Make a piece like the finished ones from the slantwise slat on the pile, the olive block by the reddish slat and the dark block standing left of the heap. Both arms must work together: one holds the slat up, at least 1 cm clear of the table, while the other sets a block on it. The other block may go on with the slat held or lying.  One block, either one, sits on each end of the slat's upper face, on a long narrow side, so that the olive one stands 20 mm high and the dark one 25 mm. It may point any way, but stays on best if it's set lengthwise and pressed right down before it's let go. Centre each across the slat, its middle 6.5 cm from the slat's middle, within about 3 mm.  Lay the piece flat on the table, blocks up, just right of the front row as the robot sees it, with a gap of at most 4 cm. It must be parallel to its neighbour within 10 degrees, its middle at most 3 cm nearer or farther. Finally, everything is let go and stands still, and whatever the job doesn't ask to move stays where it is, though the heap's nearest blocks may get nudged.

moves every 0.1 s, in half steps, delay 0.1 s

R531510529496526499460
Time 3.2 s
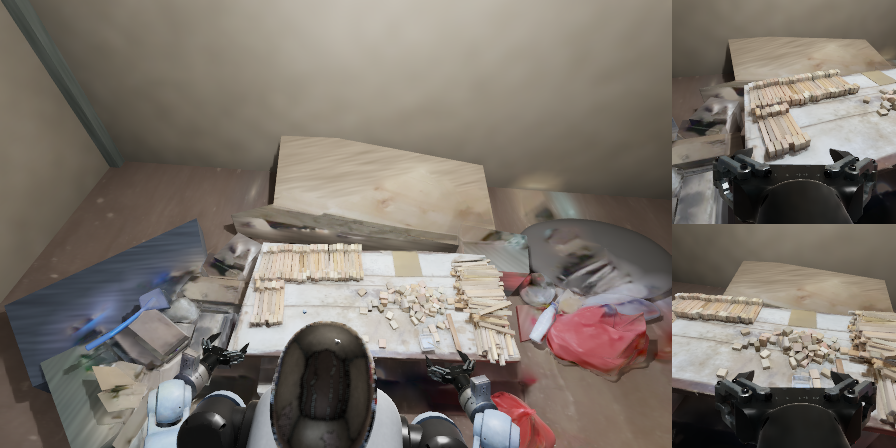C551 R586769344487557581598498517104e565733199 L421773356528559576594498467104e421734210

R562522555493550500460
R561516574494558501460e631496540
R561524569491556499460e680486564
R571536569486566500473e670518613
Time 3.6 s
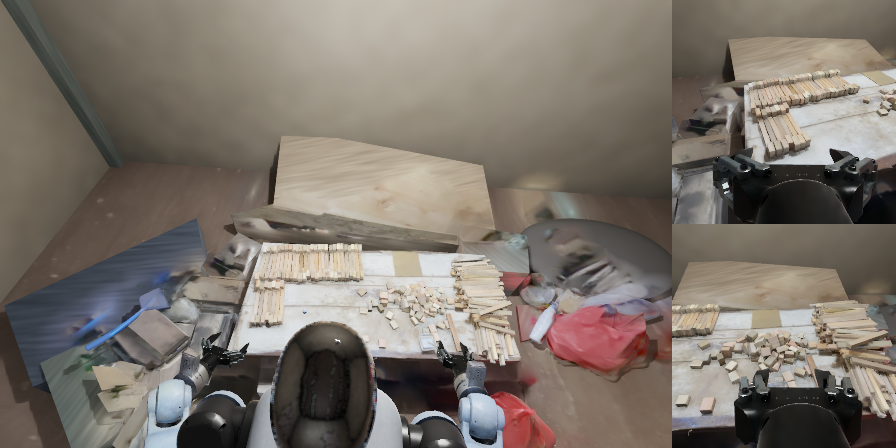C551 R599771355514559579599499483053e575738208 L421773356528559576594498467104e421734210

R583546573483574500484e634562664
R593550577481580499500e586600706
R598550583480584498500e534622738
R598544587480586498500e492620760
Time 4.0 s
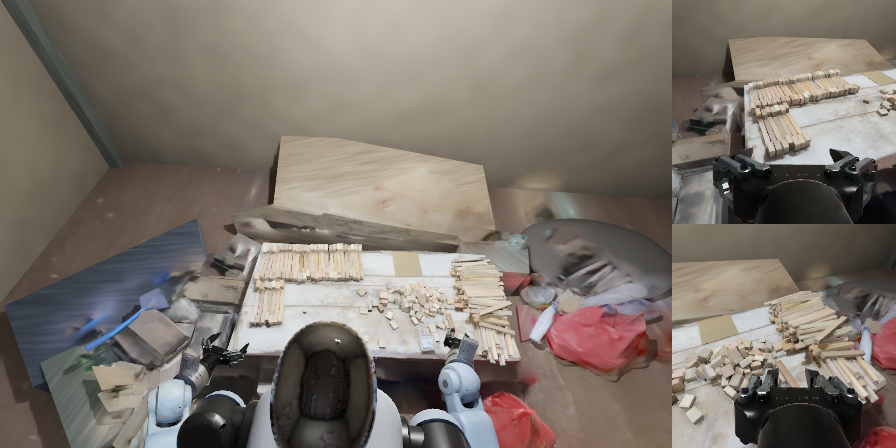C551 R613778366543564563584497446037e588748232 L421773356528559576594498467104e421734210

R590538594483584500500e466598766
R582534596487576501500e412578756
R572532589490564500500
R562548555492542504500
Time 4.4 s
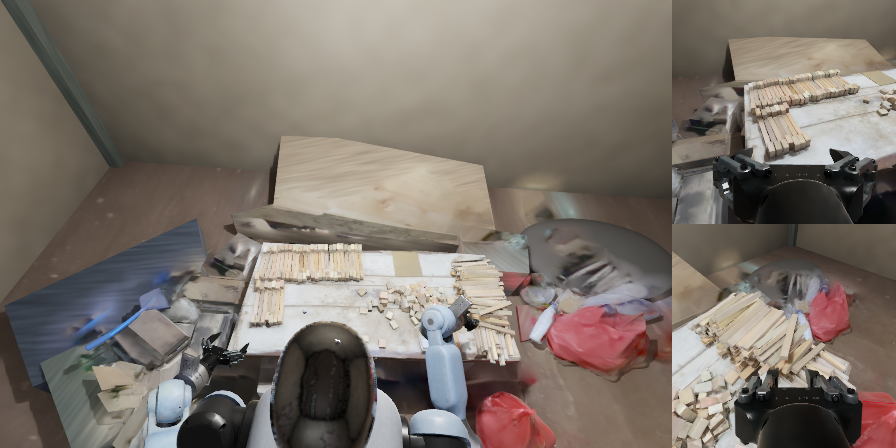C551 R632783382570566526544489411037e580763272 L421773356528559576594498467104e421734210

R549558539495522507500
R540532509496510499500e534486524
R513512502e527492507
hold
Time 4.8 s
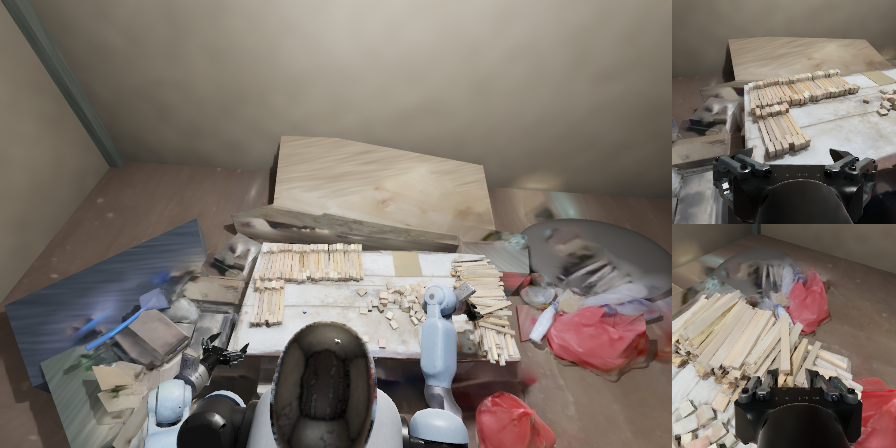C551 R638790387570569518535488407037e572764287 L421773356528559576594498467104e421734210

hold
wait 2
R521516512
R537528521
R541530519
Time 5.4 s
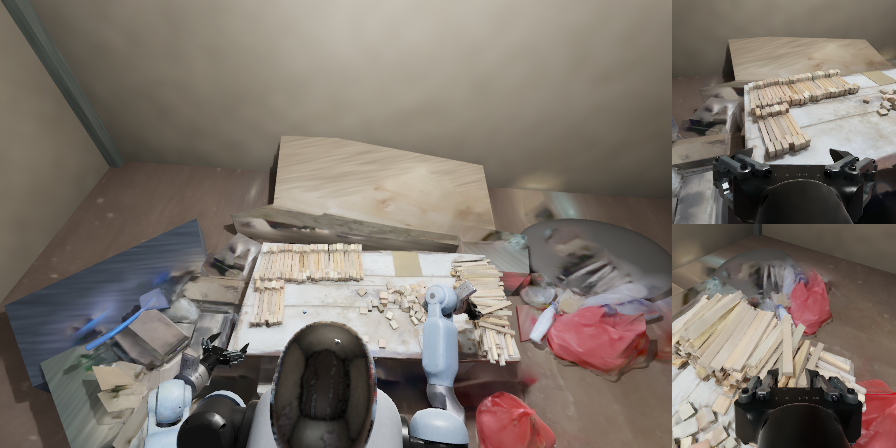C551 R641793389570569519536488407037e575763288 L421773356528559576594498467104e421734210

R531524514e535486510
R522516510e533486506
R520514506497498498500
R511516508
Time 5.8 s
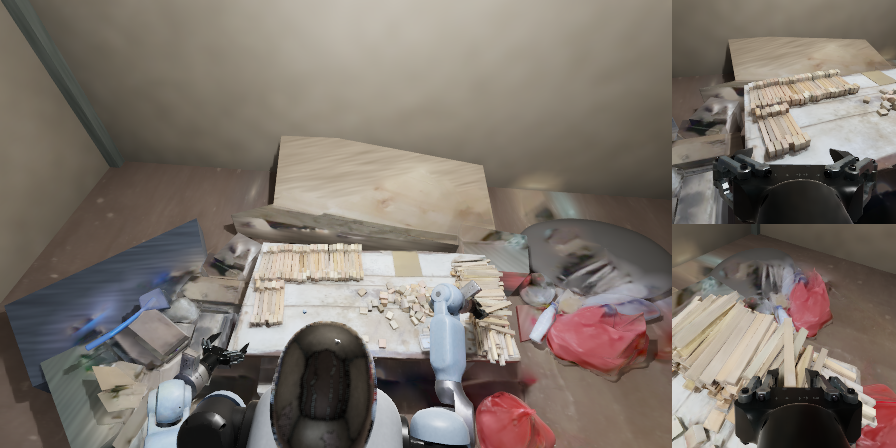C551 R646796392570569518536488408037e580760290 L421773356528559576594498467104e421734210

R514514505
R512510504
R510508502
R508508503
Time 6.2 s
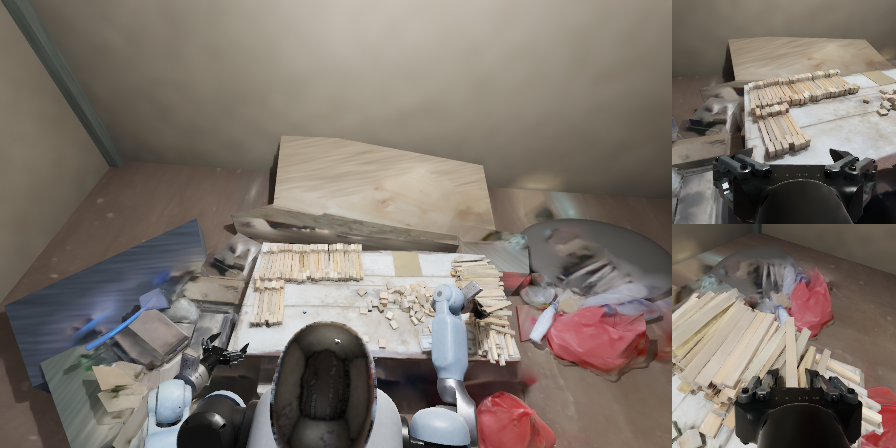C551 R649799392570569518536487408037e582759290 L421773356528559576594498467104e421734210

R509506504e517492500
R510508502e520492499
R509504501
hold
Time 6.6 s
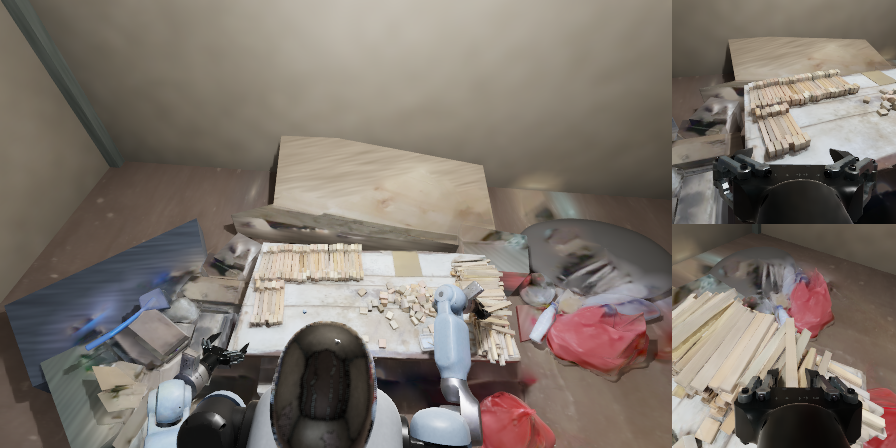C551 R651800392571568518536487408037e584758290 L421773356528559576594498467104e421734210

hold
hold
hold
R499500502500500500463 L500500500500500500460
R500500500500500500463 L500500500500500500460
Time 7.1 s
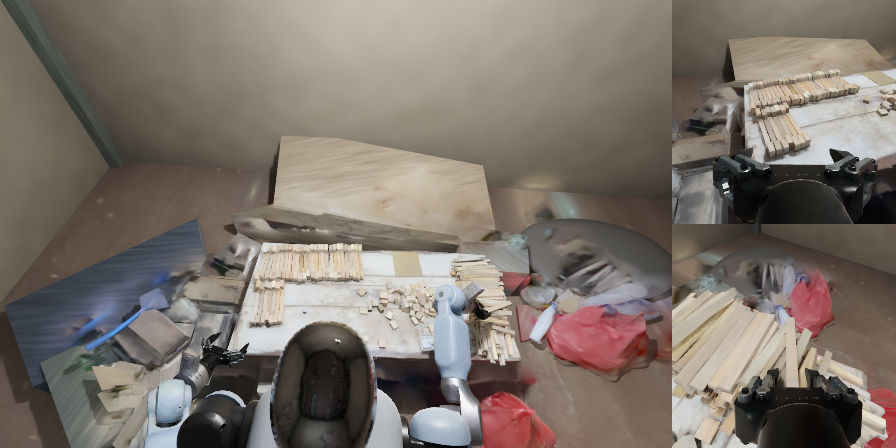C551 R650800393571568518536487408027e584758290 L421773356528559576594498467094e421734210

R500500500500500500474 L500500500500500500460
R500500500500500500485 L500500500500500500461
R500500500500500500485 L500500500500500500473
R500500500500500500485 L500500500500500500485
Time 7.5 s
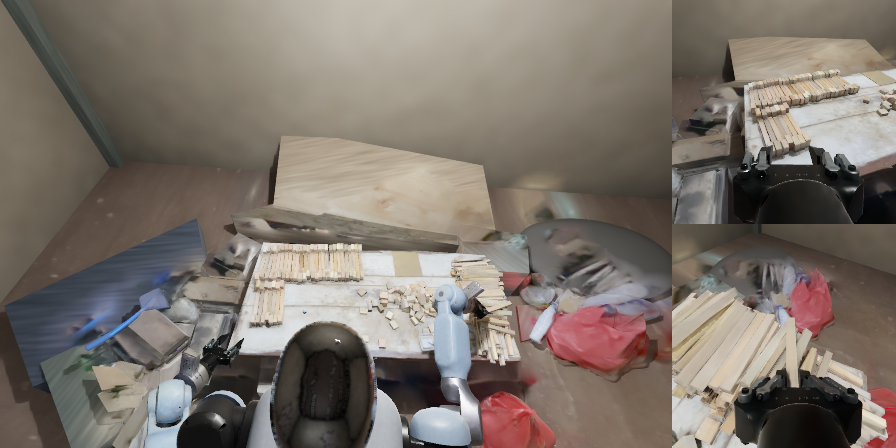C551 R650800393571568518536487408016e584758290 L421773356528559576594498467039e421734210

hold
hold
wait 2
R498470499
R498442499
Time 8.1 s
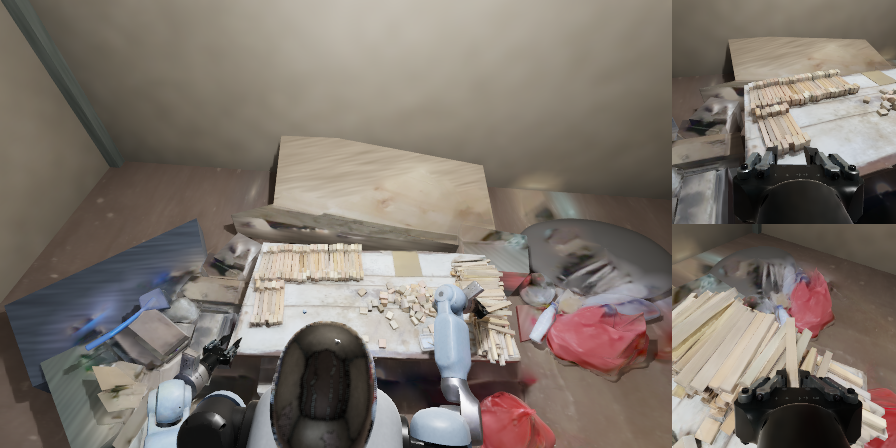C551 R650799392570569517536486408016e585759289 L421773356528559576594498467036e419733210

R467438502503480502490 Le467472492
R435452499505460503490 Le455462491
R404480487503444502490 L502506494
R390494487503434502490e583466370
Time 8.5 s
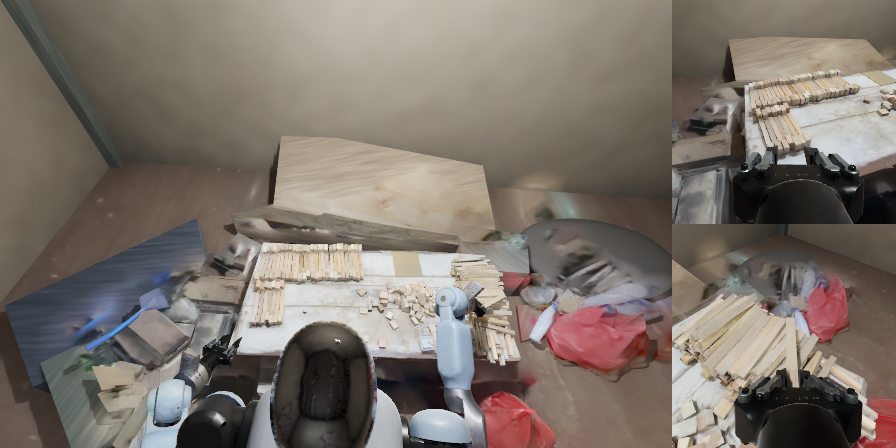C551 R639790393562570535558489419016e590757278 L421773356528559576594498467036e413730210

R383506482502432504490e606438372 L548504519498522503500e412476529
R386504482502432501490 L597508536496546509500e348476572
R379508482500432503490 L622514538494560513500
R381508478500432503490e596390435 L620514537494560513500
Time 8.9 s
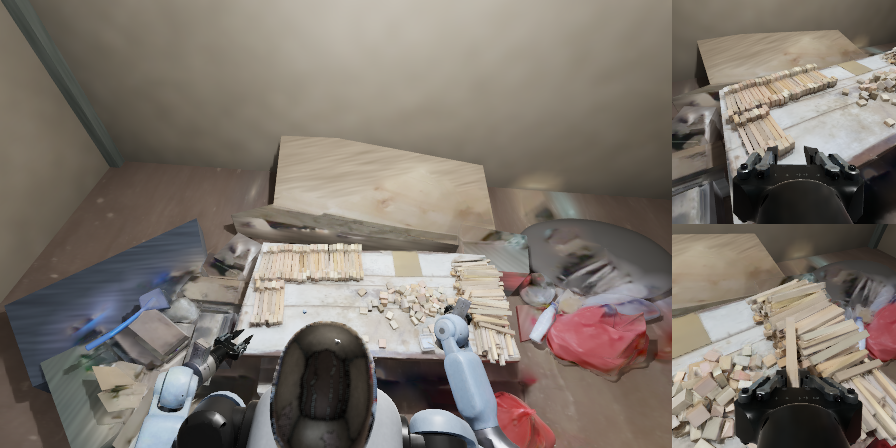C551 R615792390535570561590493456016e608744257 L436775361543563565583502444036e396728223

R384508481500432503490e599374459 L619512539495558514500
R386512479500432503490 L621514540495558514500
R384516478500432503490 L621514540494558513500e394462719
R387516477500432503490e552408519 L615514541494556513500e426458729
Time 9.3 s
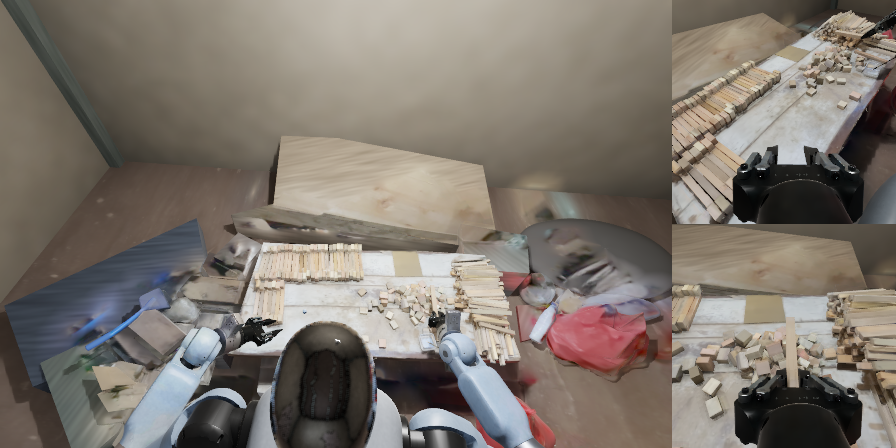C551 R590793387499569572600496505016e623724251 L461777368560569540552505415036e375729257

R388514478499434504490e540428533 L608518541494556515500
R394514480499434502490 L611518540494556515500
R394512485500434503490 L615514548495558514500
R394510487502436504490 L615512551495558511500
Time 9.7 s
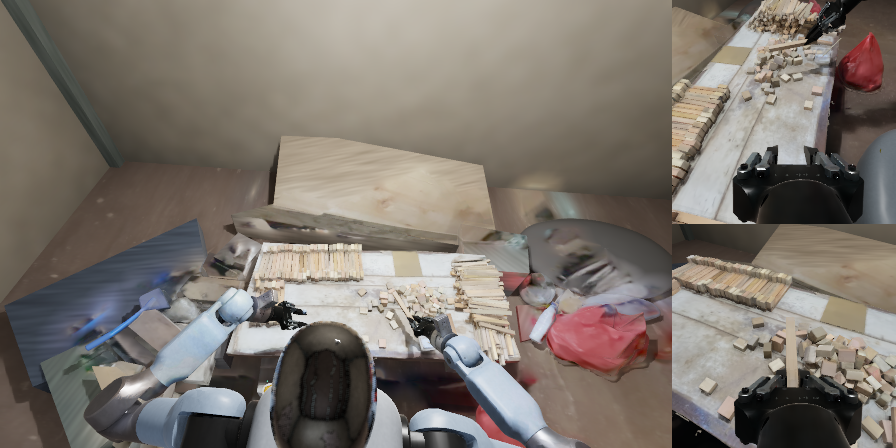C551 R566795383463569562585499552016e628715258 L485780375563577511512504401036e377730299

R395508490502436504490 L611516550495554511500
R390510490502436504490 L608522548495550514500
R392508493504436505490 L580530532496532509500
R391508492503436507490 L550536520497516505500e548480560
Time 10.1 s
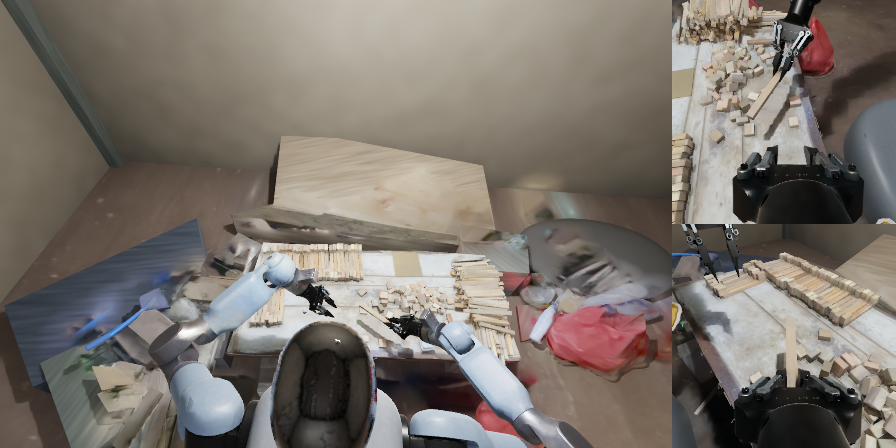C551 R542797379436566538551500586016e625723269 L507782382557582487476502403036e395732328

R405516500502450504490 L526552501496504502500e517488524
R417524508502464501490e451558571 L524554497
R453518504500482500490e468538536 L511540491
R484504506 L500522493
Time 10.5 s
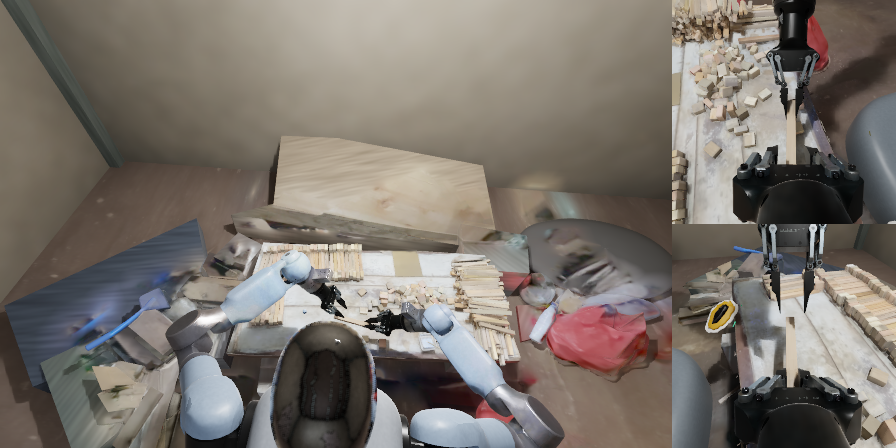C551 R525801378426565519525500597016e619732282 L513789382555582485473500404036e401731335

R507502505 L493510500
R502498504 L493510500
R502498504 L496508499
L498506499
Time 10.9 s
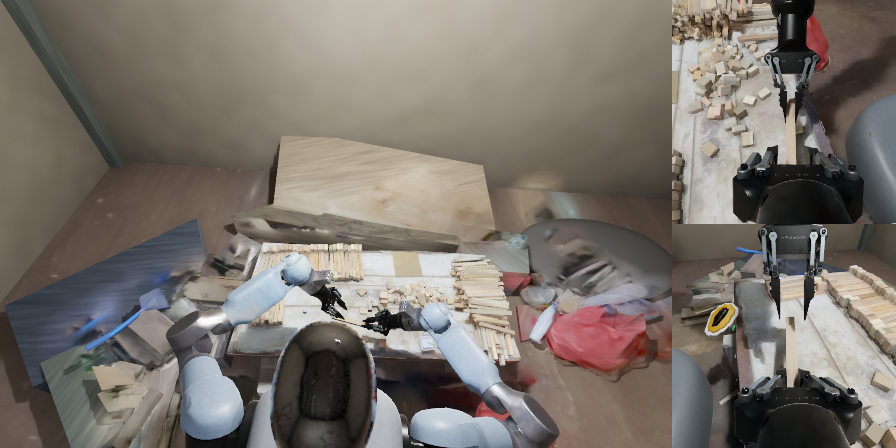C551 R526801378426565519525500597016e617733283 L512790382555582485474500403036e401732334

hold
hold
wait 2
L509516497
L518528495
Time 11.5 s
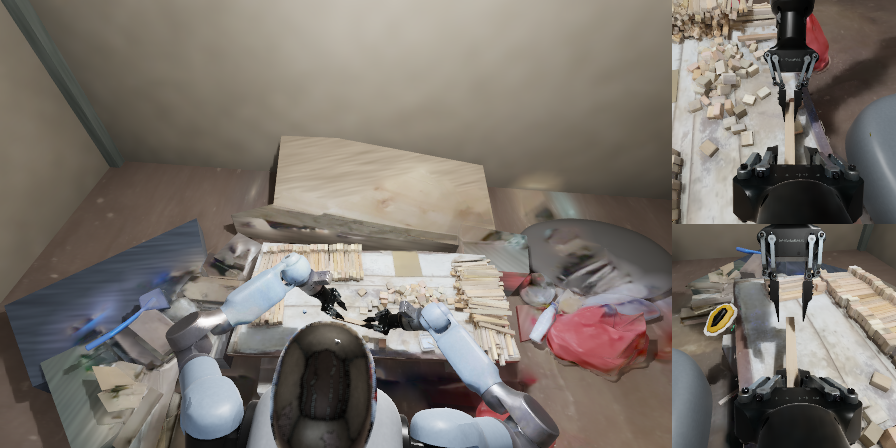C551 R526801379426565519525500597016e617733283 L512792382556582486475500403036e402732334

L521532490500502500500
L517526493
L509514497
L509512497
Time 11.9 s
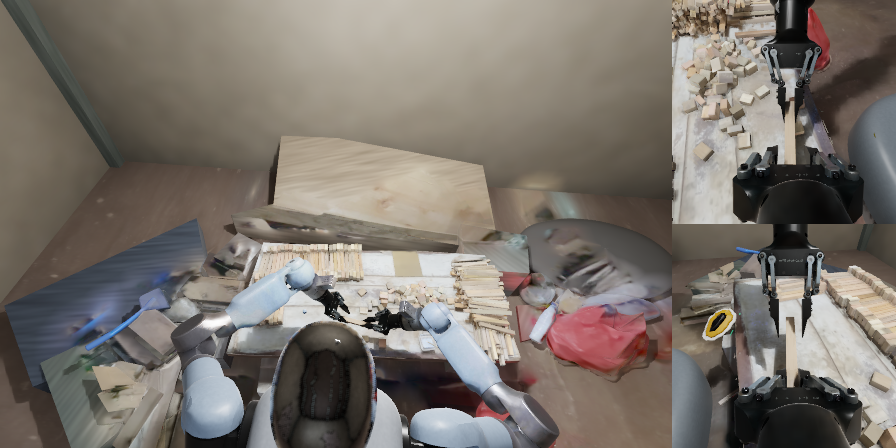C551 R526801379426565519525500597016e617733283 L516797381555582485474500403036e404734334

L510512500
L512512496e501496506
L509510497e501494506
L507508500
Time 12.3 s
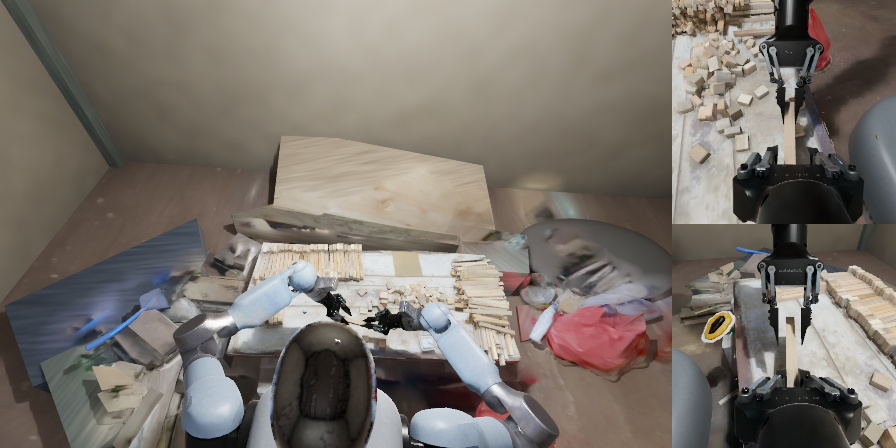C551 R526801379426565519525500597016e617733283 L517799380556582485474500404036e405735334

L507508500
L508508499
L506506499
L503504500
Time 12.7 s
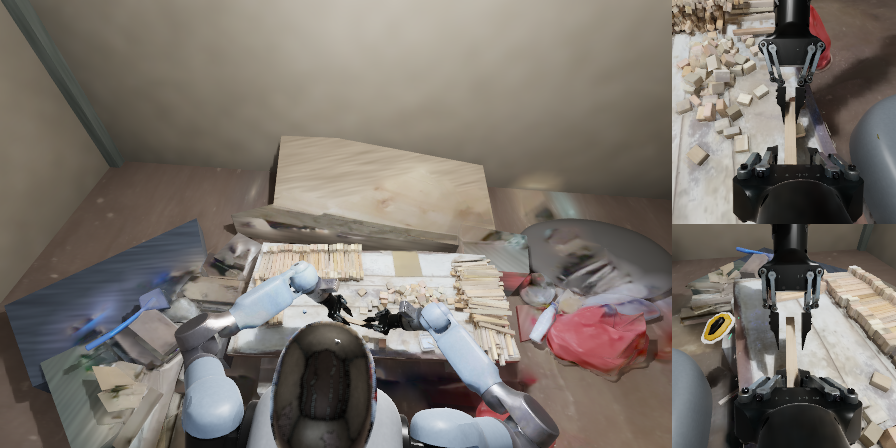C551 R526801379426565519525500597016e617733283 L518801380555582485474500403036e405735335

hold
hold
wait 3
L502500501501500498463
L500500500501500498463
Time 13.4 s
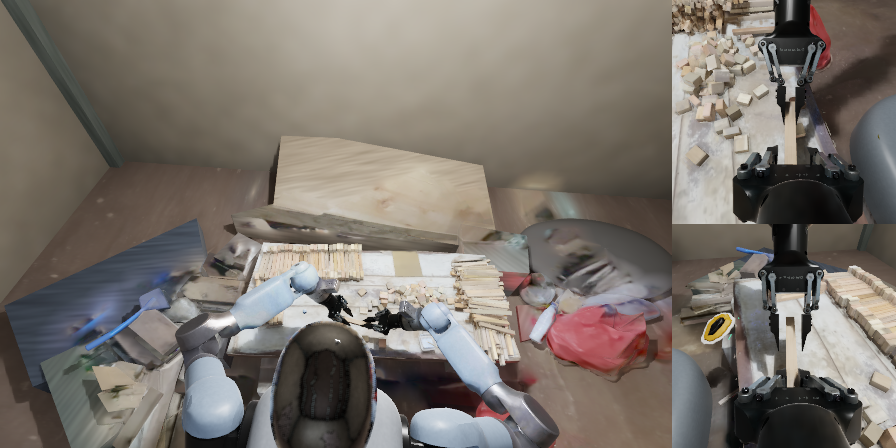C551 R526801379426565519525500597016e617733283 L519801380556582485474501404025e406735335

L500498500500500500475
L500498500500500500485
L500498500500500500485
L500498500500500500485
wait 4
R500500500500500500516
R500500500500500500516
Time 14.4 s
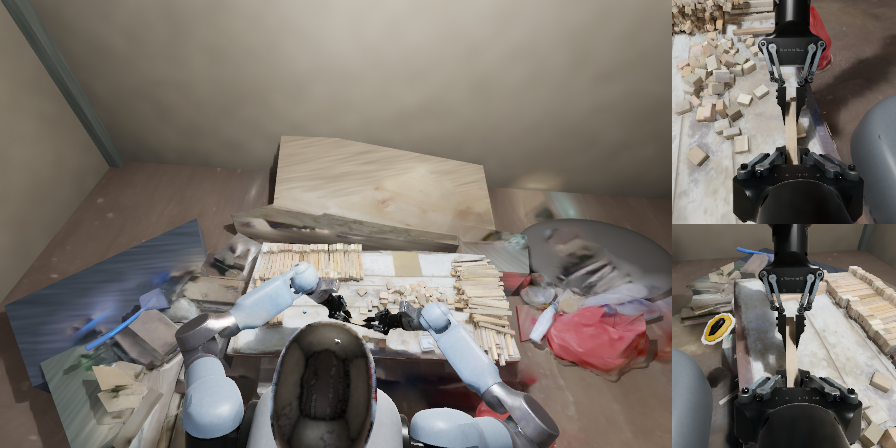C551 R526801378426565519525500597016e617733283 L519801380556582485474501404016e406735334

R500500500500500500515
R500500497499500502505
hold
hold
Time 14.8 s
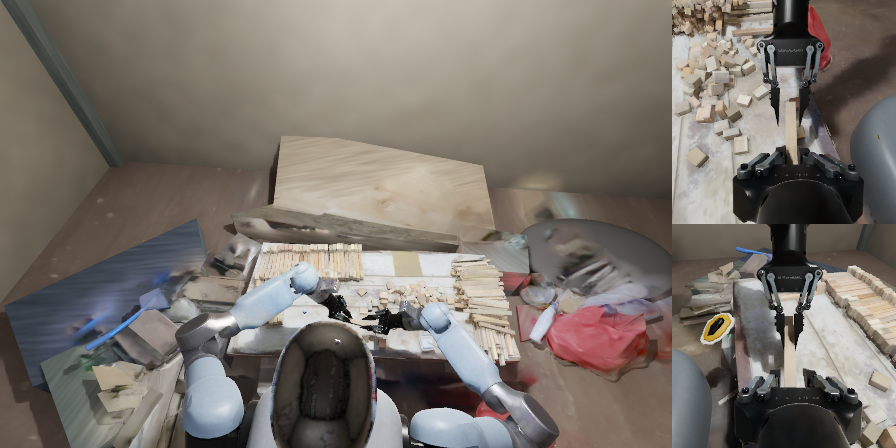C551 R526801379426565519526500597031e618732282 L519800380556582485473501404016e406735334

hold
R526476491
R552454485
R575456494501518498500
R570468498501534498500
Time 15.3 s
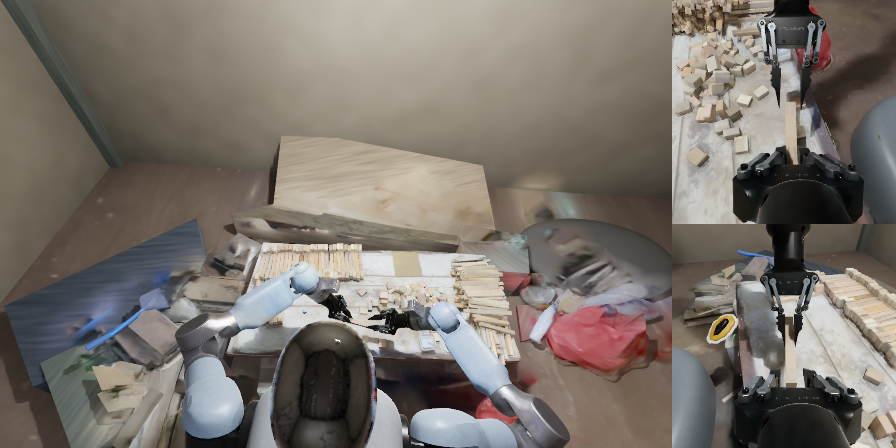C551 R535794378427564523531500595031e622728277 L519801380556582485474501404016e406735334

R557496496500548500500
R544510504500558500500
R536522501497560500500e496502422
R537518503500560500500e484518428
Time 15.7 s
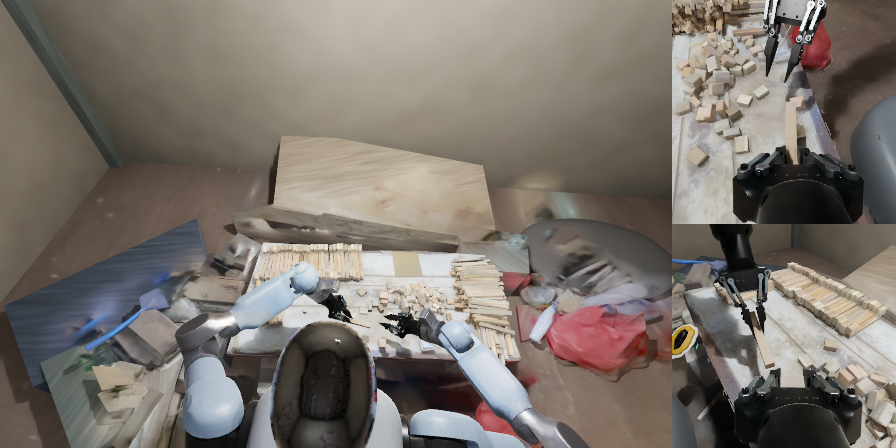C551 R548795380443565550566500575031e625723262 L519801380556582485474501404016e406735334

R533520508499560502500
R529526511499560502500
R519536525500548503500
R506546533500536503500
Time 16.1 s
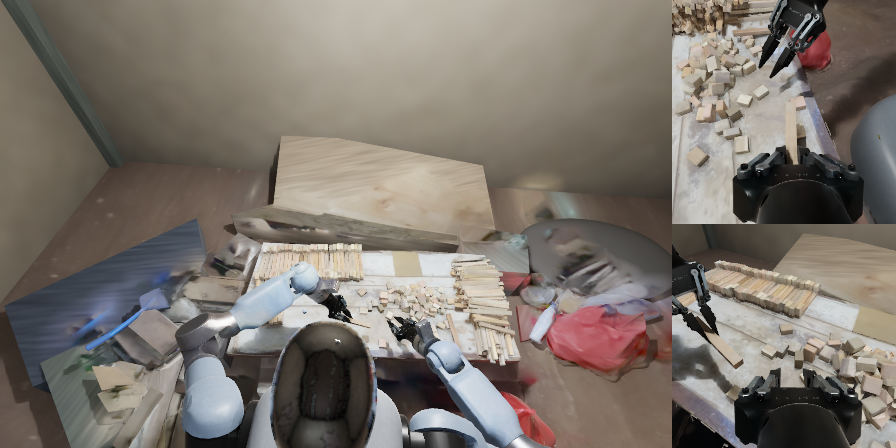C551 R554801384468564569591500542031e619732254 L519801380556582485474501404016e406735334

R499552540500520500500
R486552541500506500500e478536543
R493530527e498512535
R500512510
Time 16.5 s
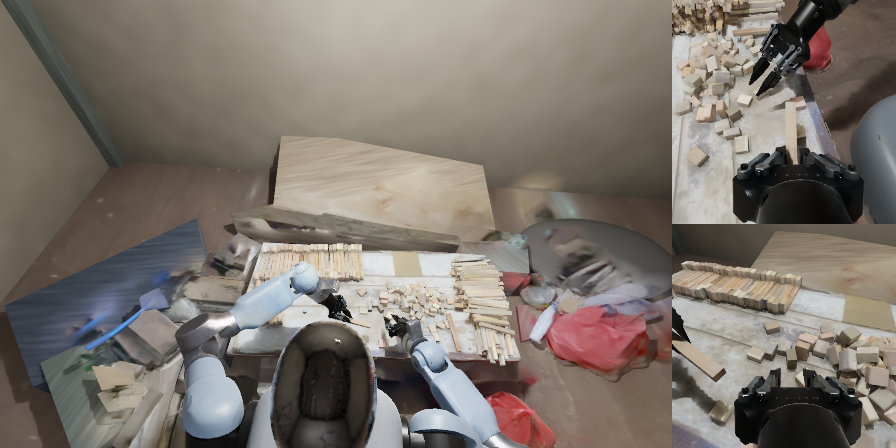C551 R554809391474564572594500534031e612741256 L519801380556582485474501404016e406735334

hold
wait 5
R494514520499496502500
R489526536499492502500
R493526539498494499500
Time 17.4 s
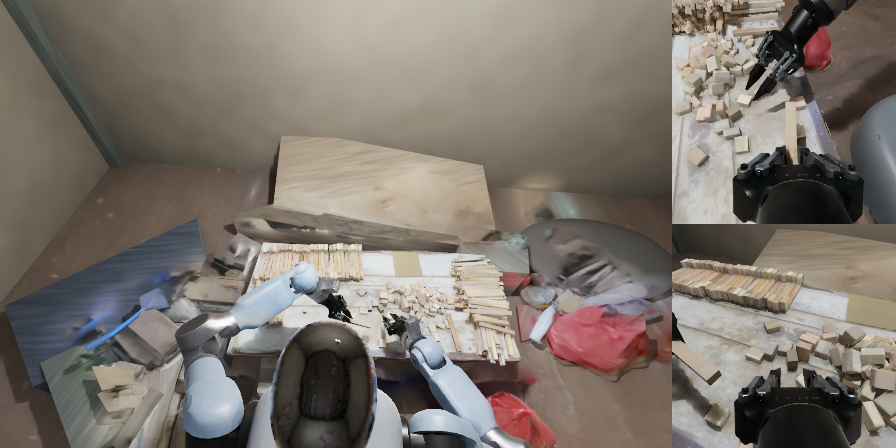C551 R552812395471564571593501537031e611742260 L519801380556582485474501404016e406735334

R495524528
R491520523500498500500e497504529
R493518517e502500526
R500512510
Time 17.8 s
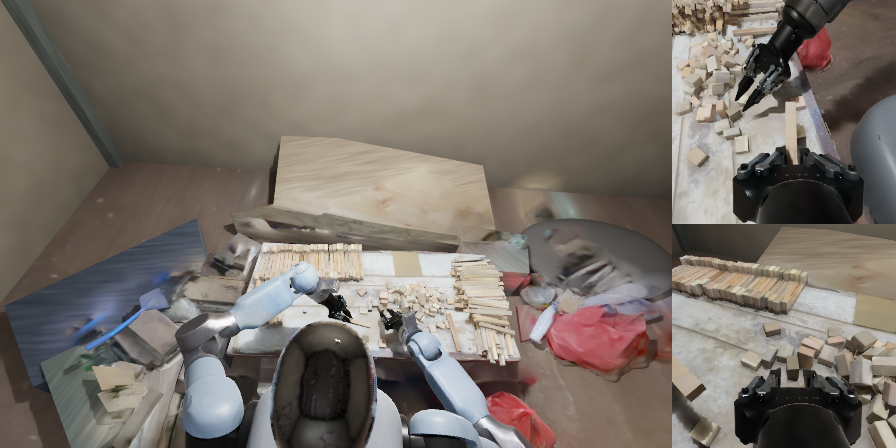C551 R550816400470564570592501538031e609744266 L519801380556582485474501404016e406735334

R501510508
R496510509
R493508510
R494508508
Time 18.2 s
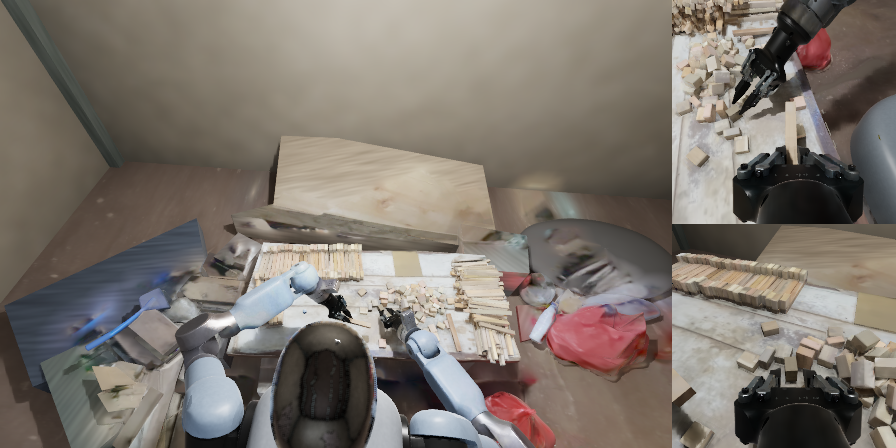C551 R550817402471565570593501538031e609745269 L519801380556582485474501404016e406735334

R496508509e504496515
R496508509e505496518
R501506506
R503504502
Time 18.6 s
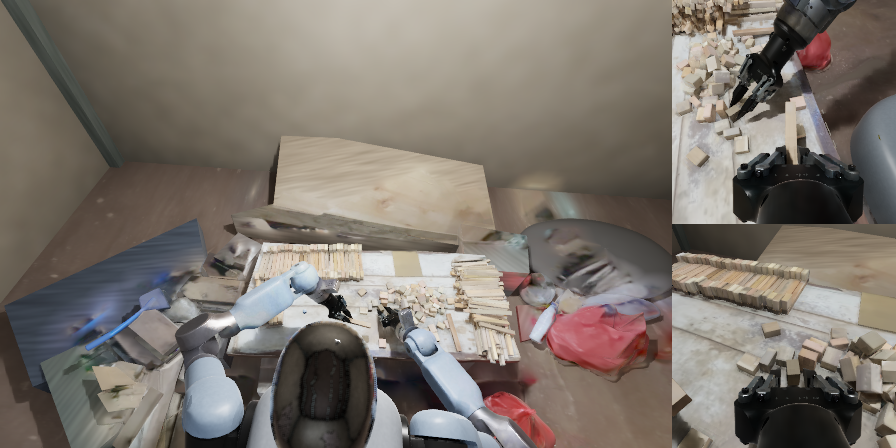C551 R549819403471565570592501538031e609745271 L519801380556582485474501404016e406735334

hold
hold
hold
hold
R500500500500500500470
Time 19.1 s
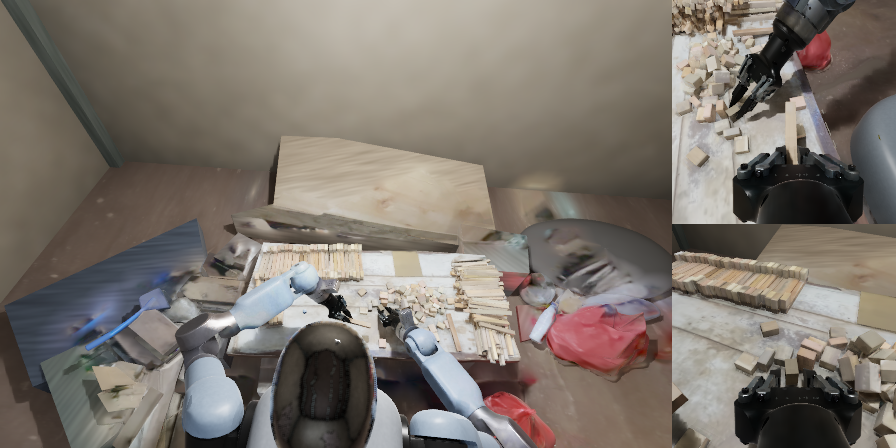C551 R549819403471565570592501538031e609745271 L519801380556582485474501404016e406735334

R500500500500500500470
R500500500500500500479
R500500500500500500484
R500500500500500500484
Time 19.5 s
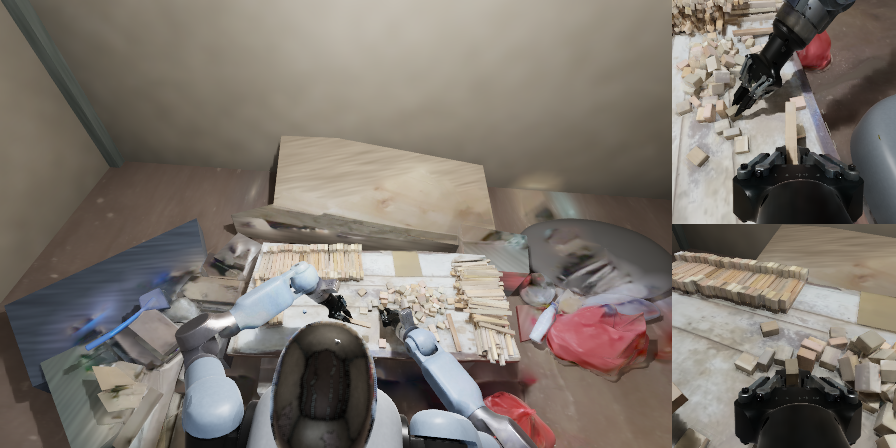C551 R549819403471565570592501538017e610744271 L519801380556582485474501404016e406735334

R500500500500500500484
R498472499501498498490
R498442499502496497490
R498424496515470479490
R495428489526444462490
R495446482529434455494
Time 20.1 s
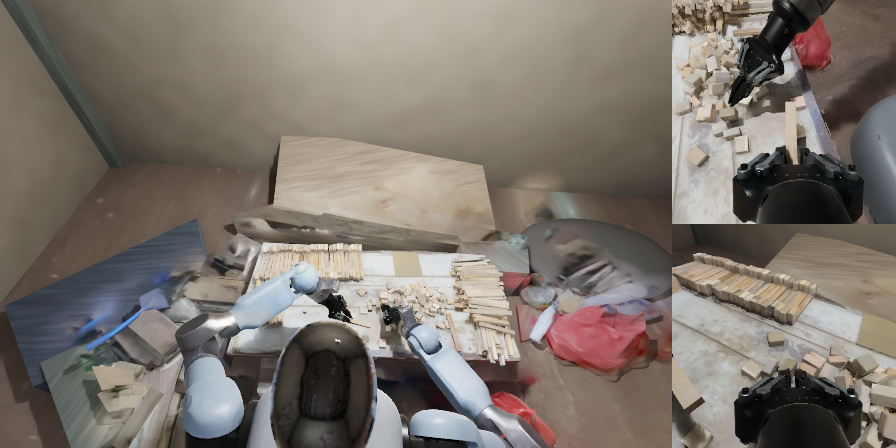C551 R549807402465563570581483556000e616737272 L519801380556582485474501404016e406735334

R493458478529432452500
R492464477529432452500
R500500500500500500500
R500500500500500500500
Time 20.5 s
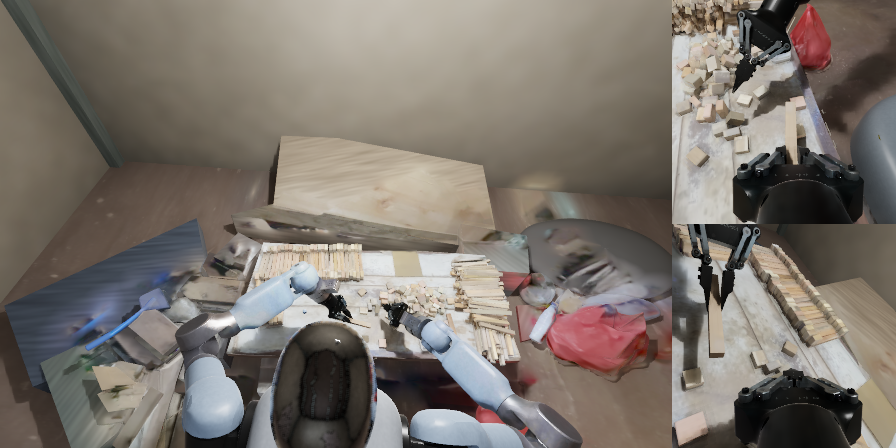C551 R549800401458561567555458572000e624725275 L519801380556582485474501404016e406735334

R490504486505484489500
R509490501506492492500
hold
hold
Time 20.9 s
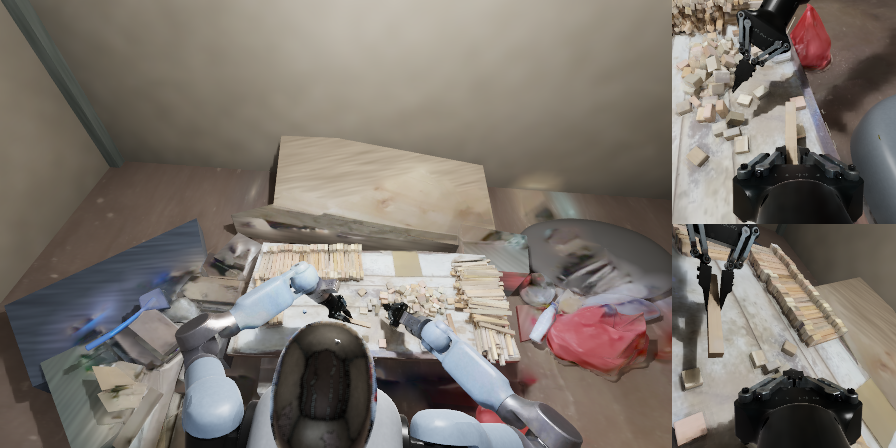C551 R548801399457562566548454575000e623727274 L519801380556582485474501404016e405735334

hold
R496506492498526513529 L484500501
R495512487496552527529 L469500503
R481520472492560533524 L462500503
R484516474494562533508 L464498499
R484512477496562534500 L464498499
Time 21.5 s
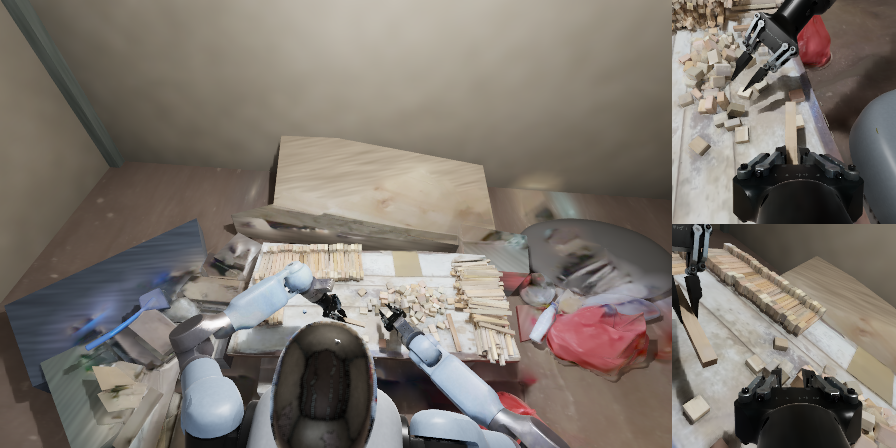C551 R547803397476556579582469548028e616736267 L512801381556582485474501404016e401734333

R486518475493562534500 L463498501
R489516480494562533500 L480498501
R488516482494562533500e377588449 L496500499
R492528487496548527500e396566464 L502500497
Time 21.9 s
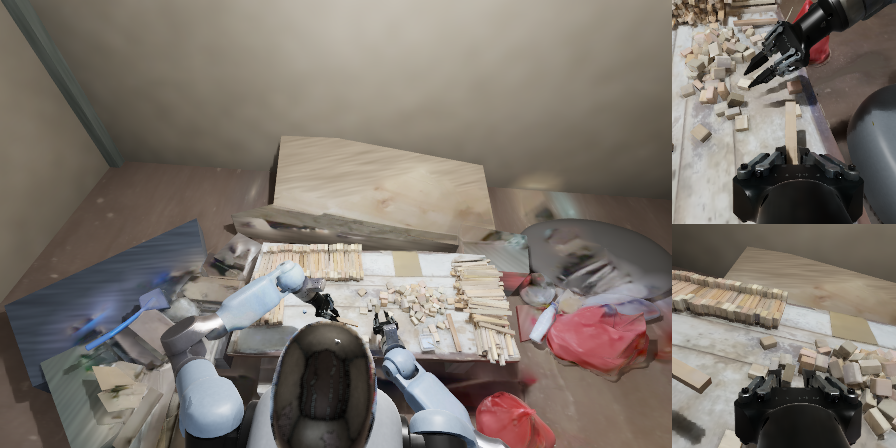C551 R545807393500556583599492506029e600751258 L507801382556582486474501403016e398733331

R495538494496534519500 L502498497
R507530497497518508500
R501512498
R506502499
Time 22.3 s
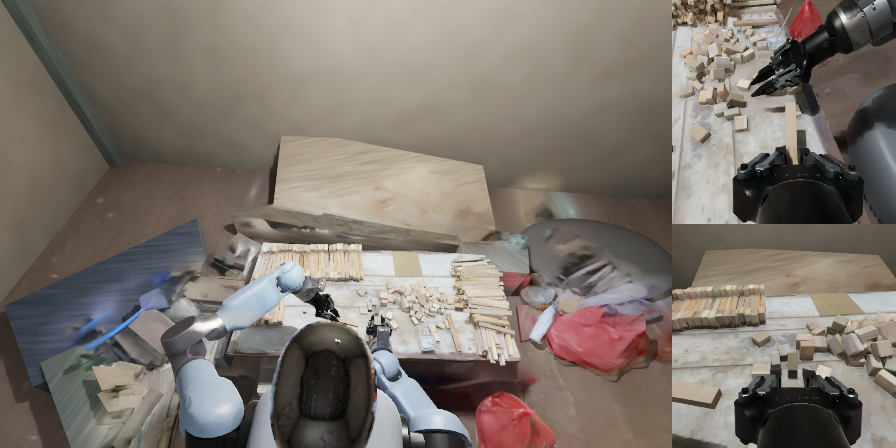C551 R544811392507558581600500492029e588759255 L507801381556582485474501403016e398733331

R504500501
R504500501
hold
hold
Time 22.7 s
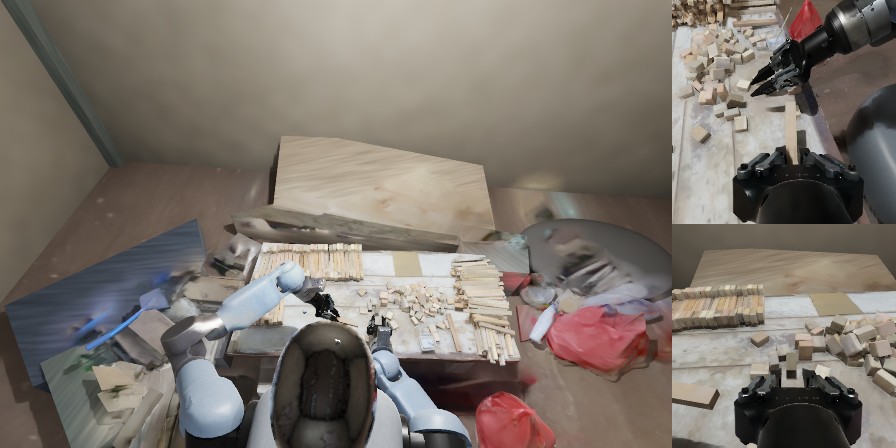C551 R545811392507558581600500491029e587759255 L507800381556582485474501404016e398733331

hold
R503514517
R504526532
R504526537
R502520528
R499514519
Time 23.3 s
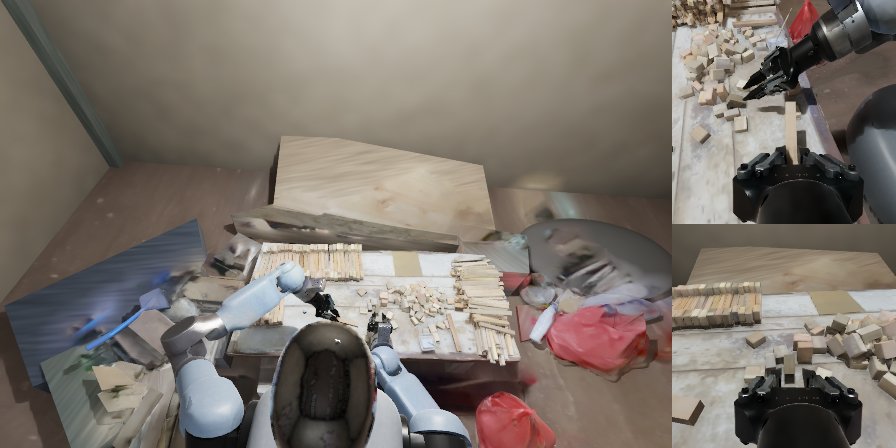C551 R546816398507558581600500491029e586760259 L507800381556582485474501404016e398733331

R496510517
R494510515
R497508515
R498506513
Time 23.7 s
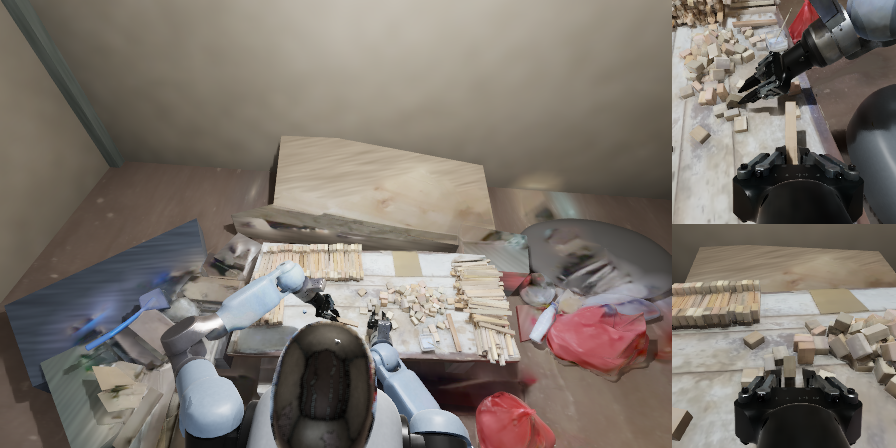C551 R546818401507558581600500491029e585761261 L507800381556582485474501404016e398733331

R496506512
R496504512
R496506512
R496504509
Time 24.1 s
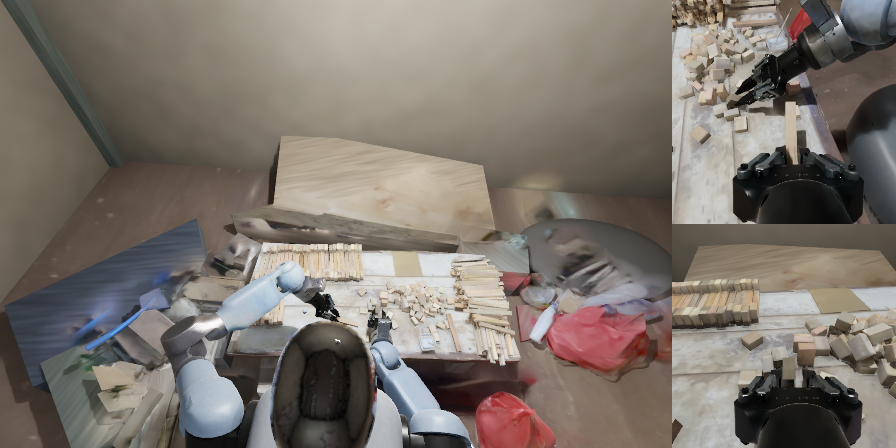C551 R547819403507558581600500491029e585761263 L507800381556582485474501404016e398733331

R494500505
R493498503
R493498503
R494498501
R494498501
R496498502
R496498502
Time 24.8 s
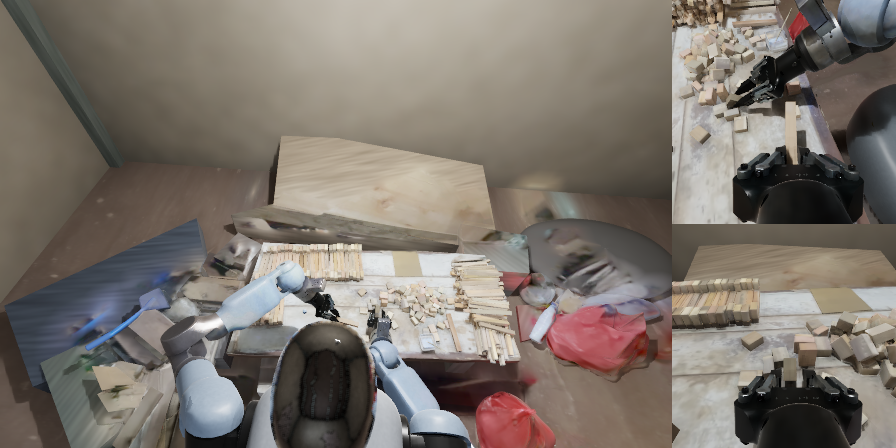C551 R546820403507558581600500491029e584762264 L507800381556582485474501404016e398733331

hold
hold
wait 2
R500500500500500500471
R500500500500500500471
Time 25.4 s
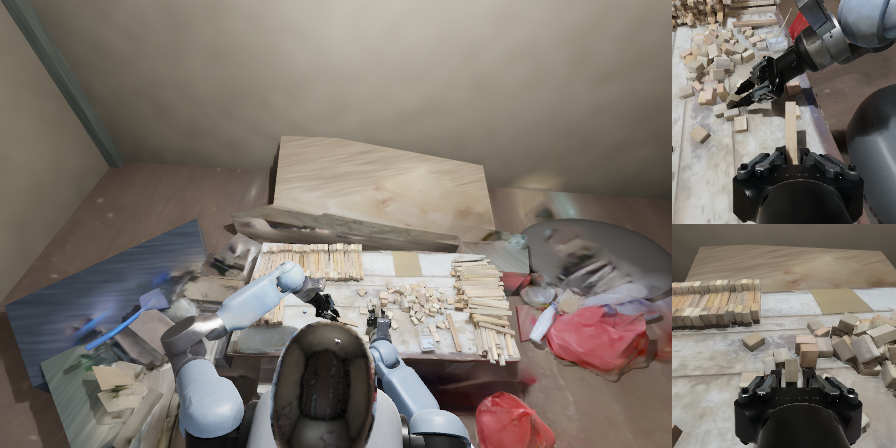C551 R546819404507558581600500491020e584762264 L507800381556582485474501404016e398733331

R500500500500500500481
R500500500500500500484
R500500500500500500484
R500500500500500500484
R500472497
R499444494
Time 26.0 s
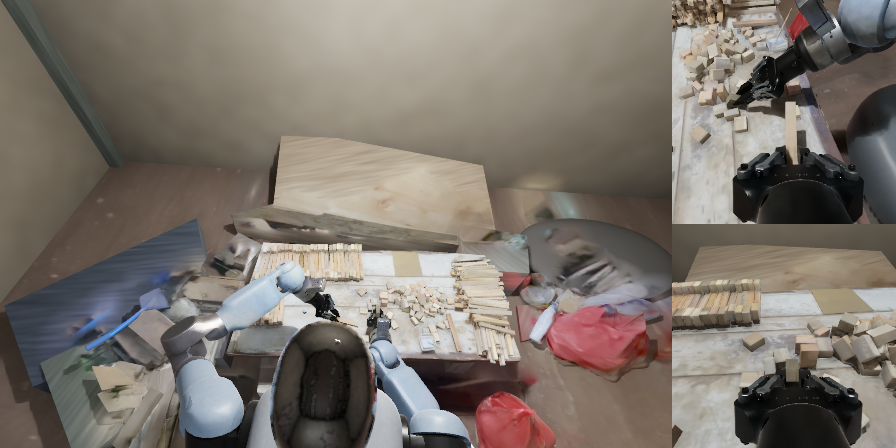C551 R545818403507558581600500491017e586761264 L507800381556582485474501404016e398733331

R494422488493482495490
R487420481486466488490
R484412481483452483490
R472414478480442484490e652378596
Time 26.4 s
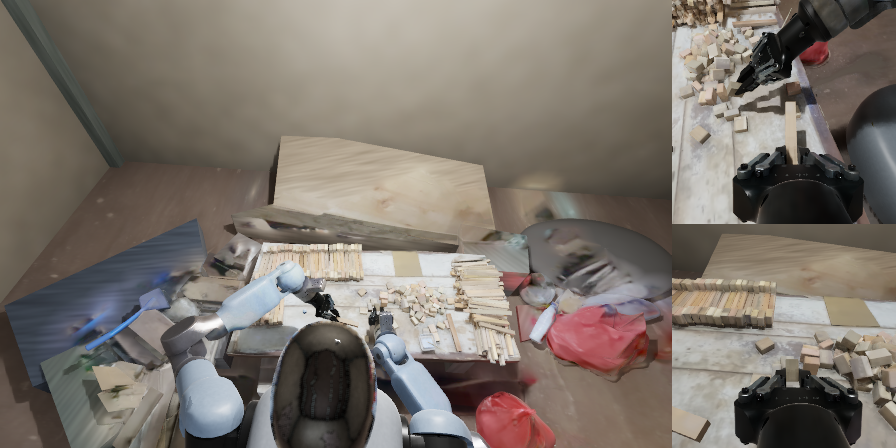C551 R542805398494567574599494514017e599750270 L507800381556582485474501404016e398733331

R473422476478440482490e681310646
R483430476480440476490
R473446469479438478490
R472458466478438480490e539286629
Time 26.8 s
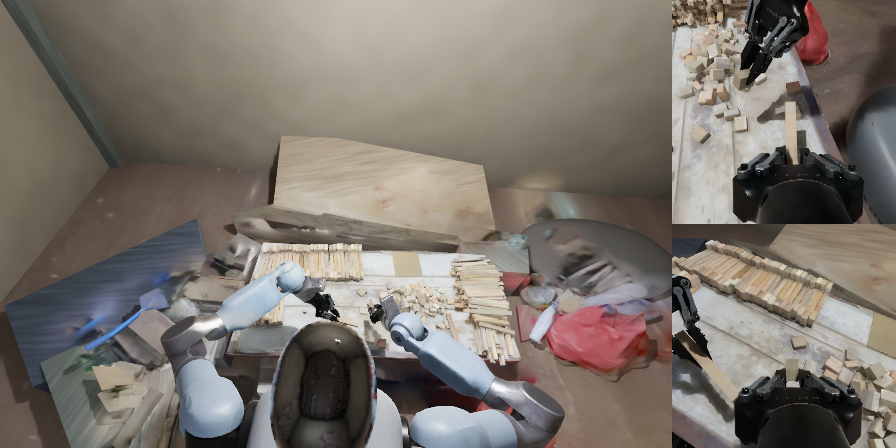C551 R534793392473580554583490555017e621717294 L507800381556582485474501404016e398733331

R473472462474438477490e502296626
R479478461474436475490e473308620
R478486458474434475490e447336614
R481490465477438477490
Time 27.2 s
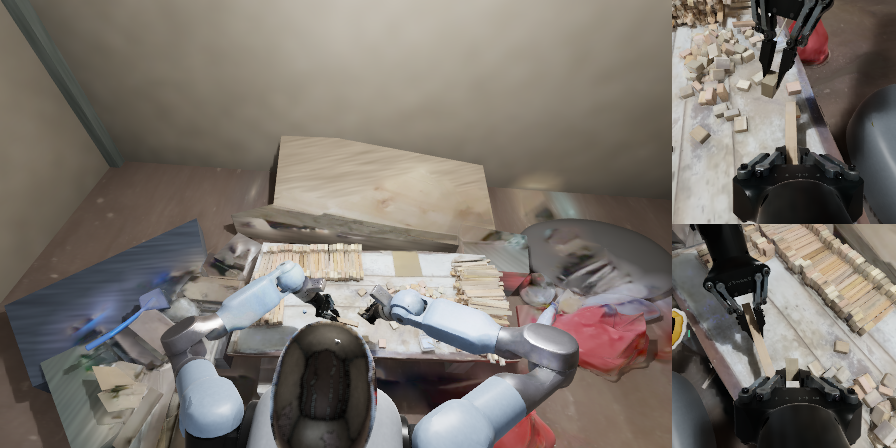C551 R526789381467591524548495587017e620687316 L507800381556582485474501404016e398733331

R484506474483454483490
R487514484488470486490
R496522492493486493490e459464537
R500524500e470470525
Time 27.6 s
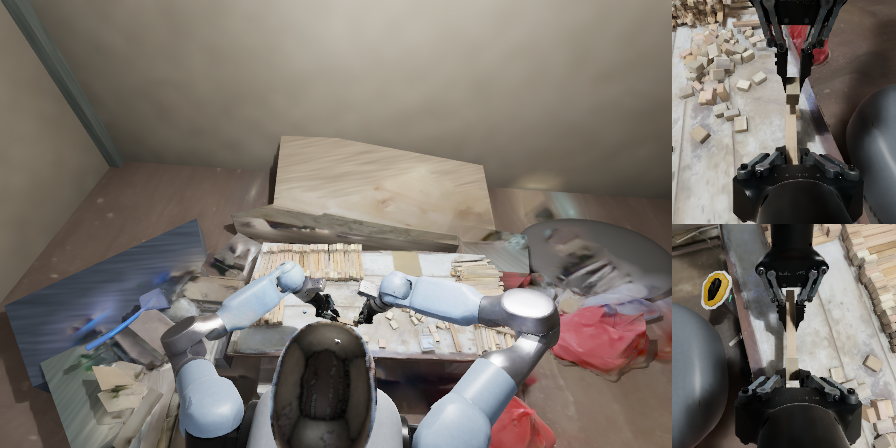C551 R521791376471595506525501597017e611674328 L507800381556582485474501404016e398733331

R511516505
R506508502
hold
hold
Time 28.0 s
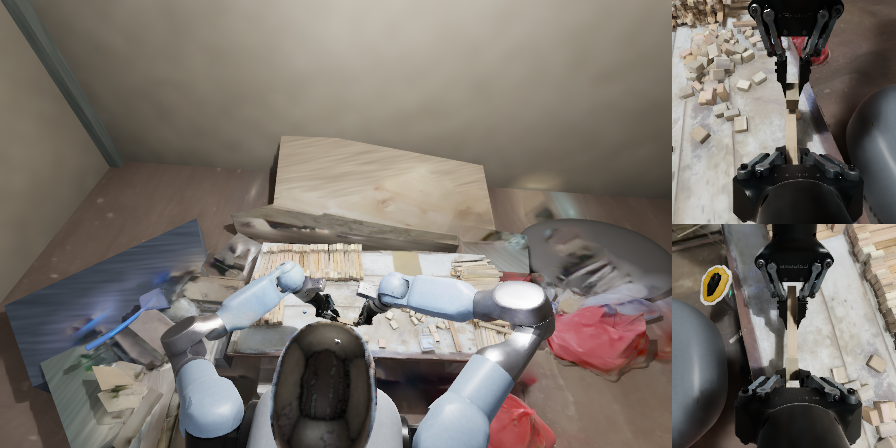C551 R523793377472596507525501597017e608671331 L507800381556582485474501404016e398733331

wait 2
R497502500
R496506502
R497510500
R499512502e476470517
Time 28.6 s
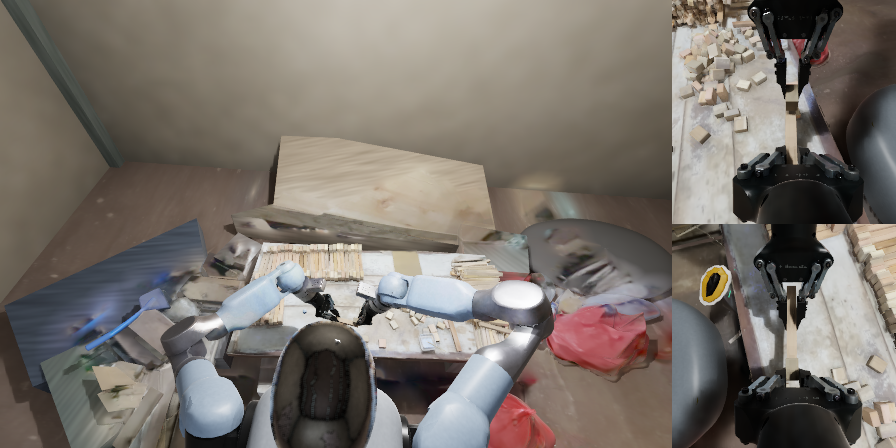C551 R522794377472596507525501597017e607670332 L507800381556582485474501404016e398733331

R499508502e470458518
R503506502
R503508502 L503498500
R502506501e487484508
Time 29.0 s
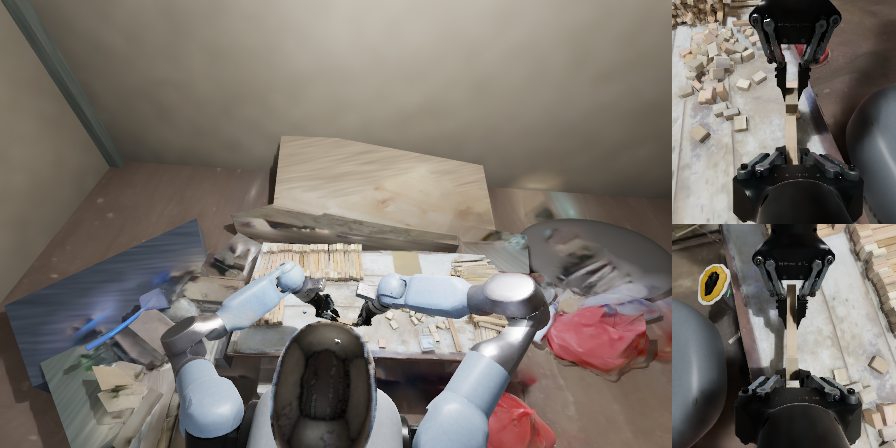C551 R522796377472596506525501597017e603667334 L507801381556582485474500403016e398733331

Re488484506
hold
hold
hold
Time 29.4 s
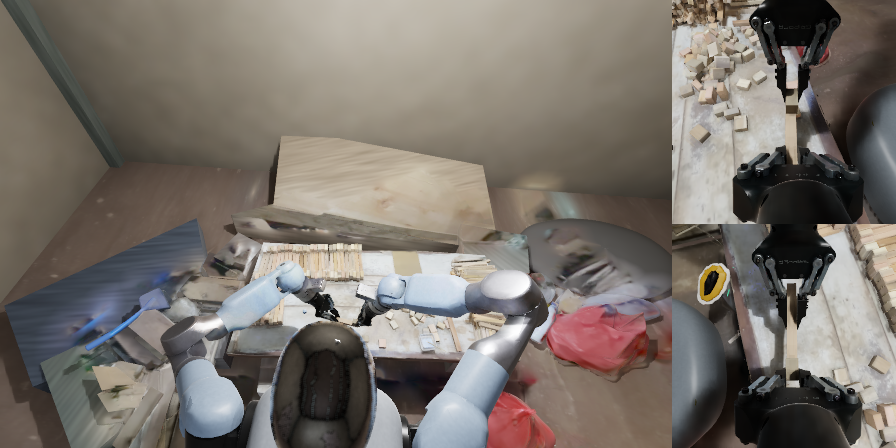C551 R522796377471596506525501597017e602665335 L507801381556582485474501403016e398733331

R500500500500500500520
R500500500500500500520
R500500500500500500518
R500500500502500501506 L496504502
L496504502
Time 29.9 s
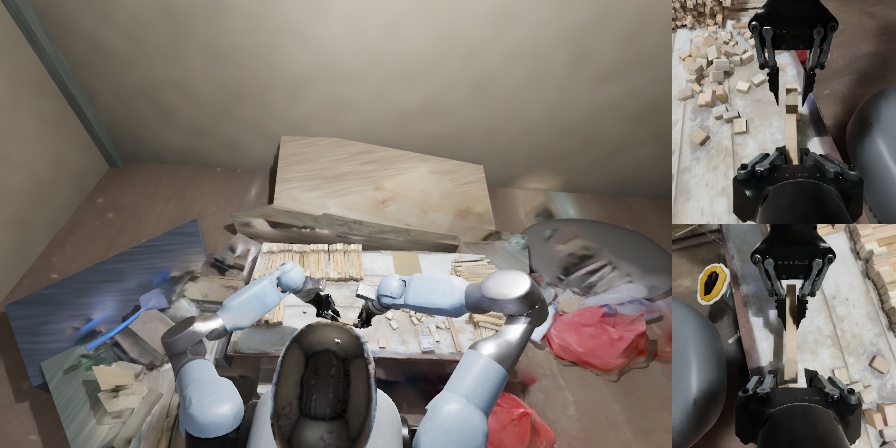C551 R522796377471596507525500597036e602665334 L508800381556581485473501404016e398733331

L496502502
L496502502
R512466496
R526432494501498498500
R566444500509476484500e503424471 L474502516500472500490
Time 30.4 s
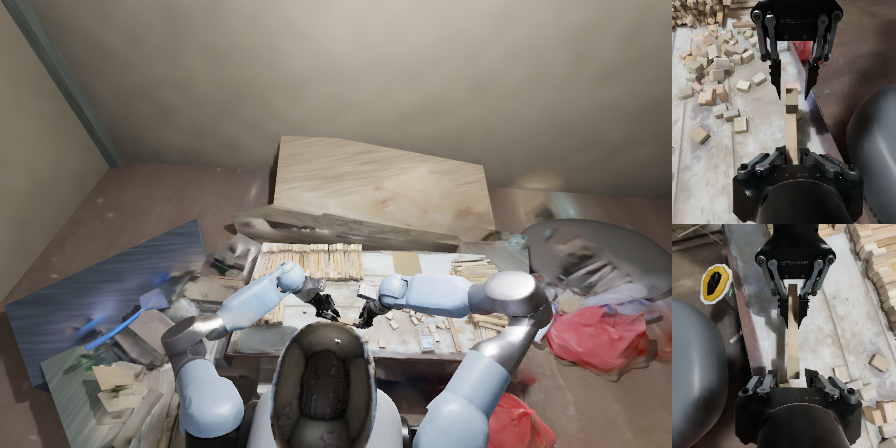C551 R525790376472596507525500597036e603661332 L508800381556582485474501404016e396733328

R598478495515456471500e487424481 L448504529500442500490
R622506492516446463500 L433506526500432500490
R623516491516444463500 L442502520498434499490
R624520489517442461500 L444500522498434499490
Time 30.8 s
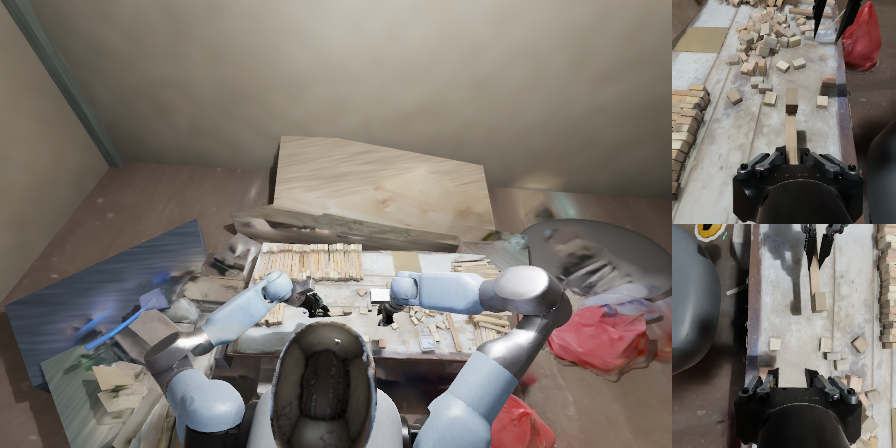C551 R548789377492599512486486598036e602649328 L497801389558581511520500402016e387731320

R626520488517442461500 L430506527499434504490
R623520488517442461500e495476489 L427506527499430504490e452426499
R623520488516442463500e500486490 L422510524499428504490e472476478
R622522485516444463500 L430506524500430503490
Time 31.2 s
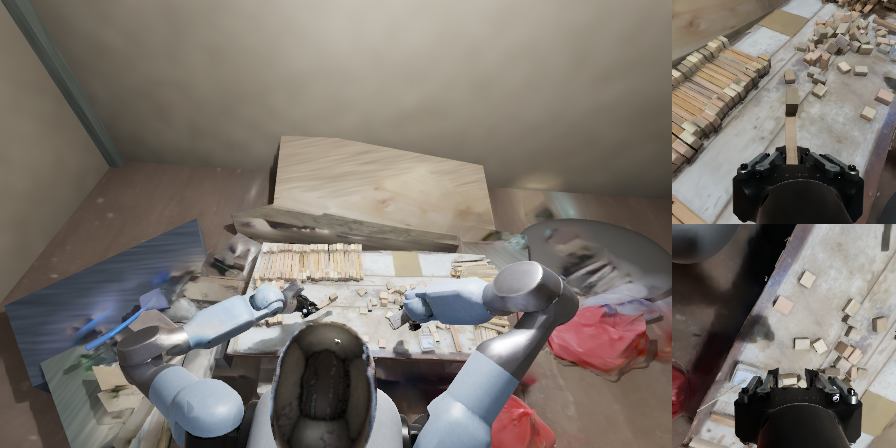C551 R573793376512595528442484580036e599643327 L482802397543582538564501424016e378721318

R625522485516444463500 L442504520498434499490
R623526488515446461500 L445502523498434499490
R624532494515448461500 L445502527498432499490e518530498
R590550507508464474500e523558516 L445506527501432498490e525528510
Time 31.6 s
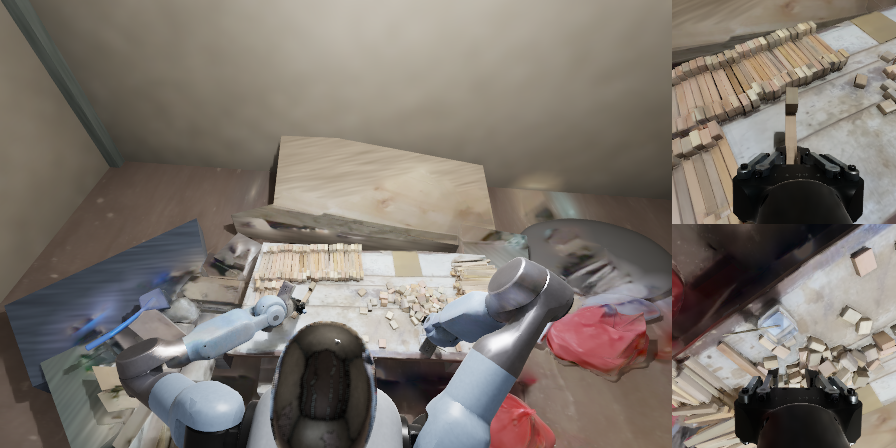C551 R598798377521585547412496548036e598645329 L468803403520582553593500464016e379727314

R567564520502482487500e543574505 L441506529502434501490
R539566539502494497500 L455532520498448499490
R524564546 L463548518498462499490
R512554535e520560506 L473566508497480500490
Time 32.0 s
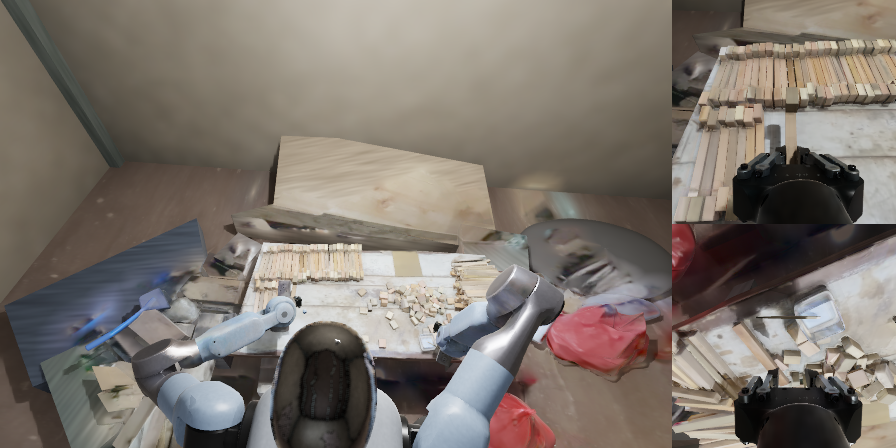C551 R607811382522584550408501540036e602656332 L458807408498582557600501502016e384733315

R509542526e524550497 L487568501500494500490
R505524511 L493546495
R501508506 L496520492
L503500500
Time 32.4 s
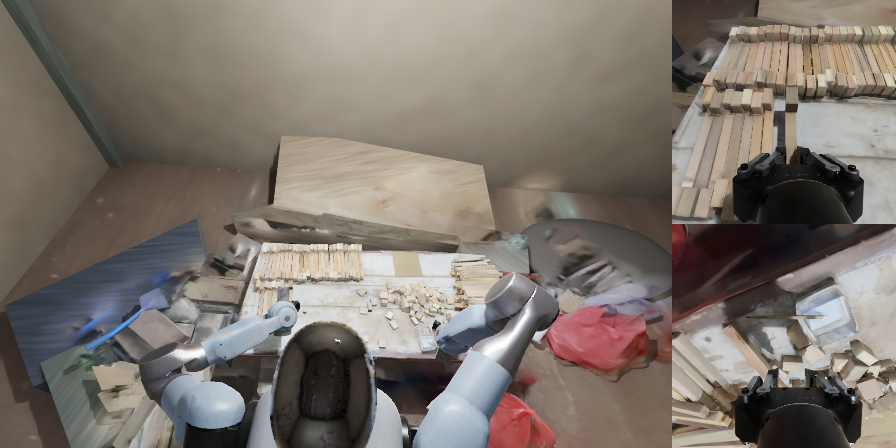C551 R609816385522584550408501540036e604664333 L456816408497582557600501504016e386736314

hold
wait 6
R501508508500506500500 L499510502
R504516512500510500500 L500518503
R504514512501508498500 L500520500
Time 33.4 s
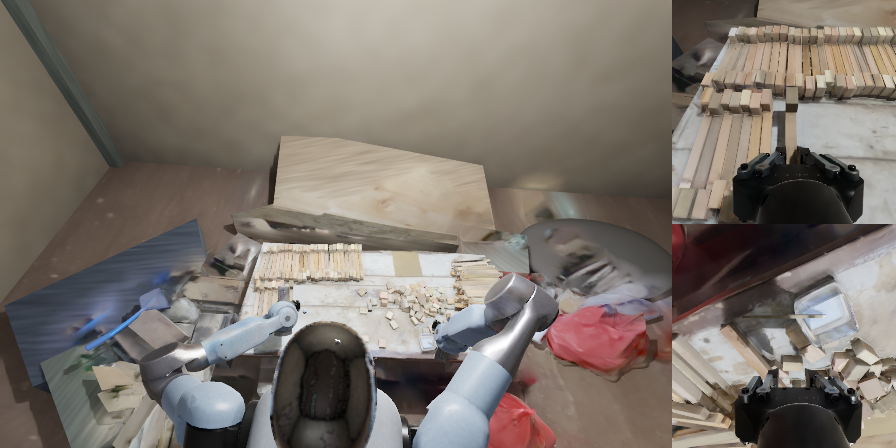C551 R609817386524584549410500544036e604665333 L456817409497582558600501504016e387737314

R500506507 L500518497
R498500503e510504492 L498518499
Re512504489 L498516499
R500506500 L500514497
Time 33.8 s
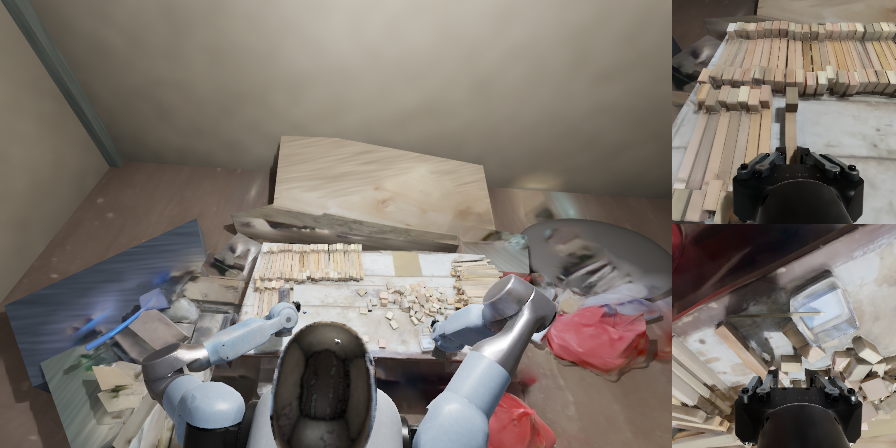C551 R609818387525583549411501545036e604667333 L456819409497582557600501504016e388737314

R498510499 L501514498
R499510502 L500516497
R498508503 L500516497
R499504504 L497512498
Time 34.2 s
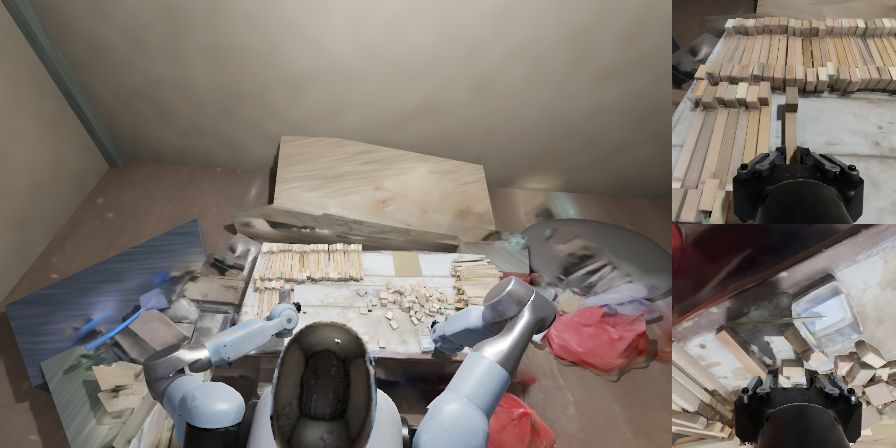C551 R610820386525584549411501545036e605669333 L456821409497582557600501505016e388738314

R498502503e510504492 L500506497
Re511504491 L498504499
hold
hold
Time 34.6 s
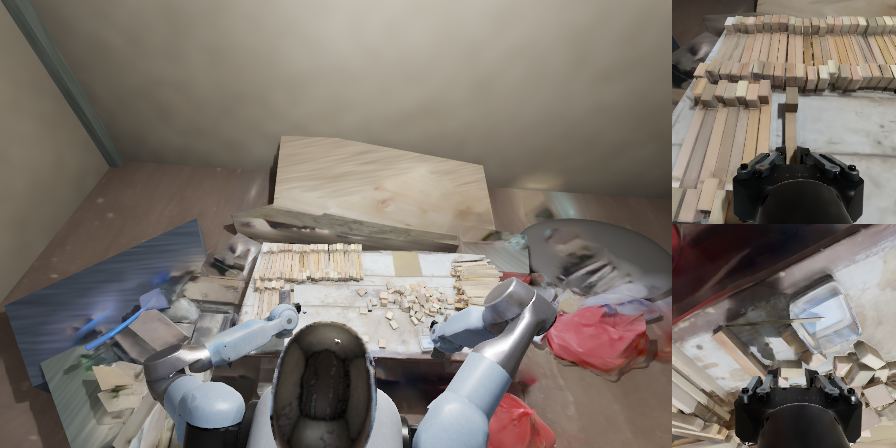C551 R609821386525583549411501545036e606669333 L456822409497582557600501505016e388738314

hold
hold
hold
hold
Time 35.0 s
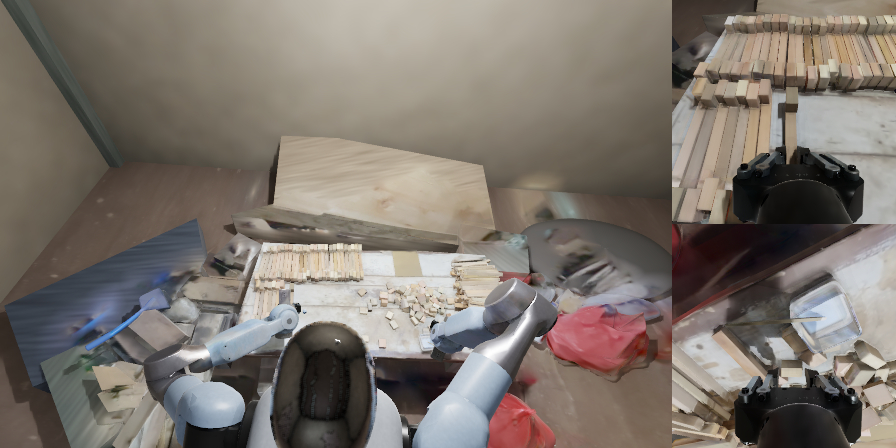C551 R609820387525583549411501545036e606670332 L456822409497582557600501504016e388738314

hold
R502504501500500500495 L501500498500500500515
R503510500500500500495 L501500498500500500514
R503508500500500500492 L501466491500500500513
R500502500499500502492 L501434484
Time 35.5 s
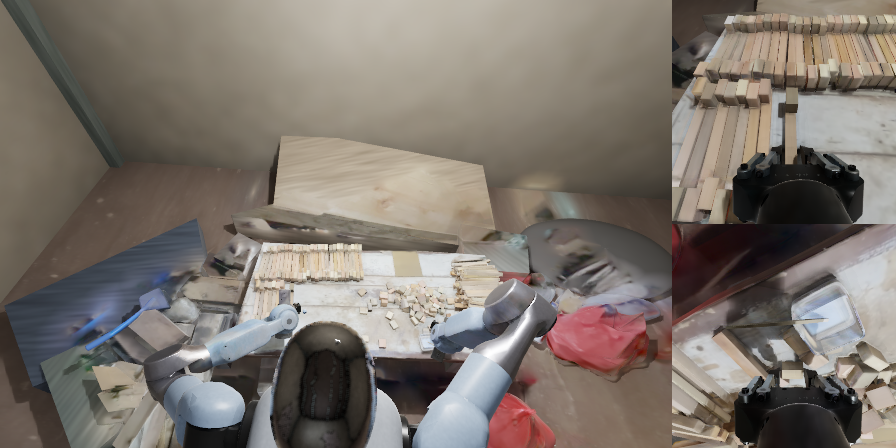C551 R610822386525584549411501545031e607669332 L456821407496582557600501505028e386737313

R499470502502500501492e518476478 L499422463506508499500
R497440500502500501492e523452467 L494428442511516498500
R480428498501502506495 L486450415512524496500
R465430498502502511495 L490460403515530496500e421436414
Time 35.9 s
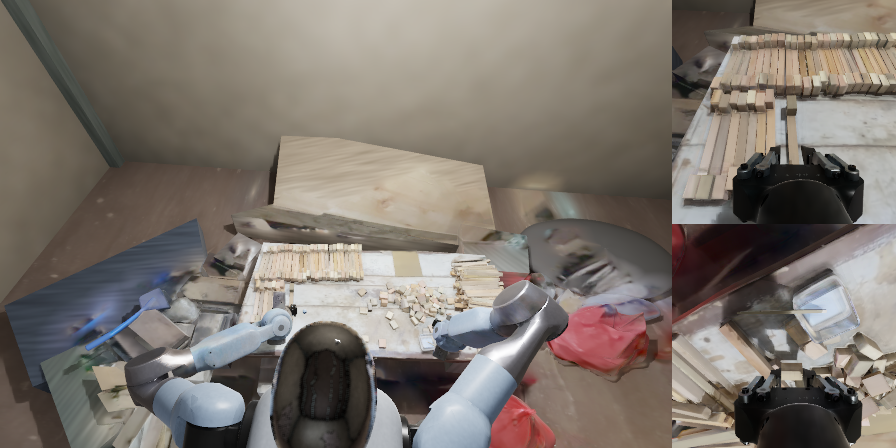C551 R609813387524584549411500545029e610665327 L455807398503578563600500495029e377728306

R424448491502508528506 L484466394514530498500e426424410
R386462489504512544500 L485468392515528496500
R359468492505512552500e557514432 L483466398515528496500
R361470493508514552500e556530434 L483472391511530498500
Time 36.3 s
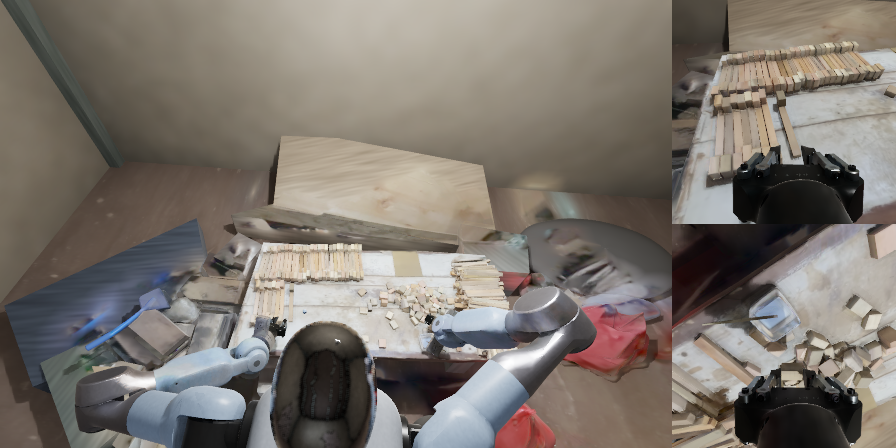C551 R589804385505587550418476551029e617660318 L451799379519569570597500474029e364713292

R361472493505514552500 L489484432506518499500
R359474489503512551500 L496500471
R360476495499514548500
R361484493492514546500e512552496
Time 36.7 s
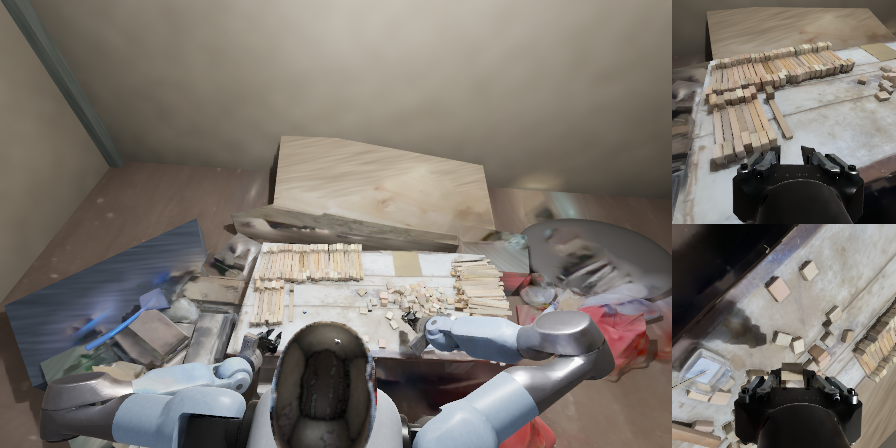C551 R562799383481583552438448559029e623667310 L450797371525567570594500467029e359701287

R359488499489512544500e503556509
R362494499485512543500
R360496505480510540500
R364500510477510537500
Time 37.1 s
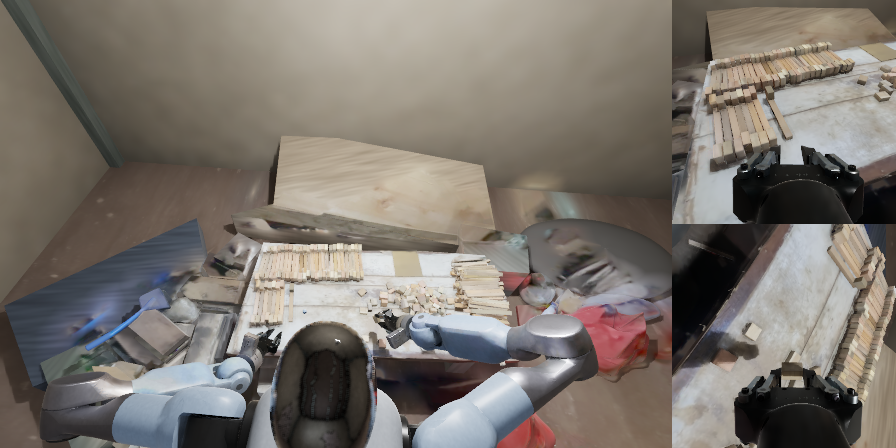C551 R534798383460580545462441571029e622677315 L450797371525567570594500467029e359701287

R363506514473508535500e465562551
R366510514470508533500e460572550
R368514518464506531500
R367516520461504531500
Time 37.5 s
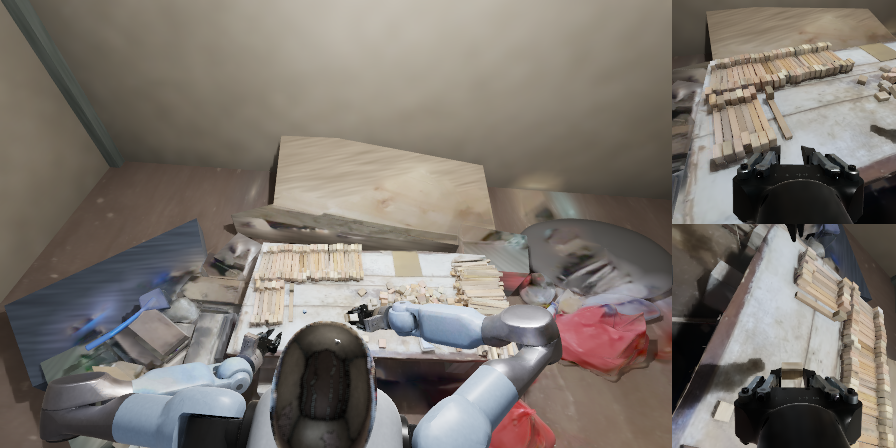C551 R506800384443577529479452585029e613689326 L450797371525567570594500467029e359701287

R371520527461506529500
R374524527459506527500e421590547
R371522527459504527500e415600538
R373524529458506529500
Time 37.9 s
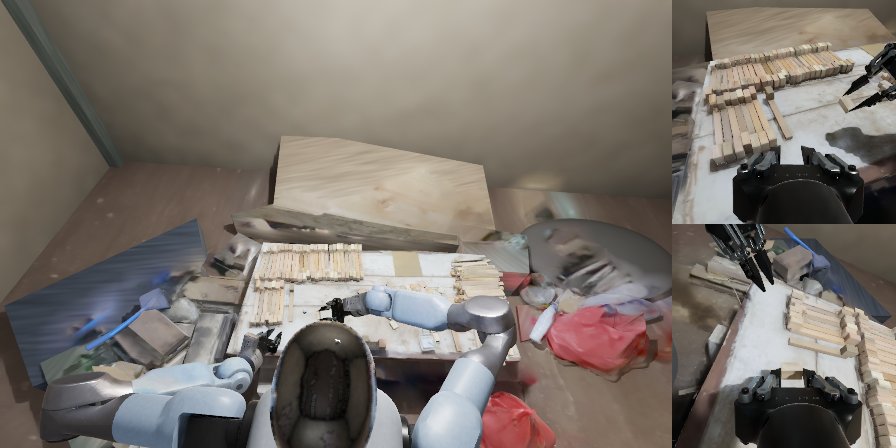C551 R479803387428569508489477597029e596703337 L450797371525567570594500467029e359701287

R381524527462506527500
R394528526464506524500
R438532523478504514500e424568501
R475536519492504504500e457550492
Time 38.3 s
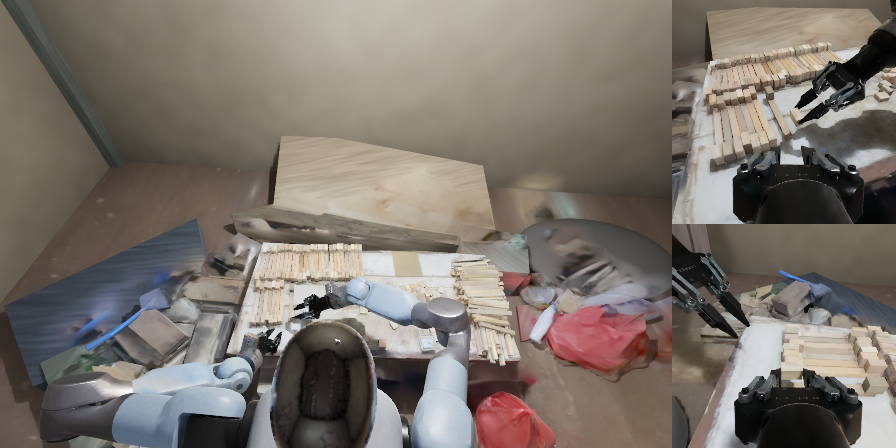C551 R457807390417556494492499600029e579718341 L450797371525567570594500467029e359701287

R498538513
R494534501
R497522498
R498510499
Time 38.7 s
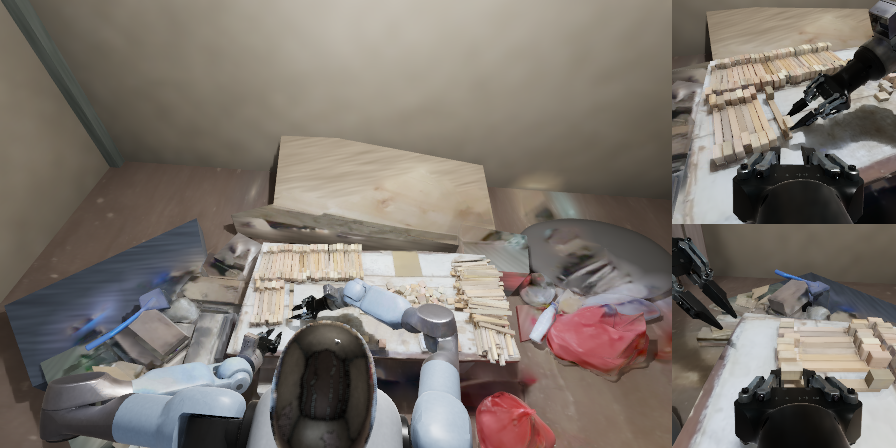C551 R457814392417556495495500600029e574724340 L450797371525567570594500467029e359701287

hold
R495500497
R497500498
R497500498
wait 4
R498506499
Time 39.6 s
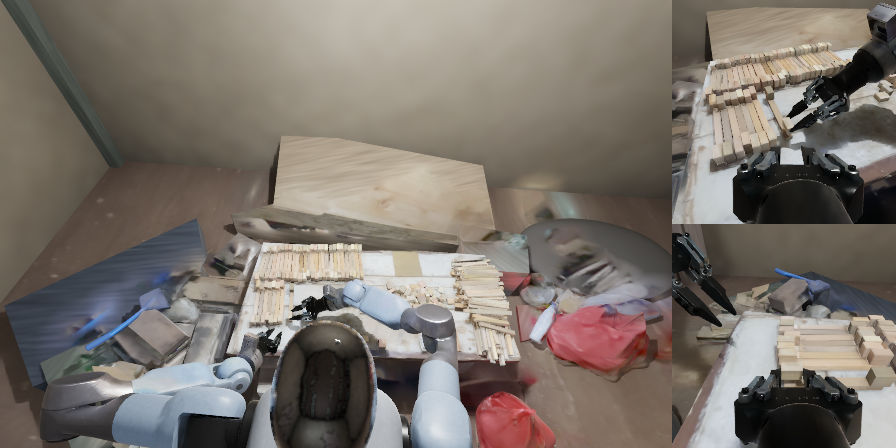C551 R457814391417556495494500600029e573725340 L450797371525567570594500467029e359701287

R497512498
R498514496
R500514497
R502514501
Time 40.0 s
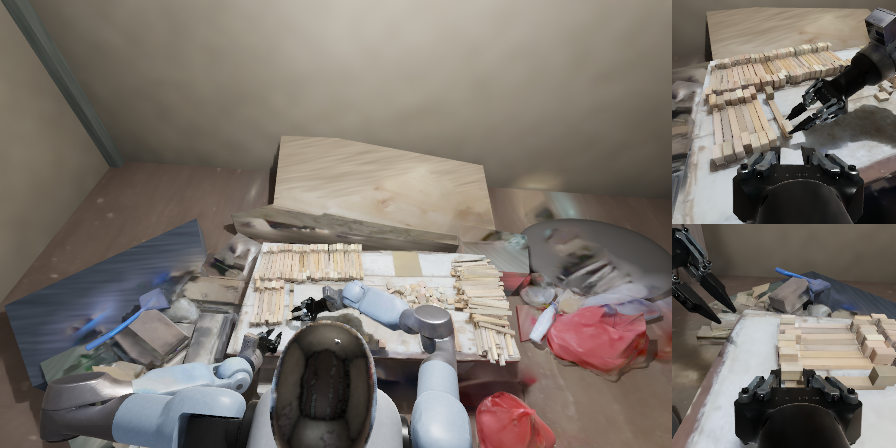C551 R456816391417556495494500600029e572725340 L450797371525567570594500467029e359701287

R500510500
R501510498
R501512498
R501510498e499514492
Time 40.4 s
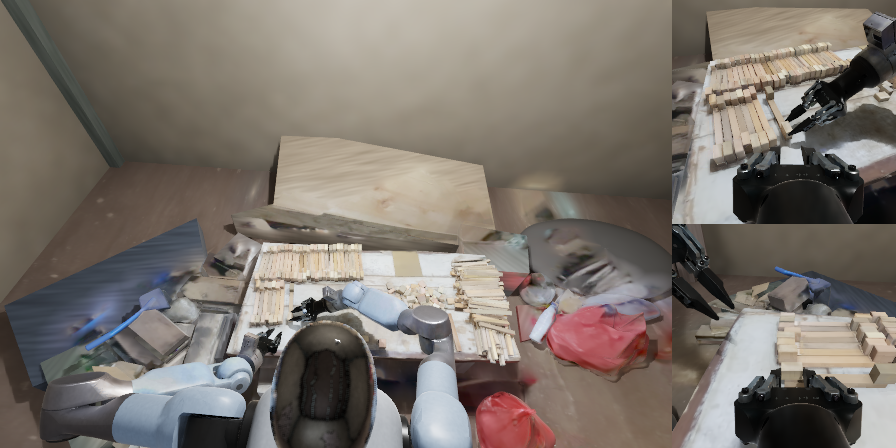C551 R456818391417555495494500600029e571727340 L450797371525567570594500467029e359701287

R501504498e500512493
hold
hold
R504502501
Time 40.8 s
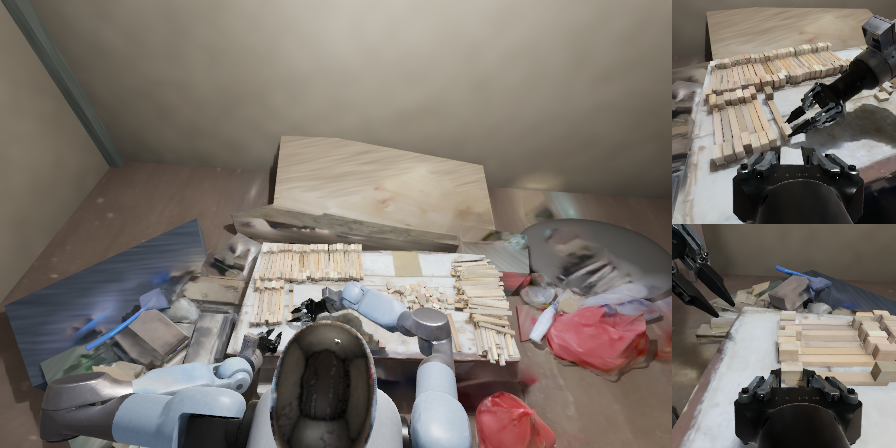C551 R456818391417555495494500600029e571728339 L450797371525567570594500467029e359701287

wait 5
R500502500500500500517
R500502500500500500517
R500500500500500500514
R499498502500500500505
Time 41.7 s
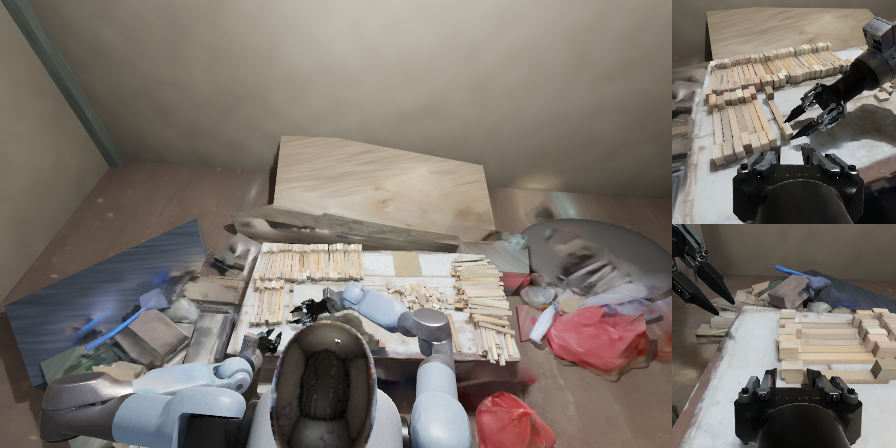C551 R456819391417556495494500600045e571728339 L450797371525567570594500467029e359701287

hold
hold
hold
R535472502
R573448504
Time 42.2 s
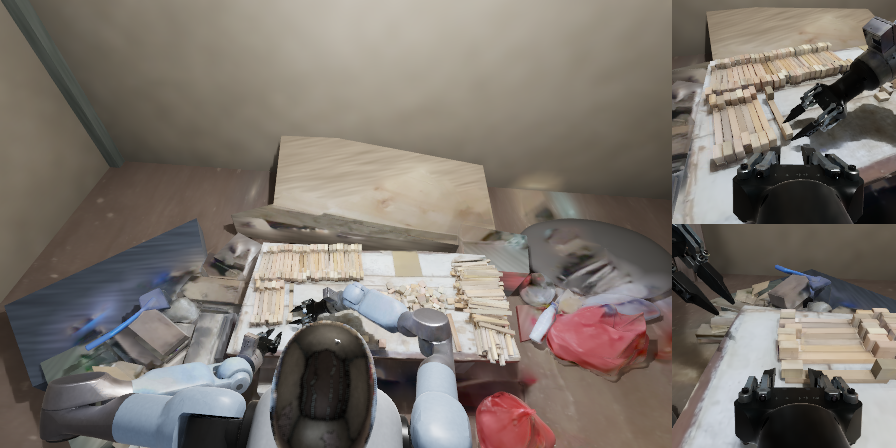C551 R458817390417556494494501600046e575726338 L450797371525567570594500467029e359701287

R597436511
R587434504
R546458498e547488482
R513482499e516506487
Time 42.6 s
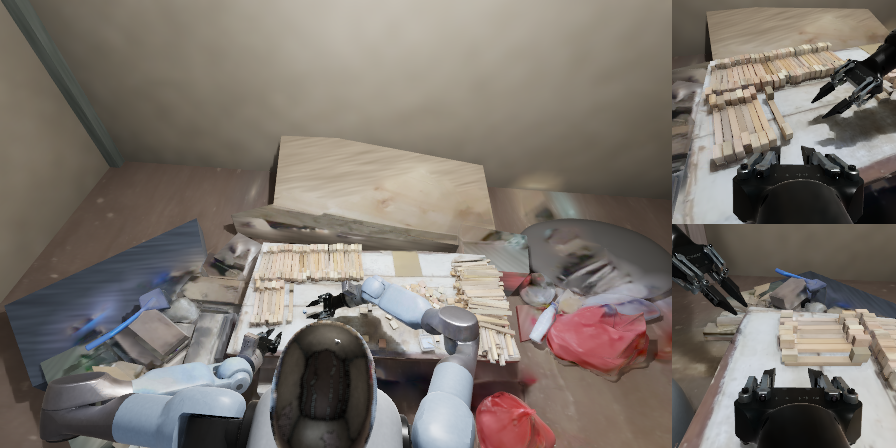C551 R476806393418557496495500600046e587720336 L450797371525567570594500467029e359701287

R491496492
R496502495
hold
hold
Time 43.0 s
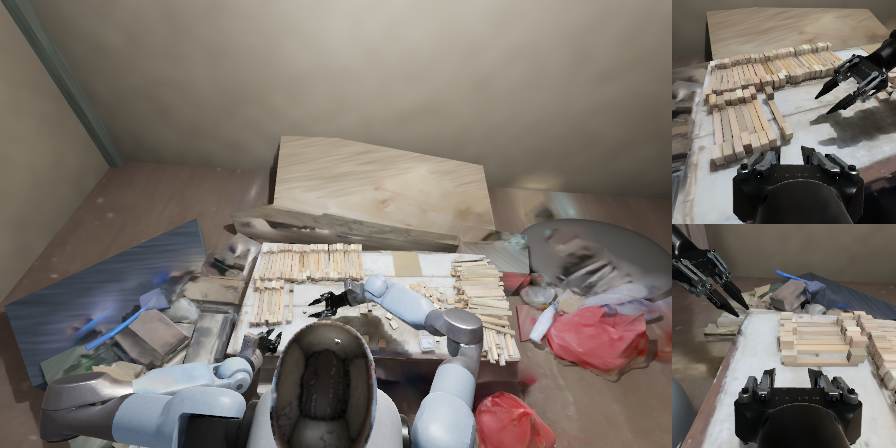C551 R475806392417556495494500600046e589721335 L450797371525567570594500467029e359701287

hold
hold
hold
hold
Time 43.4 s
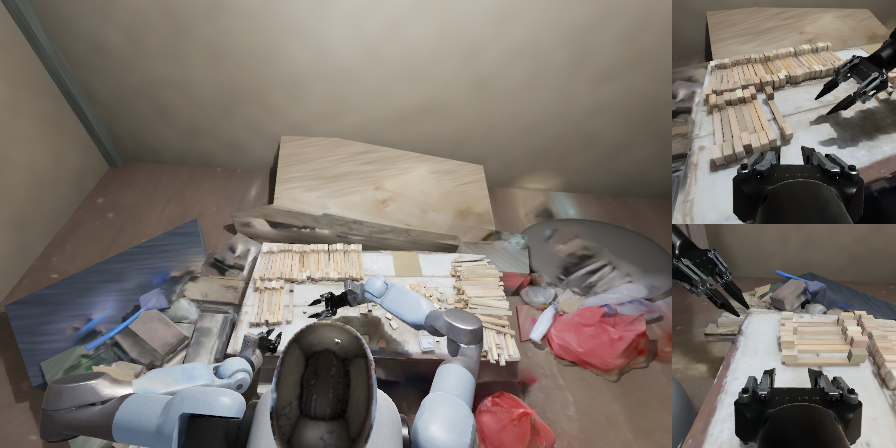C551 R475806392417556495494500600046e589721335 L450797371525567570594500467029e359701287

hold
hold
hold
hold
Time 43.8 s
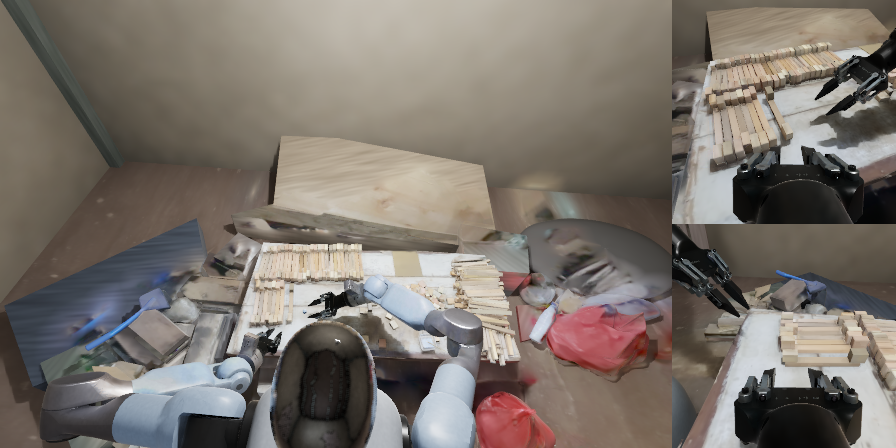C551 R475806392417556495494500600046e589721335 L450797371525567570594500467029e359701287

hold
hold
hold
hold
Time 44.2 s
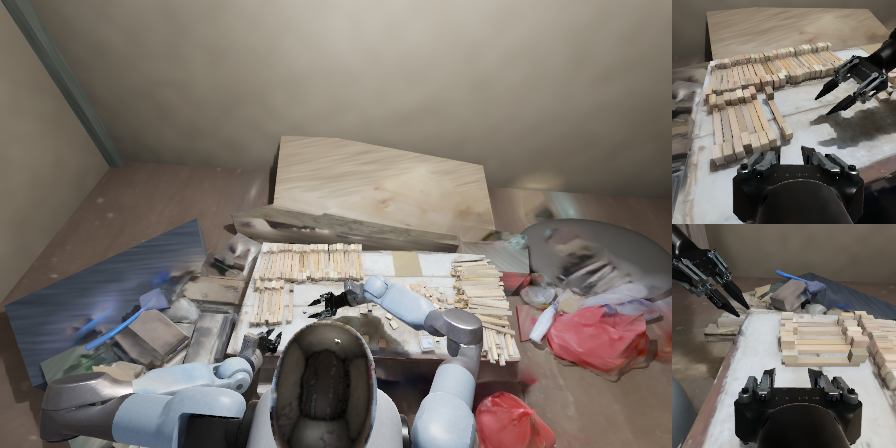C551 R475806392417556495494500600046e589721335 L450797371525567570594500467029e359701287

done
